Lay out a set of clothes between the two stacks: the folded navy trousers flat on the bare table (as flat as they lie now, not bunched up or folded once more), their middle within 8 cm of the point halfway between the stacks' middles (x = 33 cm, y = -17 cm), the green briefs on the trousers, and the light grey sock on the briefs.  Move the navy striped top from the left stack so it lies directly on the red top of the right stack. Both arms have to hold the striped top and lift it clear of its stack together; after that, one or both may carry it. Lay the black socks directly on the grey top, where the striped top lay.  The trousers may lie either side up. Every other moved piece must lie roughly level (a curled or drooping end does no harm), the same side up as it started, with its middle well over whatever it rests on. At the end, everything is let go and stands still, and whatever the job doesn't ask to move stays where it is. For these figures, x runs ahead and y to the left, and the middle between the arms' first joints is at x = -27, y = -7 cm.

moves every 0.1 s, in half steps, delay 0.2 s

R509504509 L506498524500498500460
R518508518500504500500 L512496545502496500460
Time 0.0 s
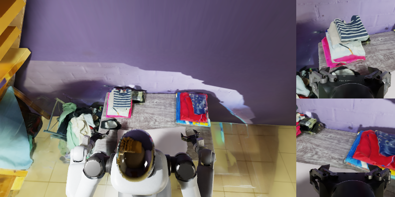C559 R571802357481559579597498525102e562763212 L405797363527555579595500468102e395755214

R524510524 L520490558504496500466e458530544
R522510524498504500500e542500516 L518492557504496500485e450522547
R524510524498506500500e548494515 L519494554502496500500
R522512522 L517496555502496498500
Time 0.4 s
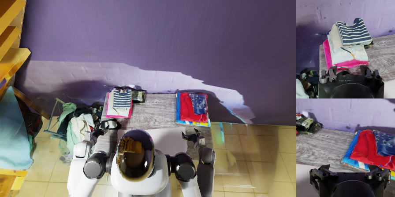C559 R573803360482559579597498523102e564765214 L407797371524554581596500471064e391759219

R522514522498504500500 L518494557504496498500e455522559
R524512524 L514496557502494500500e447512559
R522510524500504500500e538494518 L515498555502496500500
R524510524500506500500e544488516 L518496557502496500500
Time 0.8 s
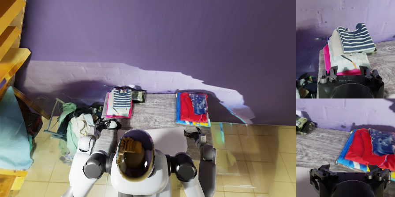C559 R579805365485560579598498520102e572765218 L410795383522552583597500475060e383766232

R522514522 L516496557502494500500e454510569
R522514522498504500500 L518494557e451502571
R524512524 L515496555500496500500
R522510524498504502500e542486520 L513496555498494500500
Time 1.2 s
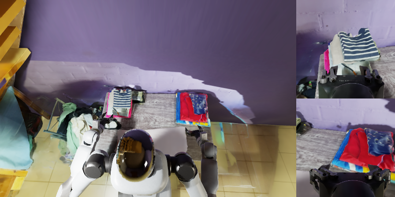C559 R583808369488560579599498516102e578765222 L414793395519550584598500478060e374769245

R524510524498506502500e550478519 L516494557496496500500e443480592
R524514522 L514494557496496502500e445476596
R522516520498504498500 L512494557496496502500
R524510524 L515494555496496500500
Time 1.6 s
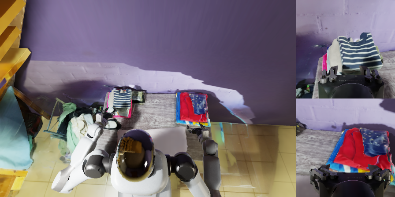C559 R588809374490561579599499513102e585764226 L417792406516552584598499482060e365768262

R522508524500504500500e544478522 L512492557496494502500e477484591
R525510526500504500500e552468521 L512492557496496502500e479478590
R524516520496504498500 L512492559496496502500
R524516520 L512494557496494502500
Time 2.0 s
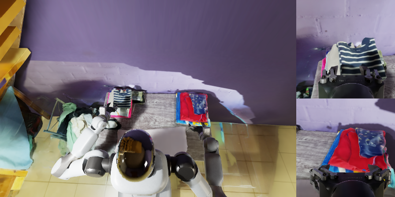C559 R593811379493560579599499510102e590763230 L420790417513554583599499485060e360766281

R524510524500504500500e537480525 L514494557496494500500e502486582
R524510524500506500500e543470526 L514494557496496500500e502482578
R524516520 L508494560496494502500
R522516520498504500500 L510498559496494502500
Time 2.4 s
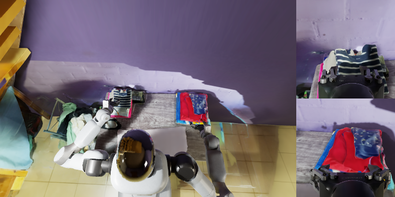C559 R597813383495561579600499507102e597760235 L424789428510557582599499488060e360764297

R524510524 L514500559494494501500e511476577
R524510524498504500500e539470530 L510500557490494501500e508460582
R526510524498504500500e547460534 L508498560486494503500
R526514522498504498500 L508500560484494502500
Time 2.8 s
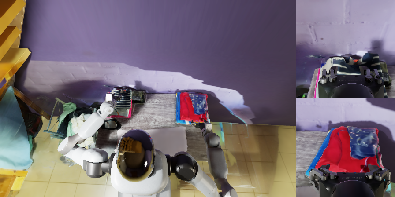C559 R601815387497562578600499504102e601759239 L427788438508559580600499491060e363762311

R524516520 L510502559484494502500e516440585
R524510524498504500500e527480532 L504504560484494504500e518434581
R525510526498506500500e534470535 L506504562484494504500
R526510524 L504506562484494502500
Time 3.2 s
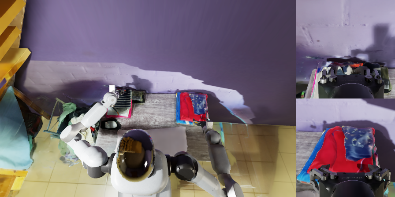C559 R606818391499563578600499501102e607755244 L430788449505568573600499495060e366752328

R522512520500504500500 L503506556486494501500e530434565
R520508518 L499504548488494503500
R516506517500504500500e520476524 L498502538490494503500
R511502509e524468520 L496504522494496501500e513458527
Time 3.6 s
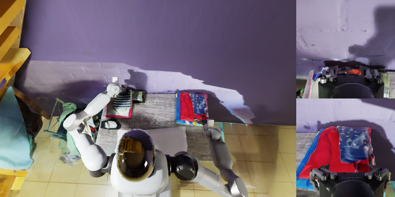C559 R611820396502563577600500498102e612751250 L433789461502576565600499498060e372739343

R509504507 L494502519494498501500e510460521
R508508503 L496502518494498503500
R509504507 L500500520
R507500507e513482515 L502502516496498500500e514468519
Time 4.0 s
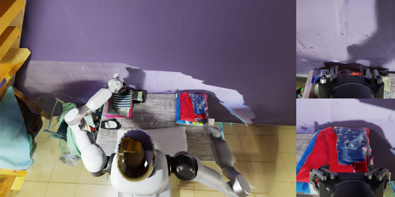C559 R613821398503563577600500497102e615748254 L434789466501579561600499500060e376731349

R505502508500502500500e515478515 L497502514e510458517
R508504503 L496496518498498502500
R504504504 L497502514496498500500
R507500505 L501502512496498500500
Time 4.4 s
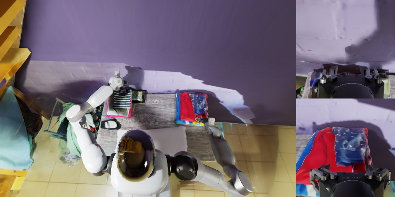C559 R614821399504564577600500496102e616746256 L435789469500581559600500501060e379726353

R502500504 L497500508e507470509
Re507490507 Le503472506
Re507490507 L494498503
L494500501
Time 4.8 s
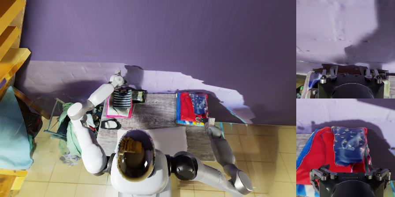C559 R615821400504564577600500495102e617745257 L436790470500582557600499501060e381724355

L496500500
hold
hold
hold
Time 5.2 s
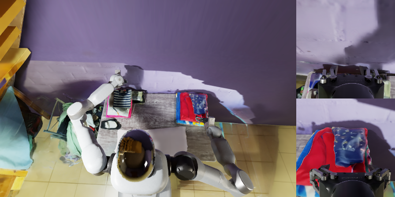C559 R615821400504563577600500496102e617744257 L435790471499582557600500501060e381722355

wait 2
R504518516502502500500 L500516500
R503536532506504499500 L500532500
R504542538 L500542498
R501534534 L502536498e505484506
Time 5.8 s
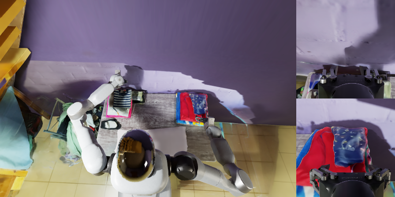C559 R615824402505563578600499495102e617746259 L435791471499581558600500502060e381722355

R503520532 L502526500e505474506
R500510520 L498510502
R499510514 L500510500
R500510516 L504512500
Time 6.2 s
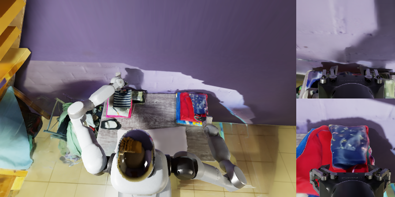C559 R616830408506562579600499494102e615753264 L434797471499582557600500502060e382721355

R498510516 L504514500e507480505
R499508514 L504514498e507474507
R497508512 L500506502
R499508512 L502508500
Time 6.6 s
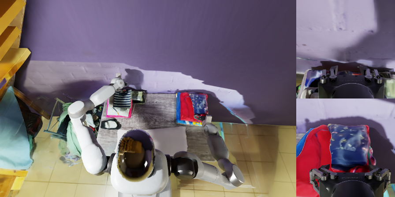C559 R616832410506562579600499494102e614756266 L435799470499582557600499502060e382720356

R497506512 L502510500
R499506510 L502512500e507484505
R497502508 L502508500e507484505
R498500504
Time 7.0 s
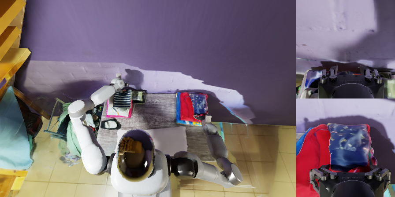C559 R616834412506562579600499494102e613758268 L435801471499582558600500502060e382718356

R498498504
R498498502
R496496502
R496496502
R496498502
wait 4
R500498500500500500460
R500498500500500500460
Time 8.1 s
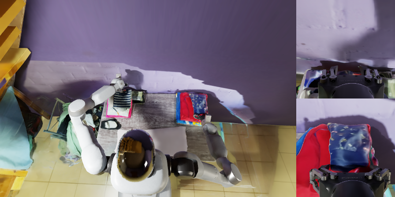C559 R616835412505562579600499494102e613758268 L435801471499582557600500502060e383716357

R500500500500500500460
R502500500500500500460
R502500500500500500460
R501474514 L501500492
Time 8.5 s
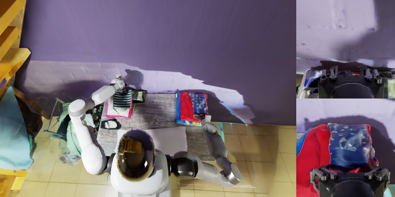C559 R616834412505562579600499494101e613758269 L435801471499582557600500502060e383716357

R503446528 L500500484
R504424540 L500500478
R505446528 L501500486
R492452523 L503500486e496480498
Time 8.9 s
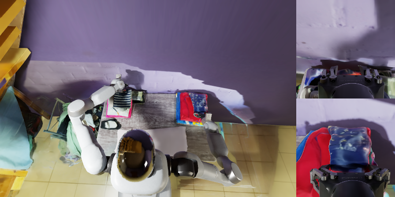C559 R616831414505563578600500494101e613757270 L435801470499582557600500502060e382716356

R480448524e514478519 L500500482e494476497
R471428533e516472525 L498500478
R482452522 L498504484
R467466515 L500504484
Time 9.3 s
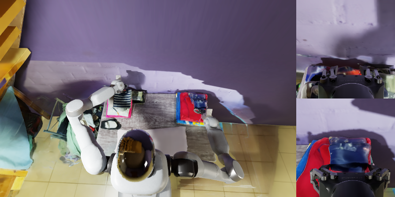C559 R614818420505562578600500493101e615755273 L435801466499582558600500502060e380713355

R451466511498498500490 L500502480
R433452518e510482523 L500502476
R457466514e516468521 L502502484e496484496
R459468512 L500502484e496482498
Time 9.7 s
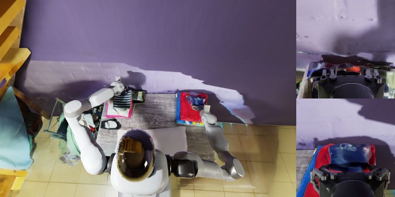C559 R607810423505563578600500494101e616753276 L434801463499582558600500502060e378712354

R451466511 L500502482
R433454516500498500490e501498530 L500504478
R455468512e508480525 L500504482
R457466512 L500502482
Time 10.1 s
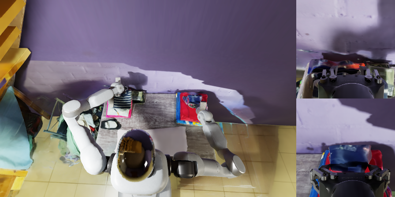C559 R597804426505563578600500494101e617751280 L434801460499582558600500502060e377710353

R451464513498498500490 L500502478
R443462516e499498532 L498502476
R449468517e501492534 L499504472
R451474515 L501502470
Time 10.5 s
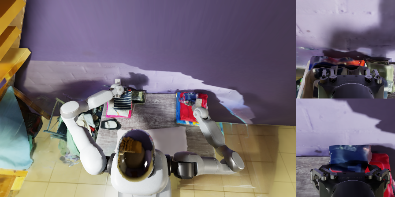C559 R588797428504564577600500495101e617751285 L434801457499582558600500502060e375710351

R439480514 L501504466
R435486514 L501504466
R435494516e490504543 L501504464
R435500516500498500490e492496545 L501502464
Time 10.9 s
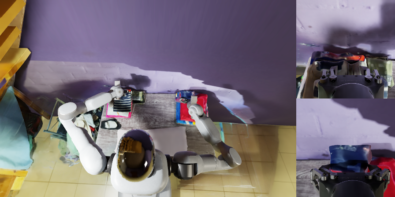C559 R579793430504564577600499495101e616752291 L434801453499582558600500502060e372710349

R441502516 L502476480506498497500
R439506516 L502450496512494495500
R437508514 L502436498517492492500
R439508514498498500490e484500546 L501438492519492490500
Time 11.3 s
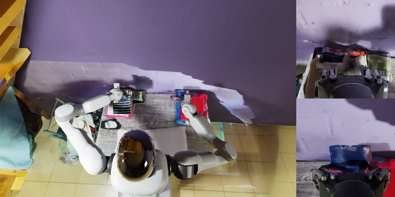C559 R568793433504564577600499496101e613755299 L434800447499581559600499503060e369709346

R439508516e489492549 L502462484517490486500
R445506517 L502480482516490482500
R441510516 L501494474514490483500e470528465
R439510516 L499500470512488483500e472530464
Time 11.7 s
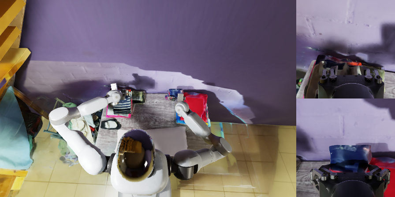C559 R554795436503564576600499497101e608757309 L433787447500571570599489510060e363709340

R441508516e479494548 L503498468512488481500
R441508516e483484550 L501500466514490481500
R445508517 L501502464514490481500
R441510516 L501504464512490481500
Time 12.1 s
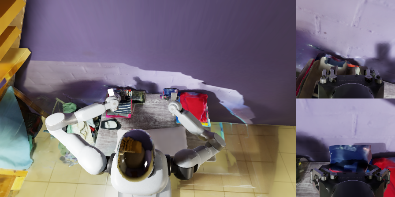C559 R542797439502564576600500497101e602760317 L432785443502563578595475517060e358714333

R441510516498498500490e470496545 L501502464512490483500
R441510516e472488547 L499504464512488483500
R448506519 L501506464512488481500
R443510516 L499506466512488481500
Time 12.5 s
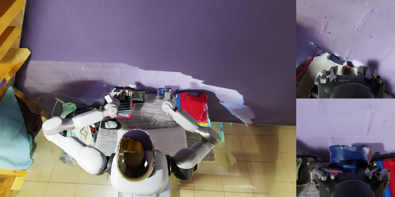C559 R530799442502565576600500498101e597760325 L431784437503553585589461521060e354717327

R443510514 L497508466512490481500
R443510514e464492542 L499508466512490481500e490532475
R446520507e471490537 L497510464512488481500e492538475
R454528498 L499508466512488481500
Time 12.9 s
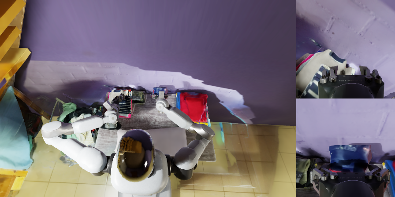C559 R518801445502565576600500498101e590761332 L430784432503543590581446524060e352720323

R468542483 L499510464508492479500
R481550470 L496512462504494476500
R494556462 L492512463501494474500e483554431
R496554460 L494512462503494474500
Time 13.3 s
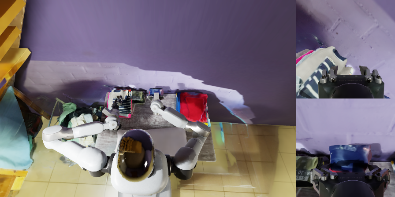C559 R510805445502564576600500498101e585761336 L430785427502536593572435524060e351725319

R500554456 L494512462503494474500
R500552454 L494516462503494474500
R497544450 L493516465503494474500
R497540446 L493518465501494474500
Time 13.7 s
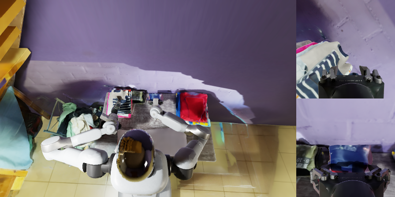C559 R510816437502565576600500497101e586765331 L429787419505532595556421524060e348738304

R498532442 L493516467503494474500
R498528438 L495516466503494474500e509538431
R498526438 L493518465501494474500
R496526438 L495516464501494474500
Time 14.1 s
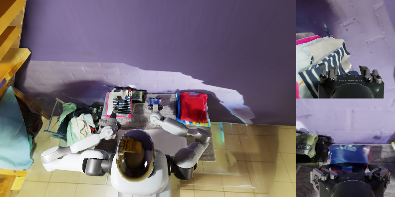C559 R510822427502565576600500498101e588768326 L428790413507528596539411523060e349746290

R498532442e506522459 L495514464502494476500e514526434
R499536444e504526457 L496516462500496478500e519532424
R499546448 L492518461498498482500
R502550454 L492516461497500486500
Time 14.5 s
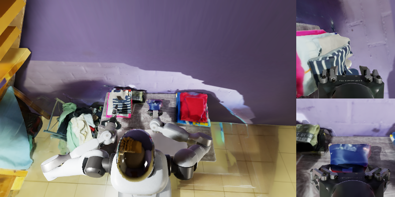C559 R509827416502564577600500498101e590771320 L427793406508525596521405523060e351750278

R500550460 L496514462495502488500e509498443
R501546468 L499510468495502490500e516506438
R502538476 L496510474497500490500
R500524484e496512482 L499504486
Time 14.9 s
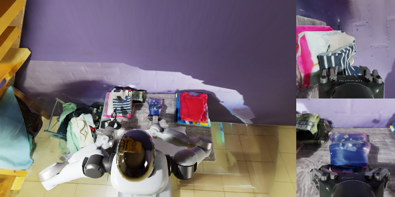C559 R509835408502565576600500498101e590774314 L425796399511526596512404525060e352751267

R501520486e496512482 L501504486498500496500
R501520488 L501504486498500496500e518512462
R501520488 L503504486498500496500e524518454
R501516488 L497506488497500494500
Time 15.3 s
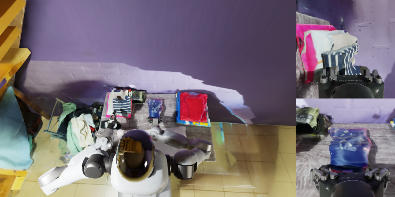C559 R509840405502565576600500498101e590776311 L425797396512527596508404526060e354751261

R499516488 L499502490
R499516488 L499504490e514506475
R499516490 L501504490498500496500e517510470
R499514490 L499504490
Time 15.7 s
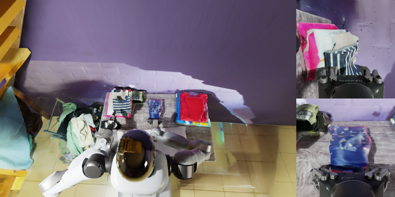C559 R509842403502565576600500498101e590777310 L425797394513527595506404526060e357752255

R499510492 L501500494
R499508494 L502500496
R500504496
R500504498
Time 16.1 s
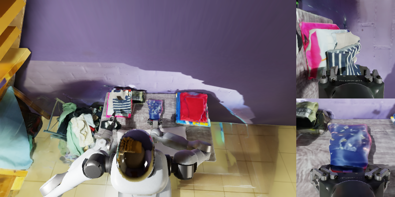C559 R509844402502565576600500498101e590777309 L424798393513528595504404527060e359754251

R500504498 L504500498
R500504498 L504500498
hold
hold
hold
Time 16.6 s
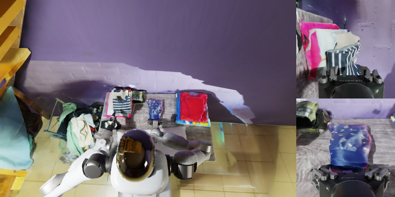C559 R509844402502565576600500498101e590777309 L425798393514528595504404527060e359753251

hold
R498494496498500500514 L500500500500500500539
R500488496 L500500500500500500539
R496462484 L500500500500500500530
R498440476 L500500500500500500511e513512485
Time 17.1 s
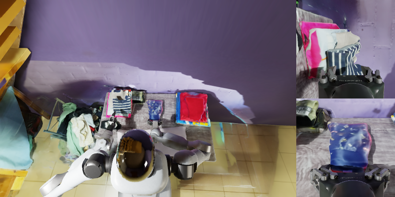C559 R509844401502566575600500498101e590777309 L425798393514528595504404527078e359754251

R491428469 Le516514482
R494450480e506504481
R481462494496496517500e512500479
R470466499489494529500
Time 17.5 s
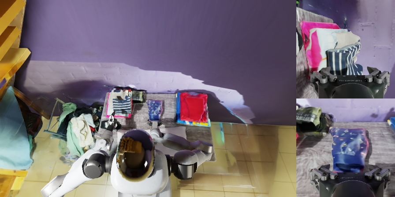C559 R508834396502566575600499498102e592776308 L425798392514528595504404527098e360755249

R463454508487492535500
R457452512487492535500 Le515512485
R460450518489492533500 Le515512485
R460452518489492535500
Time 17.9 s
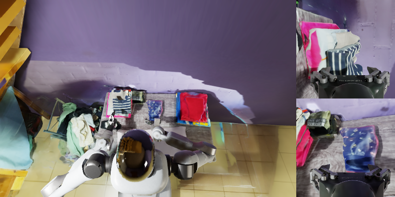C559 R501829395487571570599517502102e595775306 L425798393514528595504404527098e360755249

R463456516489492535500e509496489
R469462515489494533500e507498487
R471470511487494533500
R471470513485494534500
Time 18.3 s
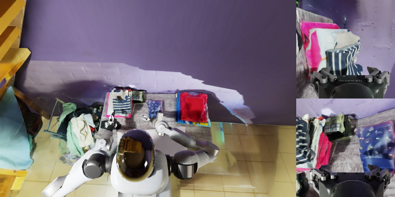C559 R491820397464570561591542506102e598772305 L425798393514528595504404527098e362756248

R473468515485494534500 Le511508489
R471466517487492533500 Le511508489
R471468515489492533500
R471470515487494533500
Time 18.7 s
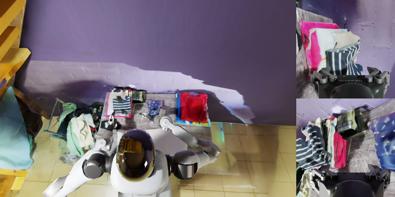C559 R482813398440563550574567504102e598772305 L425798392514528595504404527098e363757247

R467468513485494534500
R463466516487494535500
R463466516489494533500
R471474513488494525500e492496525
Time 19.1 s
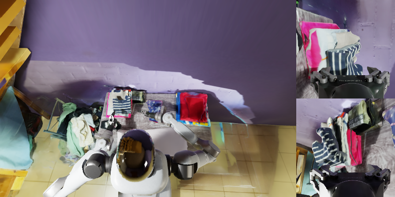C559 R475806399423550540555584501102e597772306 L425798392514528595504404527098e363757247

R477478512490496521500e499488528
R489486509497498510500
R490494505497498508500
R486486503497496510500
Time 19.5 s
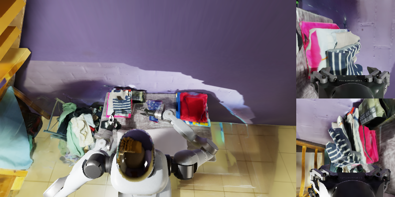C559 R469800401414538534539592496102e595773309 L425798393514528595504404527098e363757246

R488488505495496511500e504486522 Le507506493
R491488507497498508500e508480523 Le507506493
R495494507499498506500
R492492503497498506500
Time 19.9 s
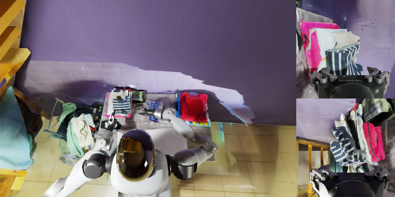C559 R466798402411532531532595494102e595772312 L425798392514528595504404527098e364758246

R492492503497498506500
R490490503497498506500e506484520
R496494504e508482517
R502500504
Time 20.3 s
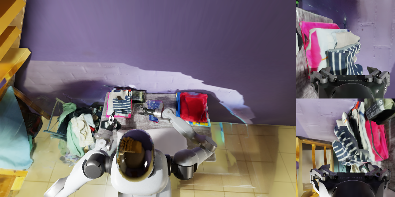C559 R464797402409528529527596492102e594771314 L425798392514528595504404527098e364758246

hold
hold
hold
hold
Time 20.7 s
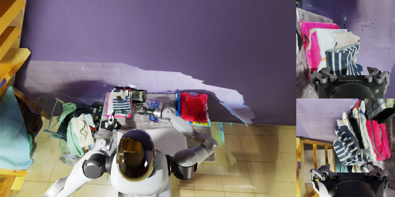C559 R464797402408528529526596492102e595769316 L425798393514528595504404527098e365759246

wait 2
L497518510510504497500
L494536521522506496500
L482560524522506498500
Re511482511 L484562524522506498500
Re511478515 L487548533516504498500
L494542541510504499500
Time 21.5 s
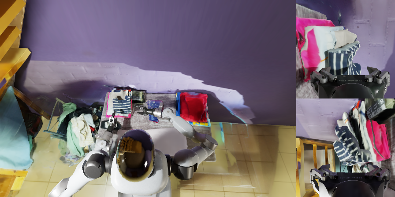C559 R464796402408527529526596492102e595769316 L425802396520512597502401512098e369764247

L501520550506502499500
L505516552e525540534
R486514501505500512500e495500509 L508506543e523532528
R474526504508500523500e479516508 L505502536
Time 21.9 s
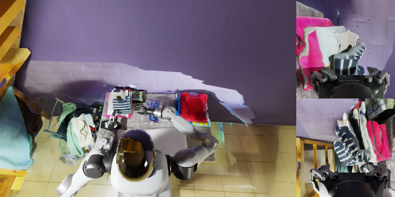C559 R464796403408528529526596492102e596767317 L424808403522505597501400505098e372771252

R468544505506500525500 L502492516
R469542509504500526500 L502480500
R467534509502500516500 L502474484
R471524511501502506500 L502476480
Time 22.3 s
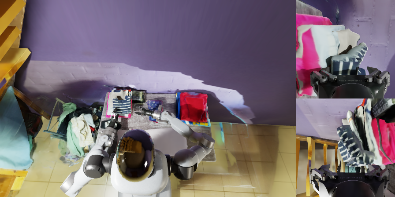C559 R459800404405511530511599499102e591771318 L426808410522506597501400506098e375775256

R475508508e484496524 L504480480
R486504503e496488522 L501486490
R488502503 L501486494
R487498507 L499486494
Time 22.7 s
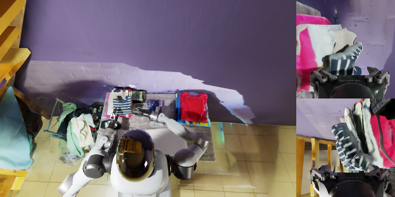C559 R454804405405505531505600499102e585775320 L426805406522506597501400506098e373773253

R484498506 L501486494
R486498505 L501488494
R488500505e496488520 L499488494
R488500505e496486522 L499488494
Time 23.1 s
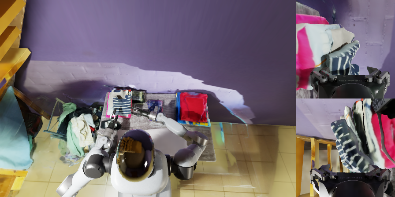C559 R451804406405505530505600499102e584774323 L426802405522506597501400506098e373772252

R490500503 L500488496
R494498503 L500492498
L500496500
hold
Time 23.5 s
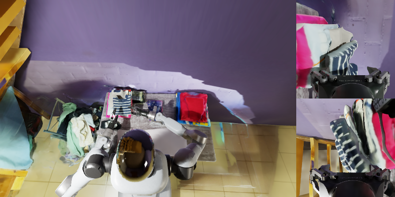C559 R449804406405506530506600499102e583773325 L426801404522506597501400506098e372771251

hold
hold
hold
hold
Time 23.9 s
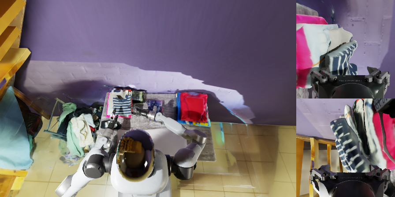C559 R449804407405506530506600499102e583773326 L426801404522506597501400505098e372770251

hold
R500500500500500500460 L500502498500500500460
R500500500500500500460 L500506498500500500460
R500500500500500500460 L500510498500500500460
R500500500500500500460 L498514498500500500460
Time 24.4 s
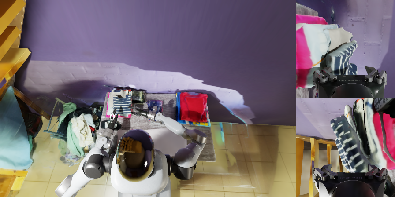C559 R449804407405505530505600499083e583773326 L426800404522505597501400505081e372770251

R500500500500500500460 L498514498500500500460
R500500500500500500460e503488512 L500514498500500500460
R500500500500500500467e505486514 L500514498500500500468
R500502500500500500477 L500514498500500500482
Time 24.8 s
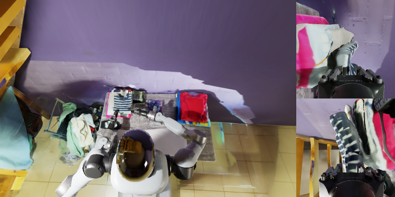C559 R449804407405505530505600499034e583773326 L426802403522505597501400505032e372771251

R500502500500500500477 L498514498500500500488
R500500500500500500477 L498518498498500500488
R501470506 L498486504498500502488
R499440512 L497454508
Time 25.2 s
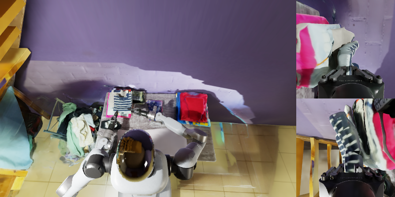C559 R449804406405505530506600499024e584771327 L426803403522504598500400504014e373771251

R500400518 L497414514
R500382522 L498396518e488488499
R500374524 L500386520e492492503
R500374522 L498388520
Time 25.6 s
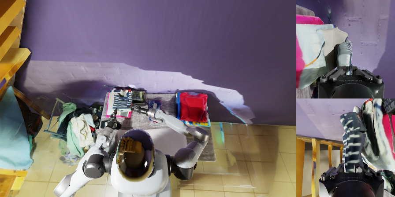C559 R449796408405507530506600498024e586768328 L426795405522506597501400505014e370769251

R499418514 L499432512
R501462506 L498474504
R500494502 L498508498
R500496502 L498508498
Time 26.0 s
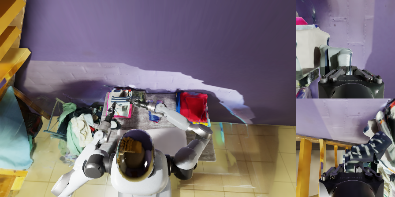C559 R449775412405506530506600499024e589762332 L426775408522504597501400504014e368767253

R500496502 L498508498
R500494502 L498508500
R500494502 L498506500
R500494502 L498506500
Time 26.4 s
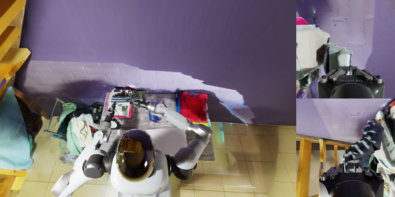C559 R449775412405506530506600499024e589762332 L426775408522504597501400504014e368767253

R500494502 L498504500
R500494502 L498504500
R500494502 L498504500
R500496500 L498504500
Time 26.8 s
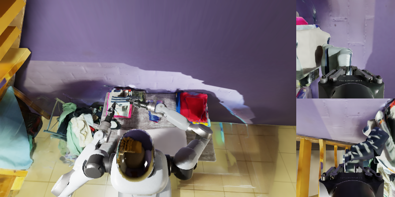C559 R449775412405506530506600499024e589762332 L426775408522504597501400504014e368767253

L498504500
L498504500
L498504500
L498504500
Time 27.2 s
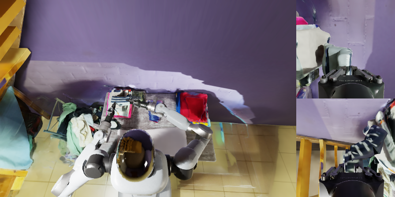C559 R449775412405506530506600499024e589762332 L426775408522504597501400504014e368767253

L498504500
L498504498498500500540
L498504498498500500540
R529504505498506498490 L497500492500500500540
R559514508498514496490 L497492486502500500540
R575522509497518494490 L498492474502500500540
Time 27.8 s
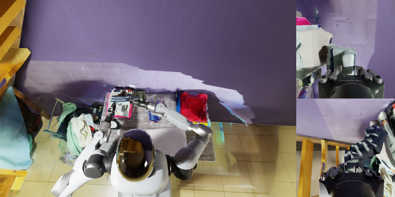C559 R450773413405504531504600499023e590762331 L426777408522506597502400506044e368767252

R571522503497516494490 L497488466504500498540
R569518503496516496490 L497490464502500498525
R571520505496516496490 L499490464502502500512
R571522503497516494490 L505490473500504504500
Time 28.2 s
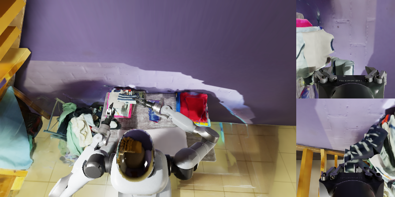C559 R464774416410506543506600498023e598760324 L424777403521506598501400506094e368764247

R571520503497516494490e529500449 L510494481499506508500
R568518501496514496490e527502449 L518494494497508514500
R571522503496516496490 L520496504494510519500
R573524503498512496490 L524494516494510519500
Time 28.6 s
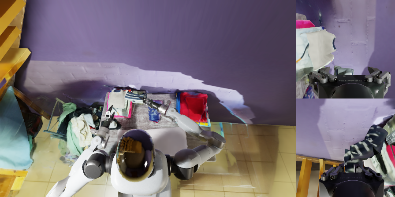C559 R478776418416509553508600496023e605757315 L424778398523509597506400508101e366759244

R570524501498508496490 L526492524496510518500e476500544
R573526503496508496490 L529496525496512518500
R573526503496508496490 L528496523494512519500
R572528501498508496490e518490460 L526498524494510519500
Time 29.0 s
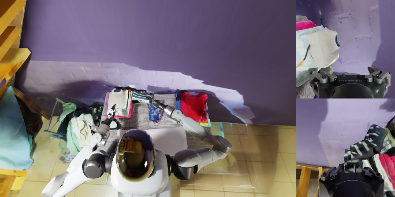C559 R491777419420510559508600495023e610755308 L427780400526517595519403513101e361757250

R574528501498508496490e516492460 L528498523494510519500
R574530501496508496490 L528498523494512519500
R575530503496508496490 L527498526494512519500
R575528503496508496490 L525500526494510519500
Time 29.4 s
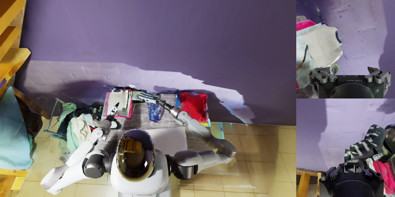C559 R507780420424511564509599494023e615751301 L433782406530528591535408517101e356756262

R576530501495508494490 L526500524494510521500
R576528501497508494490 L526500524494512521500
R574528501498510496490e509492469 L527500526494512519500
R574530501496510496490e507494469 L525502526494510519500e509520555
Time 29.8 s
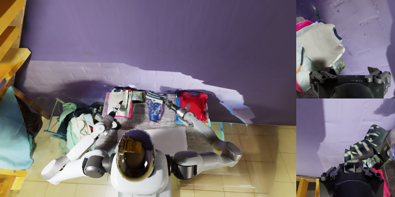C559 R522782421428512568510599493023e618746295 L437784410532539587549415520101e353755275

R574530501496508496490 L527502526494510519500
R577528503496508496490 L527500526494510519500
R577530503496508496490 L525500526494510519500
R576530501496508496490 L525502526494512519500
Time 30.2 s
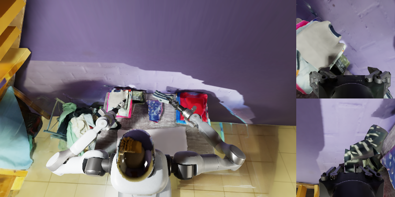C559 R534784422432513572511599492023e620744291 L441786414532547582560423521101e355758285

R576530501496508496490 L525502526494512519500
R576528501496508496490 L523502526494510519500
R576528501496510496490 L525502526494510519500
R578530500496510496490e502498482 L525502526494510519500
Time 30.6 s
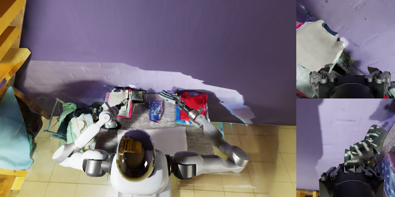C559 R549787423436515576511599491023e622740288 L445787419530556577572434520101e359762297

R576530501496508496490e500502484 L525502528494510519500
R578530500498508496490 L525502526494510519500
R576530501498508496490 L525502526494510519500
R578530500496510496490 L525504526494510519500
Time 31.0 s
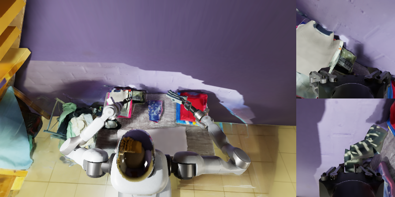C559 R563789424441516579512599489023e622739285 L449789424526565572582446519101e365765310

R578528500496510496490 L523504526492510519500
R578528500496508496490 L523504526492510519500
R578530500496508496490 L523504528494510519500
R578528500496510496490 L523506526492510519500e520460564
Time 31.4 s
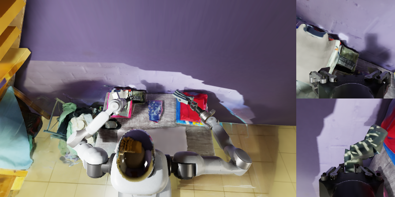C559 R578792425446516583512599489023e623738284 L454791429521572566590459516101e372765322

R576526501496508496490 L523506526492510519500e514448567
R578526498496508496490 L517502531494510521500
R580526500496510496490 L520508524492510521500
R577526503496510496490 L520508524492510519500e529458555
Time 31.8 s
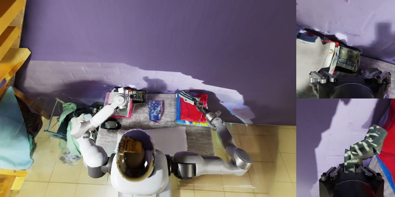C559 R592794426451518585513598487023e623738284 L458793434515578560596473512101e378759335

R575524503498508496490 L518508524492510519500e523446554
R577524503498508496490 L513508527494510521500
R579526502496510498490 L516512523494510519500
R564540494496508498490 L514518521493508515500e528460538
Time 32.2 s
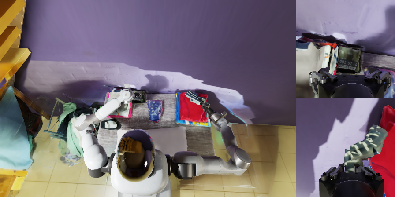C559 R608797427457519588514598485023e622739285 L462795439506584554599489505101e385751347

R547554487498506496490 L512520521495506513500e519452534
R512570477 L506520522499502508500
R485578469 L510526519
R462578455492500501490 L508530517e503480512
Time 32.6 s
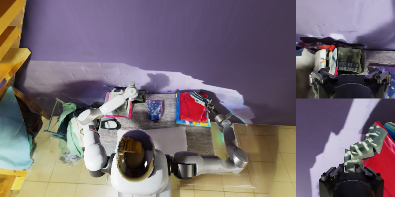C559 R619802427462519590514598485023e621742286 L465799443500587550600500500101e390744354

R453566452494500501490 L505534512e499472512
R447554447 L499530514
R444552445 L497530514
R464538461494498501490 L503518506e499478508
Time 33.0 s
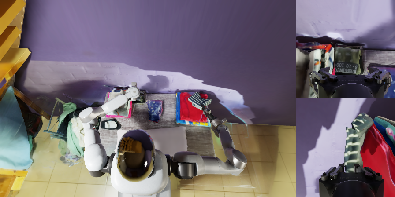C559 R614812421463519591514598485023e620744284 L467805445500587550600500500101e392742356

R466536465494498501490 L504518502e497472510
R471532467 L501512510
R464538463 L499518508
R477530474 L504510504
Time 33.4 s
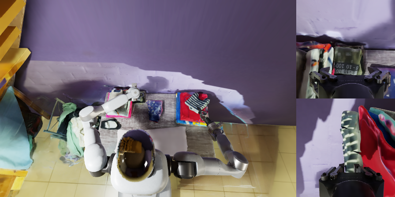C559 R606817414463520591514598484023e621743281 L466811447500587550600500500101e392739357

R484528477 L506510501e501480506
R486528477 L506510501e501476508
R484530475 L500506504
R484528479 L502504504
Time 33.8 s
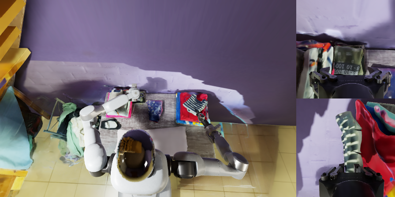C559 R602820411463520591514598484023e621743280 L466814448500587550600500501101e393738358

R486526483 L504502504
R488526483 L506504501
R488526481 L506504499e501482506
R488526481 L506506499e501478508
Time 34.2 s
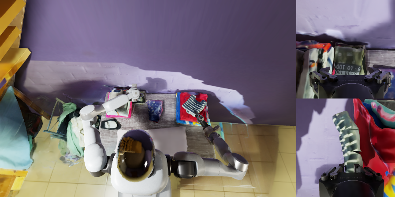C559 R600822409463520591513598484023e621743279 L466815449499587550600501501101e393736359

R488524483 L502500504
R491520487 L504498502
R493518489 L506498499
R495518488 L506496499
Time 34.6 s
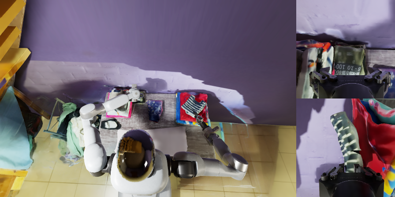C559 R599823407463520591513598484023e621743279 L465816449499587550600501501101e393734359

R497518488 L506496499
R497518490 L506496499
R497516492 L504498500
R497514492 L504498500
R499512494
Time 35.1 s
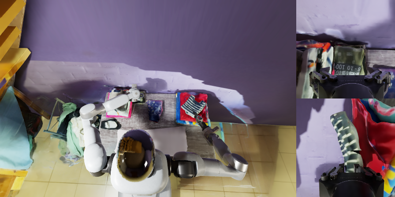C559 R598824407462520590513598484023e621743279 L466816449499587550600500500101e393734359

R500510496
R502508498
R502504498
hold
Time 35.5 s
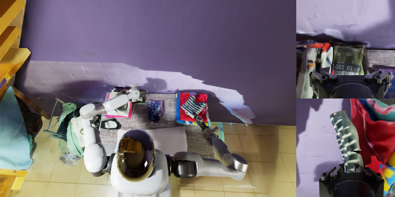C559 R598825406462521590514598483023e621744279 L466816449500587550600500500101e393734359

hold
R500506500485500493540 L500510502
R500510500471500487540 L500518504500496500500
R499494506468498485540 L497526506
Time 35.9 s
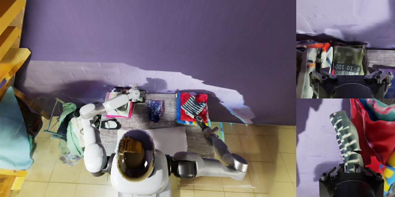C559 R598826406462524590515597480026e621742278 L466816449500587550600500500101e394734359

R492478517473498487526 L495528507498496500500
R498488502477500488513 L493526509
R503492488481500492506 L493526511
R511486469490498497500 L493528509
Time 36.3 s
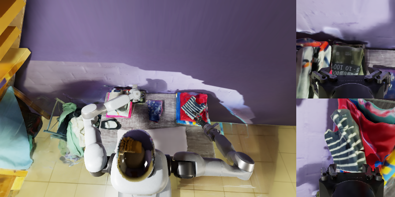C559 R598829406466548581524587458069e624733278 L467820450500587550600500502101e396735360

R516478458 L493528509e511496505
R516454460 L495524509e509494505
R509434469 L493516511
R508424477 L495512509
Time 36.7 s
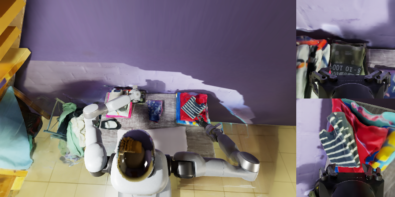C559 R602828398468556576527583451073e626723277 L467825452500587549600499502101e397736360

R501446488 L494510505
R499454490 L496512502
R497454492 L496512504
R501454494 L494512505
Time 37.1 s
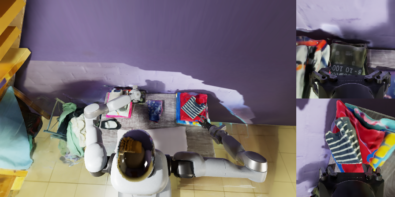C559 R604818392468556576528583451073e626710275 L467826453499587550600500502101e399736361

R498460496 L494510503
R496466498 L494508501e502490504
R496470500 L496508500e505488506
R496472502 L496504504
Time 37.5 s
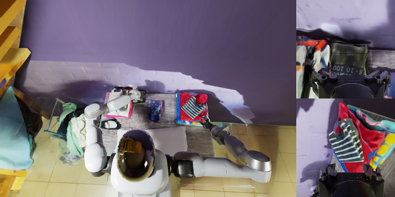C559 R605813390468556576528583451073e626703274 L467827454499587550600500502101e399736361

R496474504 L496502504
R496474504 L496504504
R494472505 L496504504
R494474505 L496504502
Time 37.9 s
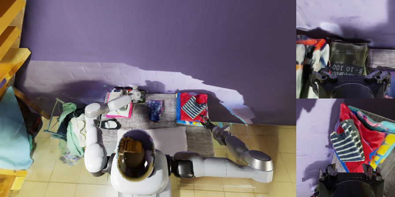C559 R606810388468556576528583451073e625699274 L467828454499587549600500502101e400735362

R493478507 L494504501
R493484509 L494502501
R493484511 L496502500
R495484511 L496502500
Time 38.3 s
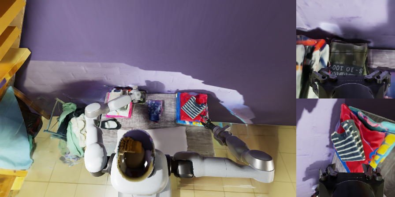C559 R606809387468556576528583451073e625697274 L467828454499587549600500502101e400735362

R495484511 L496502500
R495488509 L496502500
R497492506
R498494504
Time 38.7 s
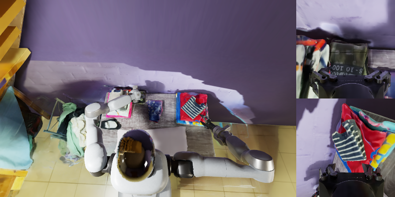C559 R606808388467555577527583452073e625697274 L467829454499587550600500502101e400735362

R500496502
hold
hold
hold
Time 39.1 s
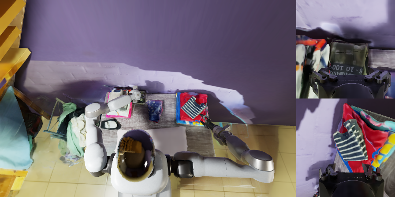C559 R605807388467555577527584452073e625697274 L466829454499587549600500502101e400735362

hold
L500500500500500500460
L500500500500500500460
L500500500500500500460
L500502500500500500460
L500502500500500500460
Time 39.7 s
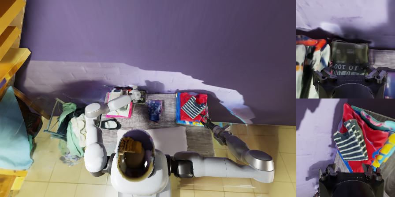C559 R605807388467554577527584452073e625697274 L466829454499587550600500502092e400735362

L500500500500500500460
L524464494
L545428488
L571434489498508498490
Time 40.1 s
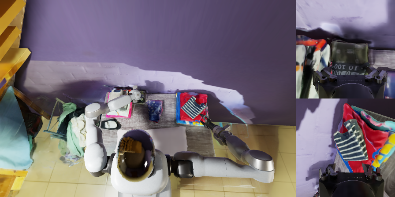C559 R605807388467554577527584452073e625697274 L466828454498587549600500503092e400735362

L575466487494512499490
L561498484490512501490
L557498490492510501490
L560498492492510499490
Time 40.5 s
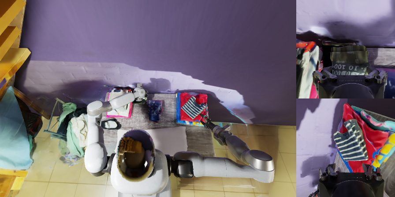C559 R605807388467554577527584452073e625697274 L478820450501589546600500498092e405732364

L561500490492510499490
L558500492492508501490
L560500492492510501490
L560500492492510501490
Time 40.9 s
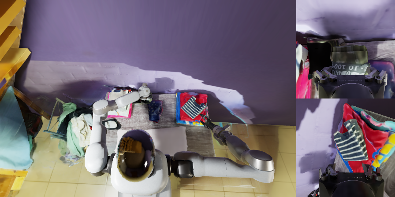C559 R605807388467554577527584452073e625697274 L488822448503591540600500491092e413732366

L556502493492508499490
L558506492496506498490e553486507
L556510493e553486503
L549514485
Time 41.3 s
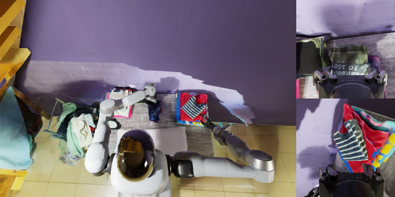C559 R605807388467554577527584452073e625697274 L501823444506594533599500484092e425732368

L546518479
L523522464
L503524451
L495518446
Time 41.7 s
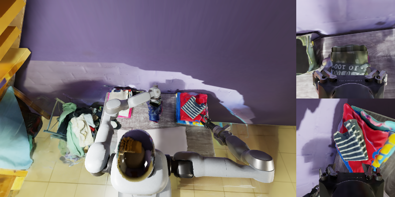C559 R605807388467554577527584452073e625697274 L511827441506594534599500483092e432732368

L501510448
L506502455
L503500474
L504502478
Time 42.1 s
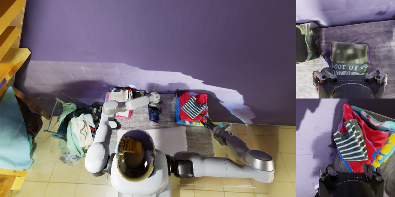C559 R605807388467554577527584452073e625697274 L509830432505594534599500484092e427734367

L502502478
L500504478
L500504480
L500504482
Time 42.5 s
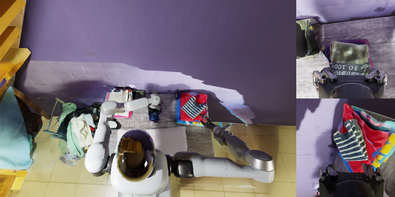C559 R605807388467554577527584452073e625697274 L509830429506594534599500484092e425734367

L502504482
L502504480
L500504480
L501504486
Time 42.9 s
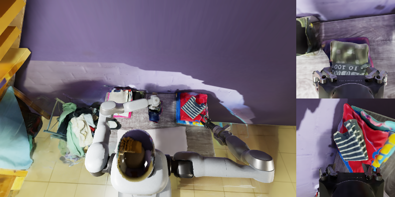C559 R605807388467554577527584452073e625697274 L508831426506594534599500484092e423735367

L501504492
L501504494
L501504494
L501504494
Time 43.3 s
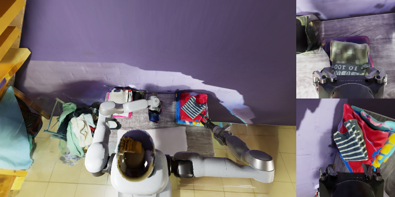C559 R605807388467554577527584452073e625697274 L508831425506594534599500484092e422735367

L501504494
L501502494
L502502496
L502502496
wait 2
L500496496498500500514
L500492496498500500511
L494450480500500500510
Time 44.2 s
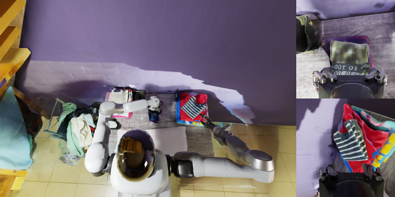C559 R605807388467554577527584452073e625697274 L508831424506594534599500483092e422734367

L487406469
L479416472504512498500
L469456475504524496500
L451488475504524498500
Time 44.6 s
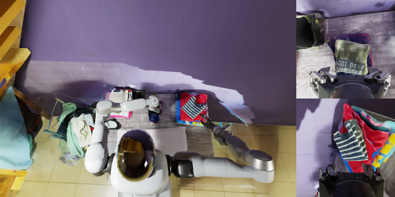C559 R605807388467554577527584452073e625697274 L505822419505594532598500482101e416731367

L450490477504522498500
L455490474504524498500
L452490479504522498500
L452490479502522498500e438462480
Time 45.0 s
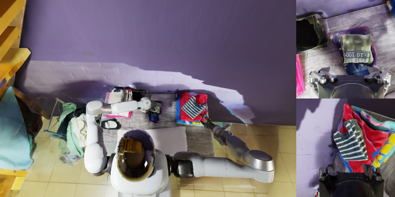C559 R605807388467554577527584452073e625697274 L495820413512594532594499466101e402727364

L452492479502522498500e442454479
L450490483504522500500
L450492479504522500500
L452492479504522498500
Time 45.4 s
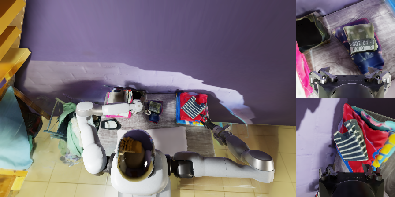C559 R605807388467554577527584452073e625697274 L485820408518594530588499452101e388722359

L450492479504522498500e447452469
L450492479502522498500e453444468
L448490485504522498500
L446494483504522498500
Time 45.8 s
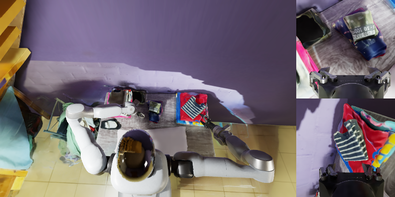C559 R605807388467554577527584452073e625697274 L476821403523593528580498440101e378718353

L448496481502522498500e458464462
L448494483502520498500e464456465
L447492487504520500500
L446494485504520500500
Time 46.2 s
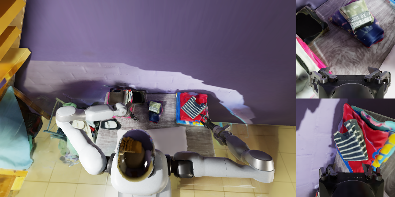C559 R605807388467554577527584452073e625697274 L465821398529593524569498427101e368712346

L448494485504522498500
L447494487504520498500e474462464
L447496489502520498500e481458470
L447494489504522498500
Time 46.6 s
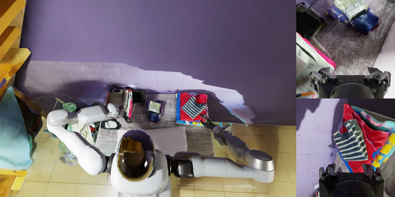C559 R605807388467554577527584452073e625697274 L452822393534592520555498416101e360706336

L441498494504520498500
L443498493504520500500
L443498497504520500500e485480471
L444498499504518498500e485484471
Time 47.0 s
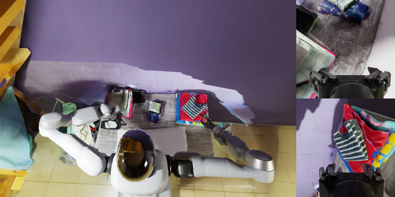C559 R605807388467554577527584452073e625697274 L441823388538591515540498408101e356702329

L438500502504518500500
L438502502504510500500
L440500506504504500500
L440502506
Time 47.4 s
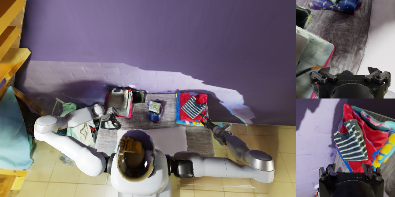C559 R605807388467554577527584452073e625697274 L430824385540591510527499404101e353700323

L440502508502502500500
L439504510
L437506512504502500500e485518469
L437506512e485522469
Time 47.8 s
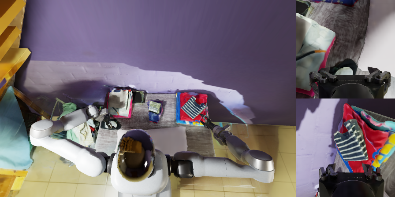C559 R605807388467554577527584452073e625697274 L418826383541591509525498403101e349701316

L441506512502502500500
L463500514
L465500513
L465502507
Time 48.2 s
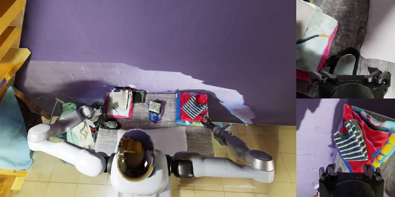C559 R605807388467554577527584452073e625697274 L407828383541591509523499403101e347704312

L461504510502502500500
L475500510
L487506511e498510498
L499510510e500510504
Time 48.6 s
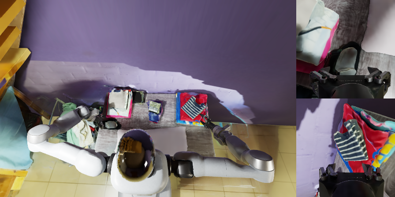C559 R605807388467554577527584452073e625697274 L401829383541591508522499402101e347705311

L499510510
L499508514
L499506514
L501506512
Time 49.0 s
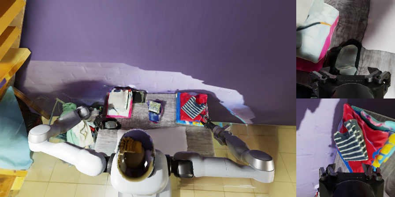C559 R605807388467554577527584452073e625697274 L401832383541591508522498402101e347706311

L501506512
L501502512
L499498512
L499494512
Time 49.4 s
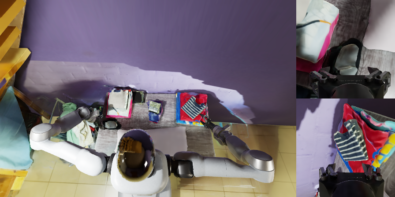C559 R605807388467554577527584452073e625697274 L401835383541591508522498402101e348706313

L499492512
L499492512
L499492512
L499494510
L499496506
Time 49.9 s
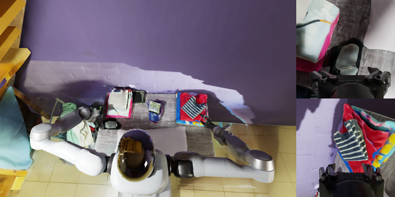C559 R605807388467554577527584452073e625697274 L401835384541591508522499402101e348706314

hold
hold
hold
hold
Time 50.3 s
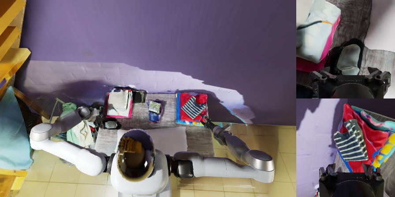C559 R605807388467554577527584452073e625697274 L401834385541591509522499402101e348706314

L514512501500514500483
L526524501500526500483
L526532499500520500487
L514532499500508502500
L510530497
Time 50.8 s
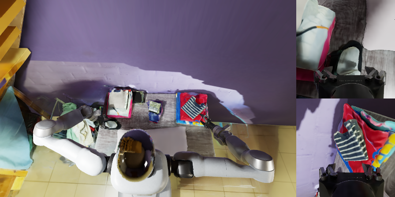C559 R605807388467554577527584452073e625697274 L404837386542590505511500401087e350706320

L508516499
L506514499
L506514499
L506516497
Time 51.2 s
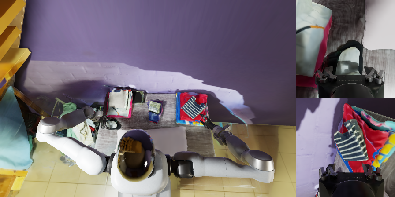C559 R605807388467554577527584452073e625697274 L406841386542591504509500400085e352707324

L504514498
L506514499
L506514499
L506512499e500514504
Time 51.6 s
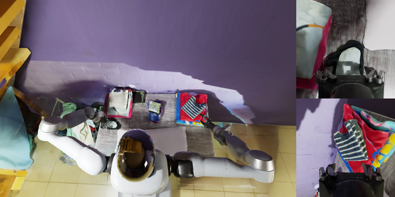C559 R605807388467554577527584452073e625697274 L407843386542591504509500400085e353708326

L502508498e498512498
L500504498
L498504496
L498502496
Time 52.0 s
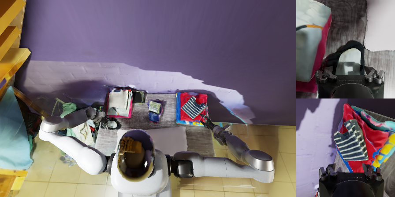C559 R605807388467554577527584452073e625697274 L409845386542591504508501400085e354709327

L498502496
L498502498
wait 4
L500502498500502500460
L500502498500502500460
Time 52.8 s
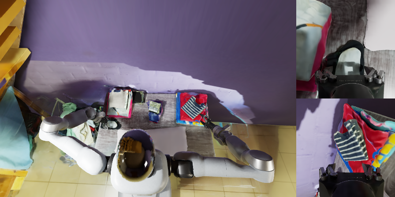C559 R605807388467554577527584452073e625697274 L408845386542591504509500400085e354709326

L500502498500500500460
L498504498498500500460
L498504498498500500460
L498502498500500500460
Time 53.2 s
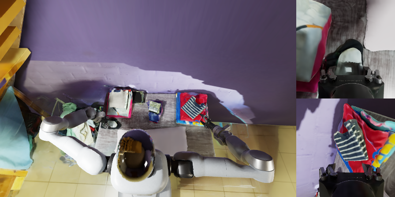C559 R605807388467554577527584452073e625697274 L409845386542591504508500400067e353709326

L505458491
L513414485
L545418492
L568448493
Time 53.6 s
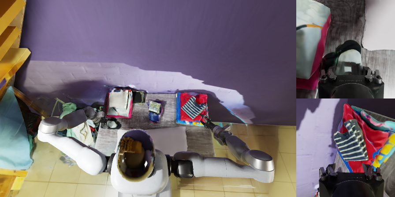C559 R605807388467554577527584452073e625697274 L408841385541591503509499400067e352708324

L571468489500504498490e498506498
L568470495e500508502
L564474494502504496490
L562476494
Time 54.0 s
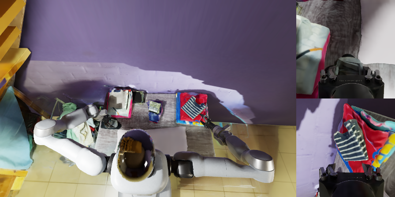C559 R605807388467554577527584452073e625697274 L418831383541591503509500400067e350706320

L562476496
L564474498
L564474502
L563474504502504498490
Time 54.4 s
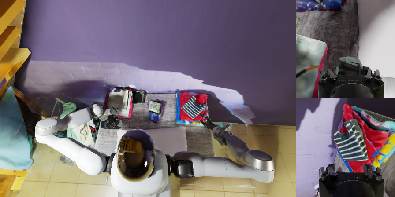C559 R605807388467554577527584452073e625697274 L429827382542591503508500400067e352706323

L563476508e514506525
L561478510e515508527
L561478512500504498490
L560478514
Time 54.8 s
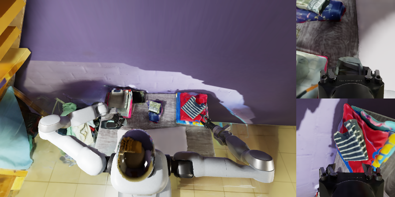C559 R605807388467554577527584452073e625697274 L441823383543590503507500400067e355705328

L556482521
L554484523502502498490
L553484527
L551484531
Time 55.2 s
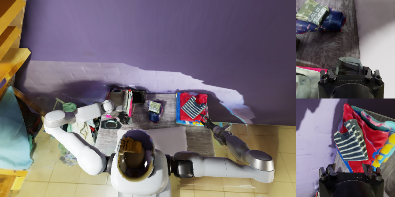C559 R605807388467554577527584452073e625697274 L453819386543590502505499400067e360705335

L552484535502502498490
L550484535
L548486536
L550486535500502498490
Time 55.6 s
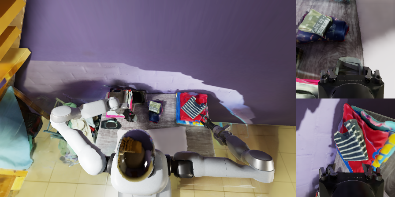C559 R605807388467554577527584452073e625697274 L463817391544590501503500400067e366705343

L550488537
L550490539
L550492537502502498490e548488536
L550492535e549488533
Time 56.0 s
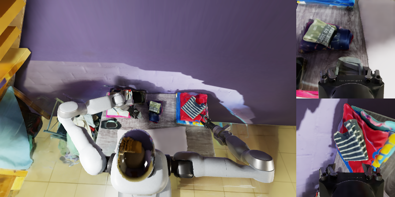C559 R605807388467554577527584452073e625697274 L473815398545589500502499400067e374705350

L544494542
L546492542
L548496540
L550496539
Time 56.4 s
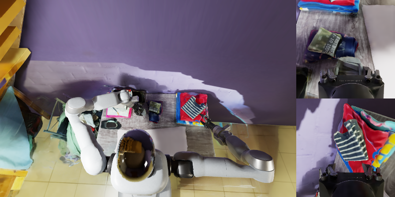C559 R605807388467554577527584452073e625697274 L483814404546589500501500400067e384704357

L550498539
L548498540502502498490
L548502540e559498524
L546502542e562498522
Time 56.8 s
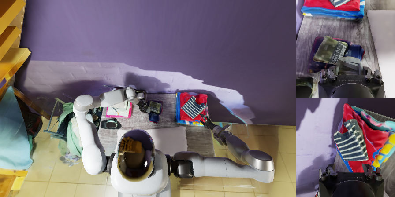C559 R605807388467554577527584452073e625697274 L493814411546589500501500400067e394706362

L544502544
L545500546
L548502542
L550500541
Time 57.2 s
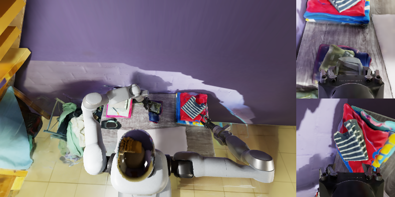C559 R605807388467554577527584452073e625697274 L503815418546589500500500400067e406707367

L546508540
L544516538
L529528525
L513532515
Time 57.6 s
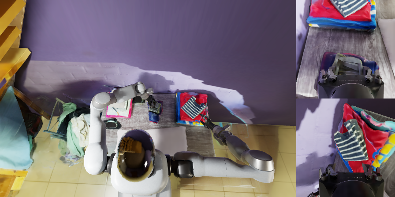C559 R605807388467554577527584452073e625697274 L512817424546589500500500400067e417711369

L505532508
L505518506e504526500
L496512502e494522499
L490508503
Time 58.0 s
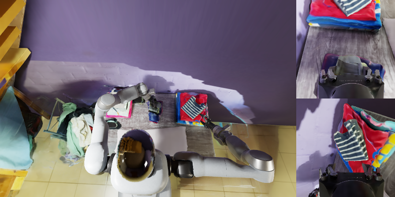C559 R605807388467554577527584452073e625697274 L515823426546589500500500400067e422716370

L486508503
L490508501
L490506501
L490508501
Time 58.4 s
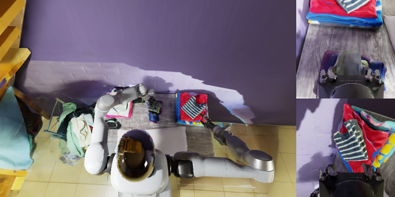C559 R605807388467554577527584452073e625697274 L513825427546589500500500400067e421718369

L490508501
L490510499
L492508499
L494508499e494512499
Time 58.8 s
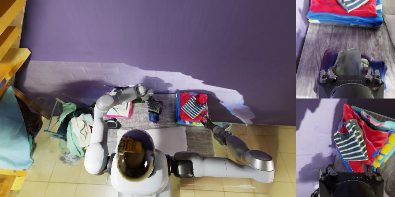C559 R605807388467554577527584452073e625697274 L512826427547588500500500400067e420719369

L494508497e496512498
L496506496
L496506496
L496506496
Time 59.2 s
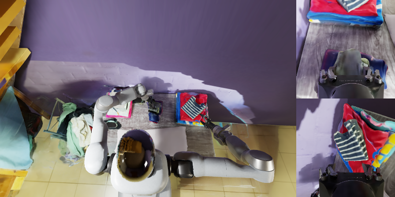C559 R605807388467554577527584452073e625697274 L512826427547588501500501400067e419720369

L496506496
L496506496
L494500497498502500536
L492494497498502500536
L468456497500500500532
L447416497502500500514
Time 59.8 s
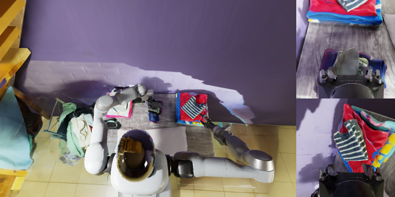C559 R605807388467554577527584452073e625697274 L511826427547588500500500400079e418719369

L447428487
L459464468
L461494453
L458494460500500500500
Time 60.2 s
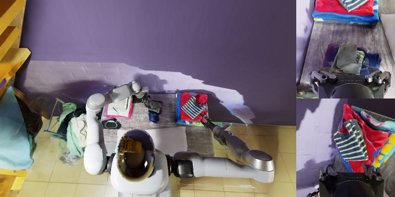C559 R605807388467554577527584452073e625697274 L500816425546589501501500400101e407712367

L458494460
L458494458
L458494460
L458494460500502502500
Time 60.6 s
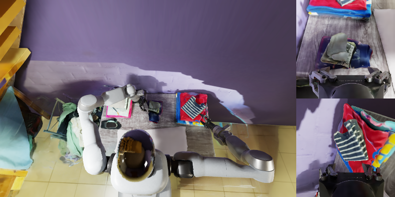C559 R605807388467554577527584452073e625697274 L491816418546589500501500400101e396710363

L458494460
L458492462
L454494462
L456494464502500500500
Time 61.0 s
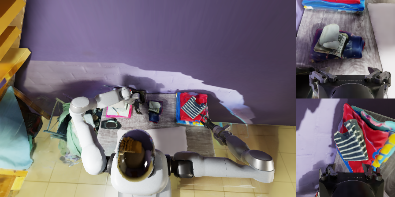C559 R605807388467554577527584452073e625697274 L482816411545589500501500400101e387708359

L456496464
L456496464
L455496466
L455496468
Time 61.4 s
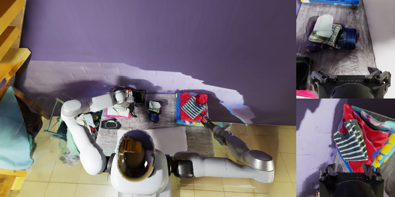C559 R605807388467554577527584452073e625697274 L470817403544590501502500400101e376706352

L455496468500500500500
L455496470
L453498472
L451498473
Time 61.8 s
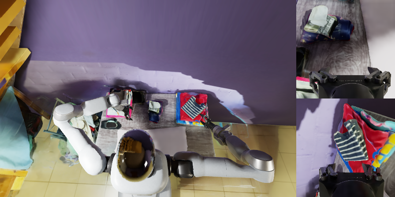C559 R605807388467554577527584453073e625697274 L461817397544590501502500400101e368705345

L451498473
L451498475500500500500
L450500477
L450500481
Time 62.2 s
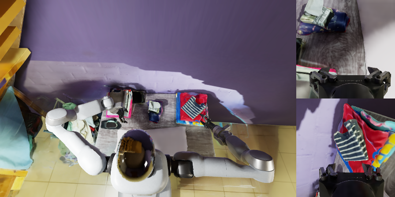C559 R605807388467554577527584453073e625697274 L449818391543590501502500400101e360705336

L448502483502500500500
L448502483
L448502485500500500500
L449504489
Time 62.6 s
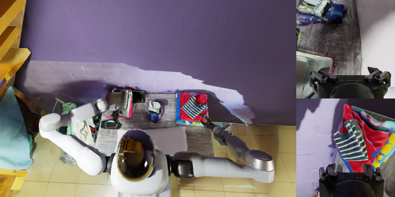C559 R605807388467554577527584453073e625697274 L437819387543590501503500400101e355705327

L445504495
L441506498e478516458
L442508500e480518460
L444508501
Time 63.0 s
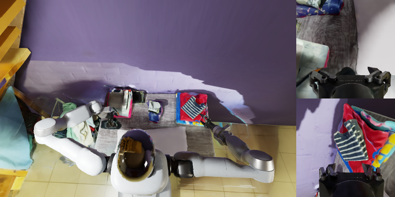C559 R605807388467554577527584453073e625697274 L426821384542591500502499400101e350706320

L442508506
L440510508502498500500
L438514508
L438514508
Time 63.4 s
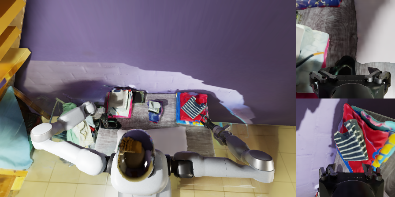C559 R605807388467554577527584453073e625697274 L414824383543590501502500400101e348708314

L439514510
L439514512
L439514512
L437514512e497516492
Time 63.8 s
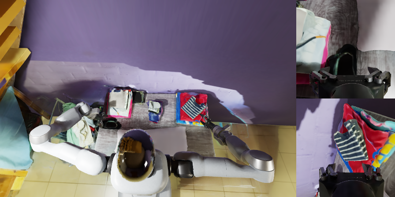C559 R605807388467554577527584453073e625697274 L402827384543590501503500400101e347709311

L437514512e497516494
L439512516
L463506514
L469504511
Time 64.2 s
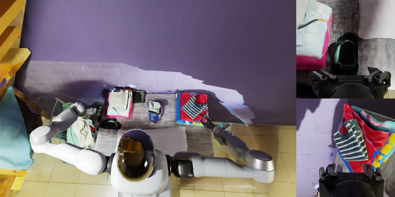C559 R605807388467554577527584453073e625697274 L392830385543590501503499400101e346711310

L471506509
L465508509
L476504506
L490508505
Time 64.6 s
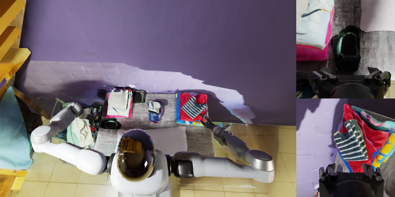C559 R605807388467554577527584453073e625697274 L383832386543590501503500400101e347712312

L501514506
L505514506
L503510506
L503510506
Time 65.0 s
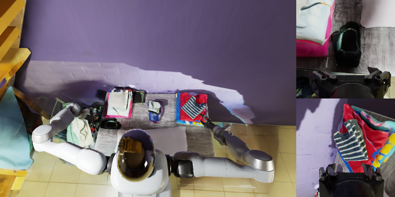C559 R605807388467554577527584453073e625697274 L381835387542591501503500400101e347713313

L503510506
L505510506
L502506504
L502502504e500508496
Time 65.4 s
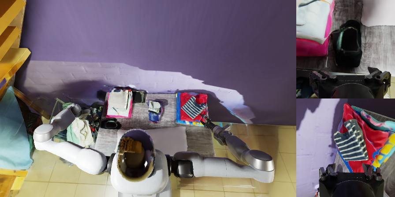C559 R605807388467554577527584453073e625697274 L381837387542591501503500400101e348713315

L503498506
L503496506
L501494506
L500496504
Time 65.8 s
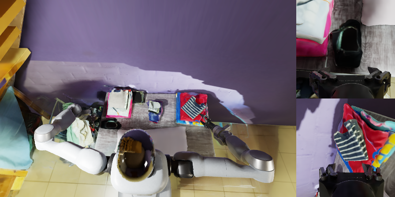C559 R605807388467554577527584453073e625697274 L382838387543591501503500400101e348715315

L500496504
L500496504
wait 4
L514512497500496502500
L527526493
L527520489
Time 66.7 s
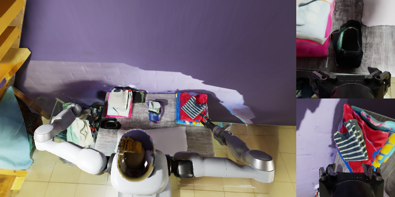C559 R605807388467554577527584453073e625697274 L382838388542591502504500400101e348715315

L521522490498500498500
L518526496
L516530494
L508518495
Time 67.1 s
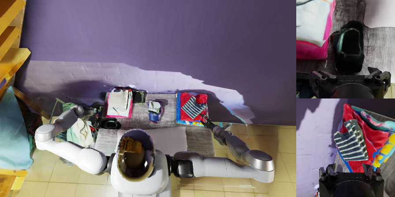C559 R605807388467554577527584453073e625697274 L386842387542591503506501400101e348715316

L506514497
L506516499
L508516497
L506516495
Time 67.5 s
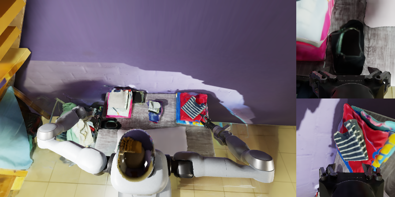C559 R605807388467554577527584453073e625697274 L388845387542591503506500400101e349716318

L506516497
L506516497
L506512497
L504508496
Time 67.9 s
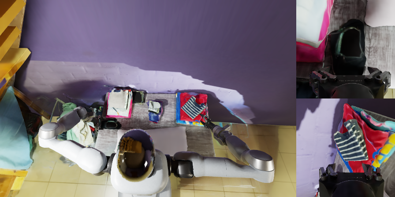C559 R605807388467554577527584453073e625697274 L389848387542591503506500400101e350717319

L502506496
L502504496
L502504496
L502504498
L502504498
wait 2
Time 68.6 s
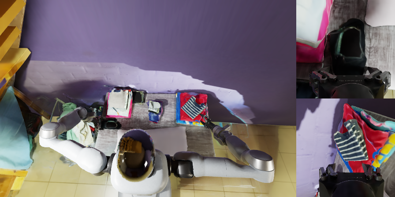C559 R605807388467554577527584453073e625697274 L390849387542591503506500400101e350718320

hold
L500500500500498500460
L500500500500498500460
L498500500500500502460
L502502496500502502460e503504508
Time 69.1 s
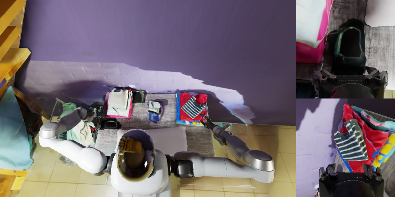C559 R605807388467554577527584453073e625697274 L390849387543590503506500400091e350718320

L502498498500500500460
L500500500500500500460
L500500500
hold
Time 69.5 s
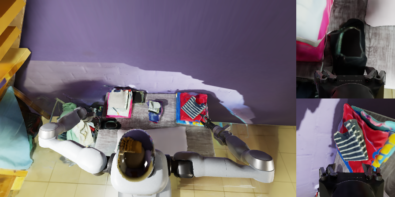C559 R605807388467554577527584453073e625697274 L389848387542591503507500400087e350717319

hold
hold
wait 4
L512454501
L526408501
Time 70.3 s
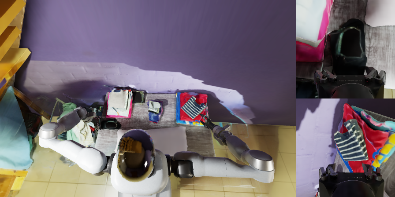C559 R605807388467554577527584453073e625697274 L389848387542591503506500400087e350717319

L541380510
L547380508
L543382504
L543382506e488500457
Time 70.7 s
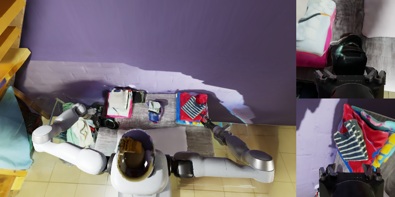C559 R605807388467554577527584453073e625697274 L392831387542591502507499400087e347713311

L541382506e491504465
L539382508
L533382509
L531380513
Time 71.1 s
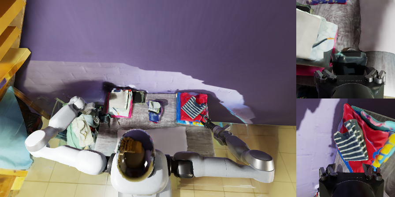C559 R605807388467554577527584453073e625697274 L399808387542591502507499400087e344712304

L534384519
L537388525
L546410538
L549432550
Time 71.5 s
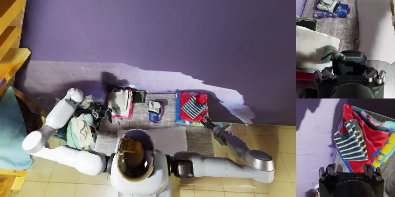C559 R605807388467554577527584453073e625697274 L404788389542591502507499400087e344710303

L545462552
L539476550
L535492549500502500490
L537498549
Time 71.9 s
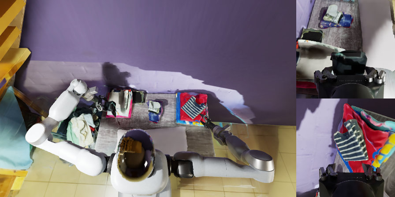C559 R605807388467554577527584453073e625697274 L415774398542591502506500400087e348706315

L537502551
L537502551
L535502551
L535502551502500500490
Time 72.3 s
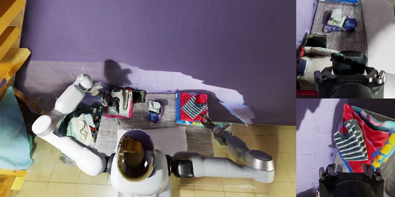C559 R605807388467554577527584453073e625697274 L421773406542591501504500400087e353704324

L537502551e537478549
L537502551500502500490e541476550
L533502551
L533502551
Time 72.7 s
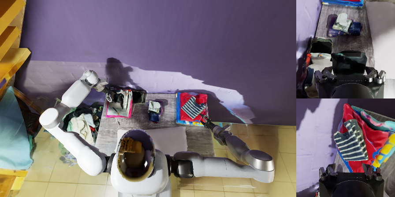C559 R605807388467554577527584453073e625697274 L431774417543590501504500400087e360701335

L531512549
L527516552502502500490
L503532536
L484544522e511506511
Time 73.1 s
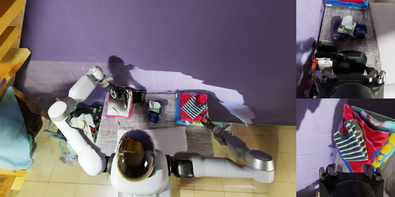C559 R605807388467554577527584453073e625697274 L437776427542591501502500400087e368700344

L469554509e500508500
L466554503
L464548499
L460548500
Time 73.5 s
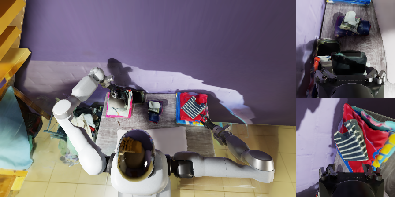C559 R605807388467554577527584453073e625697274 L435785430542591501502501400087e371702347

L452538501
L446532499
L442524500
L442524500
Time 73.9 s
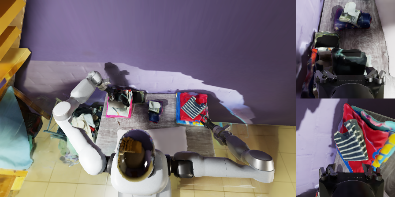C559 R605807388467554577527584453073e625697274 L426793430543590501501501400087e369706346

L444528501
L446534501
L456540498
L468538499
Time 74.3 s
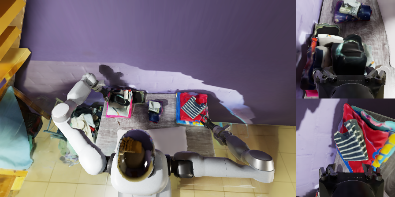C559 R605807388467554577527584453073e625697274 L417798430543590501501501400087e367708344

L478532500
L486516501
L490514501
L490514503
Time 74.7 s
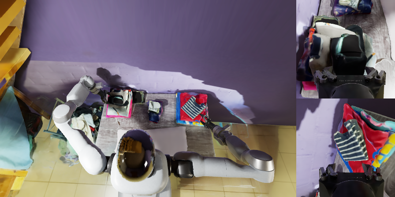C559 R605807388467554577527584453073e625697274 L409805430542591501502500400087e367711344

L488516501e507496505
L492514501e507494505
L490510503
L494508503
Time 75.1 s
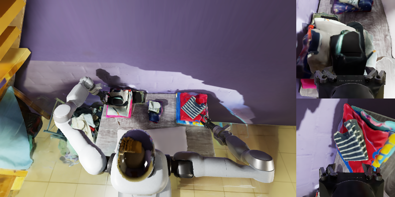C559 R605807388467554577527584453073e625697274 L408808429543590501502500400087e367711344

L494510503
L494512501
L496506502
hold
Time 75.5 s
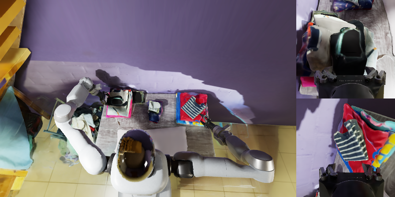C559 R605807388467554577527584453073e625697274 L406810430542591501502500400087e367711344

hold
hold
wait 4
L500498500500500500516
L500496500500500500516
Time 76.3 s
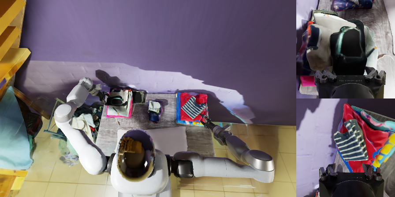C559 R605807388467554577527584453073e625697274 L406811430542591501502500400087e368712345

L486470499500500500514
L474444499500500500506
L462424502
L462418502
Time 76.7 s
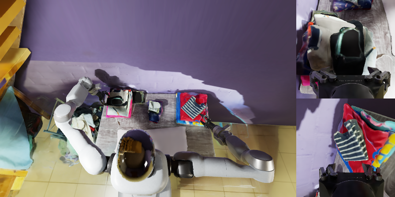C559 R605807388467554577527584453073e625697274 L404807430542591501502500400101e367710344

L460414502
L460416502
L474450502
L490482503
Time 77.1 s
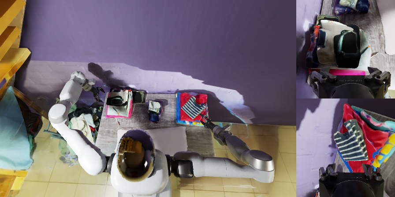C559 R605807388467554577527584453073e625697274 L397791429542591501502500400101e365705341

hold
hold
hold
hold
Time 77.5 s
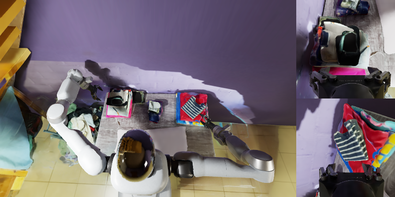C559 R605807388467554577527584453073e625697274 L395787430542591502502501400101e364703341

hold
hold
hold
hold
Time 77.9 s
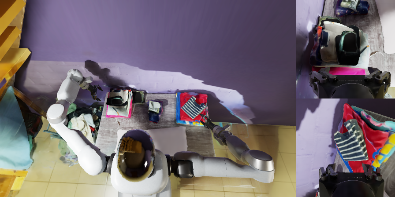C559 R605807388467554577527584453073e625697274 L395787430542591501502501400101e364703340

hold
hold
hold
hold
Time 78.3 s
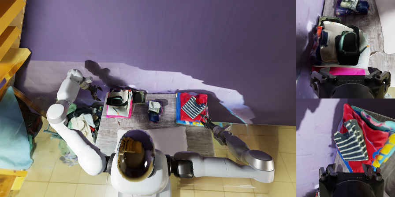C559 R605807388467554577527584453073e625697274 L395787430542591501502500400101e364703340

done
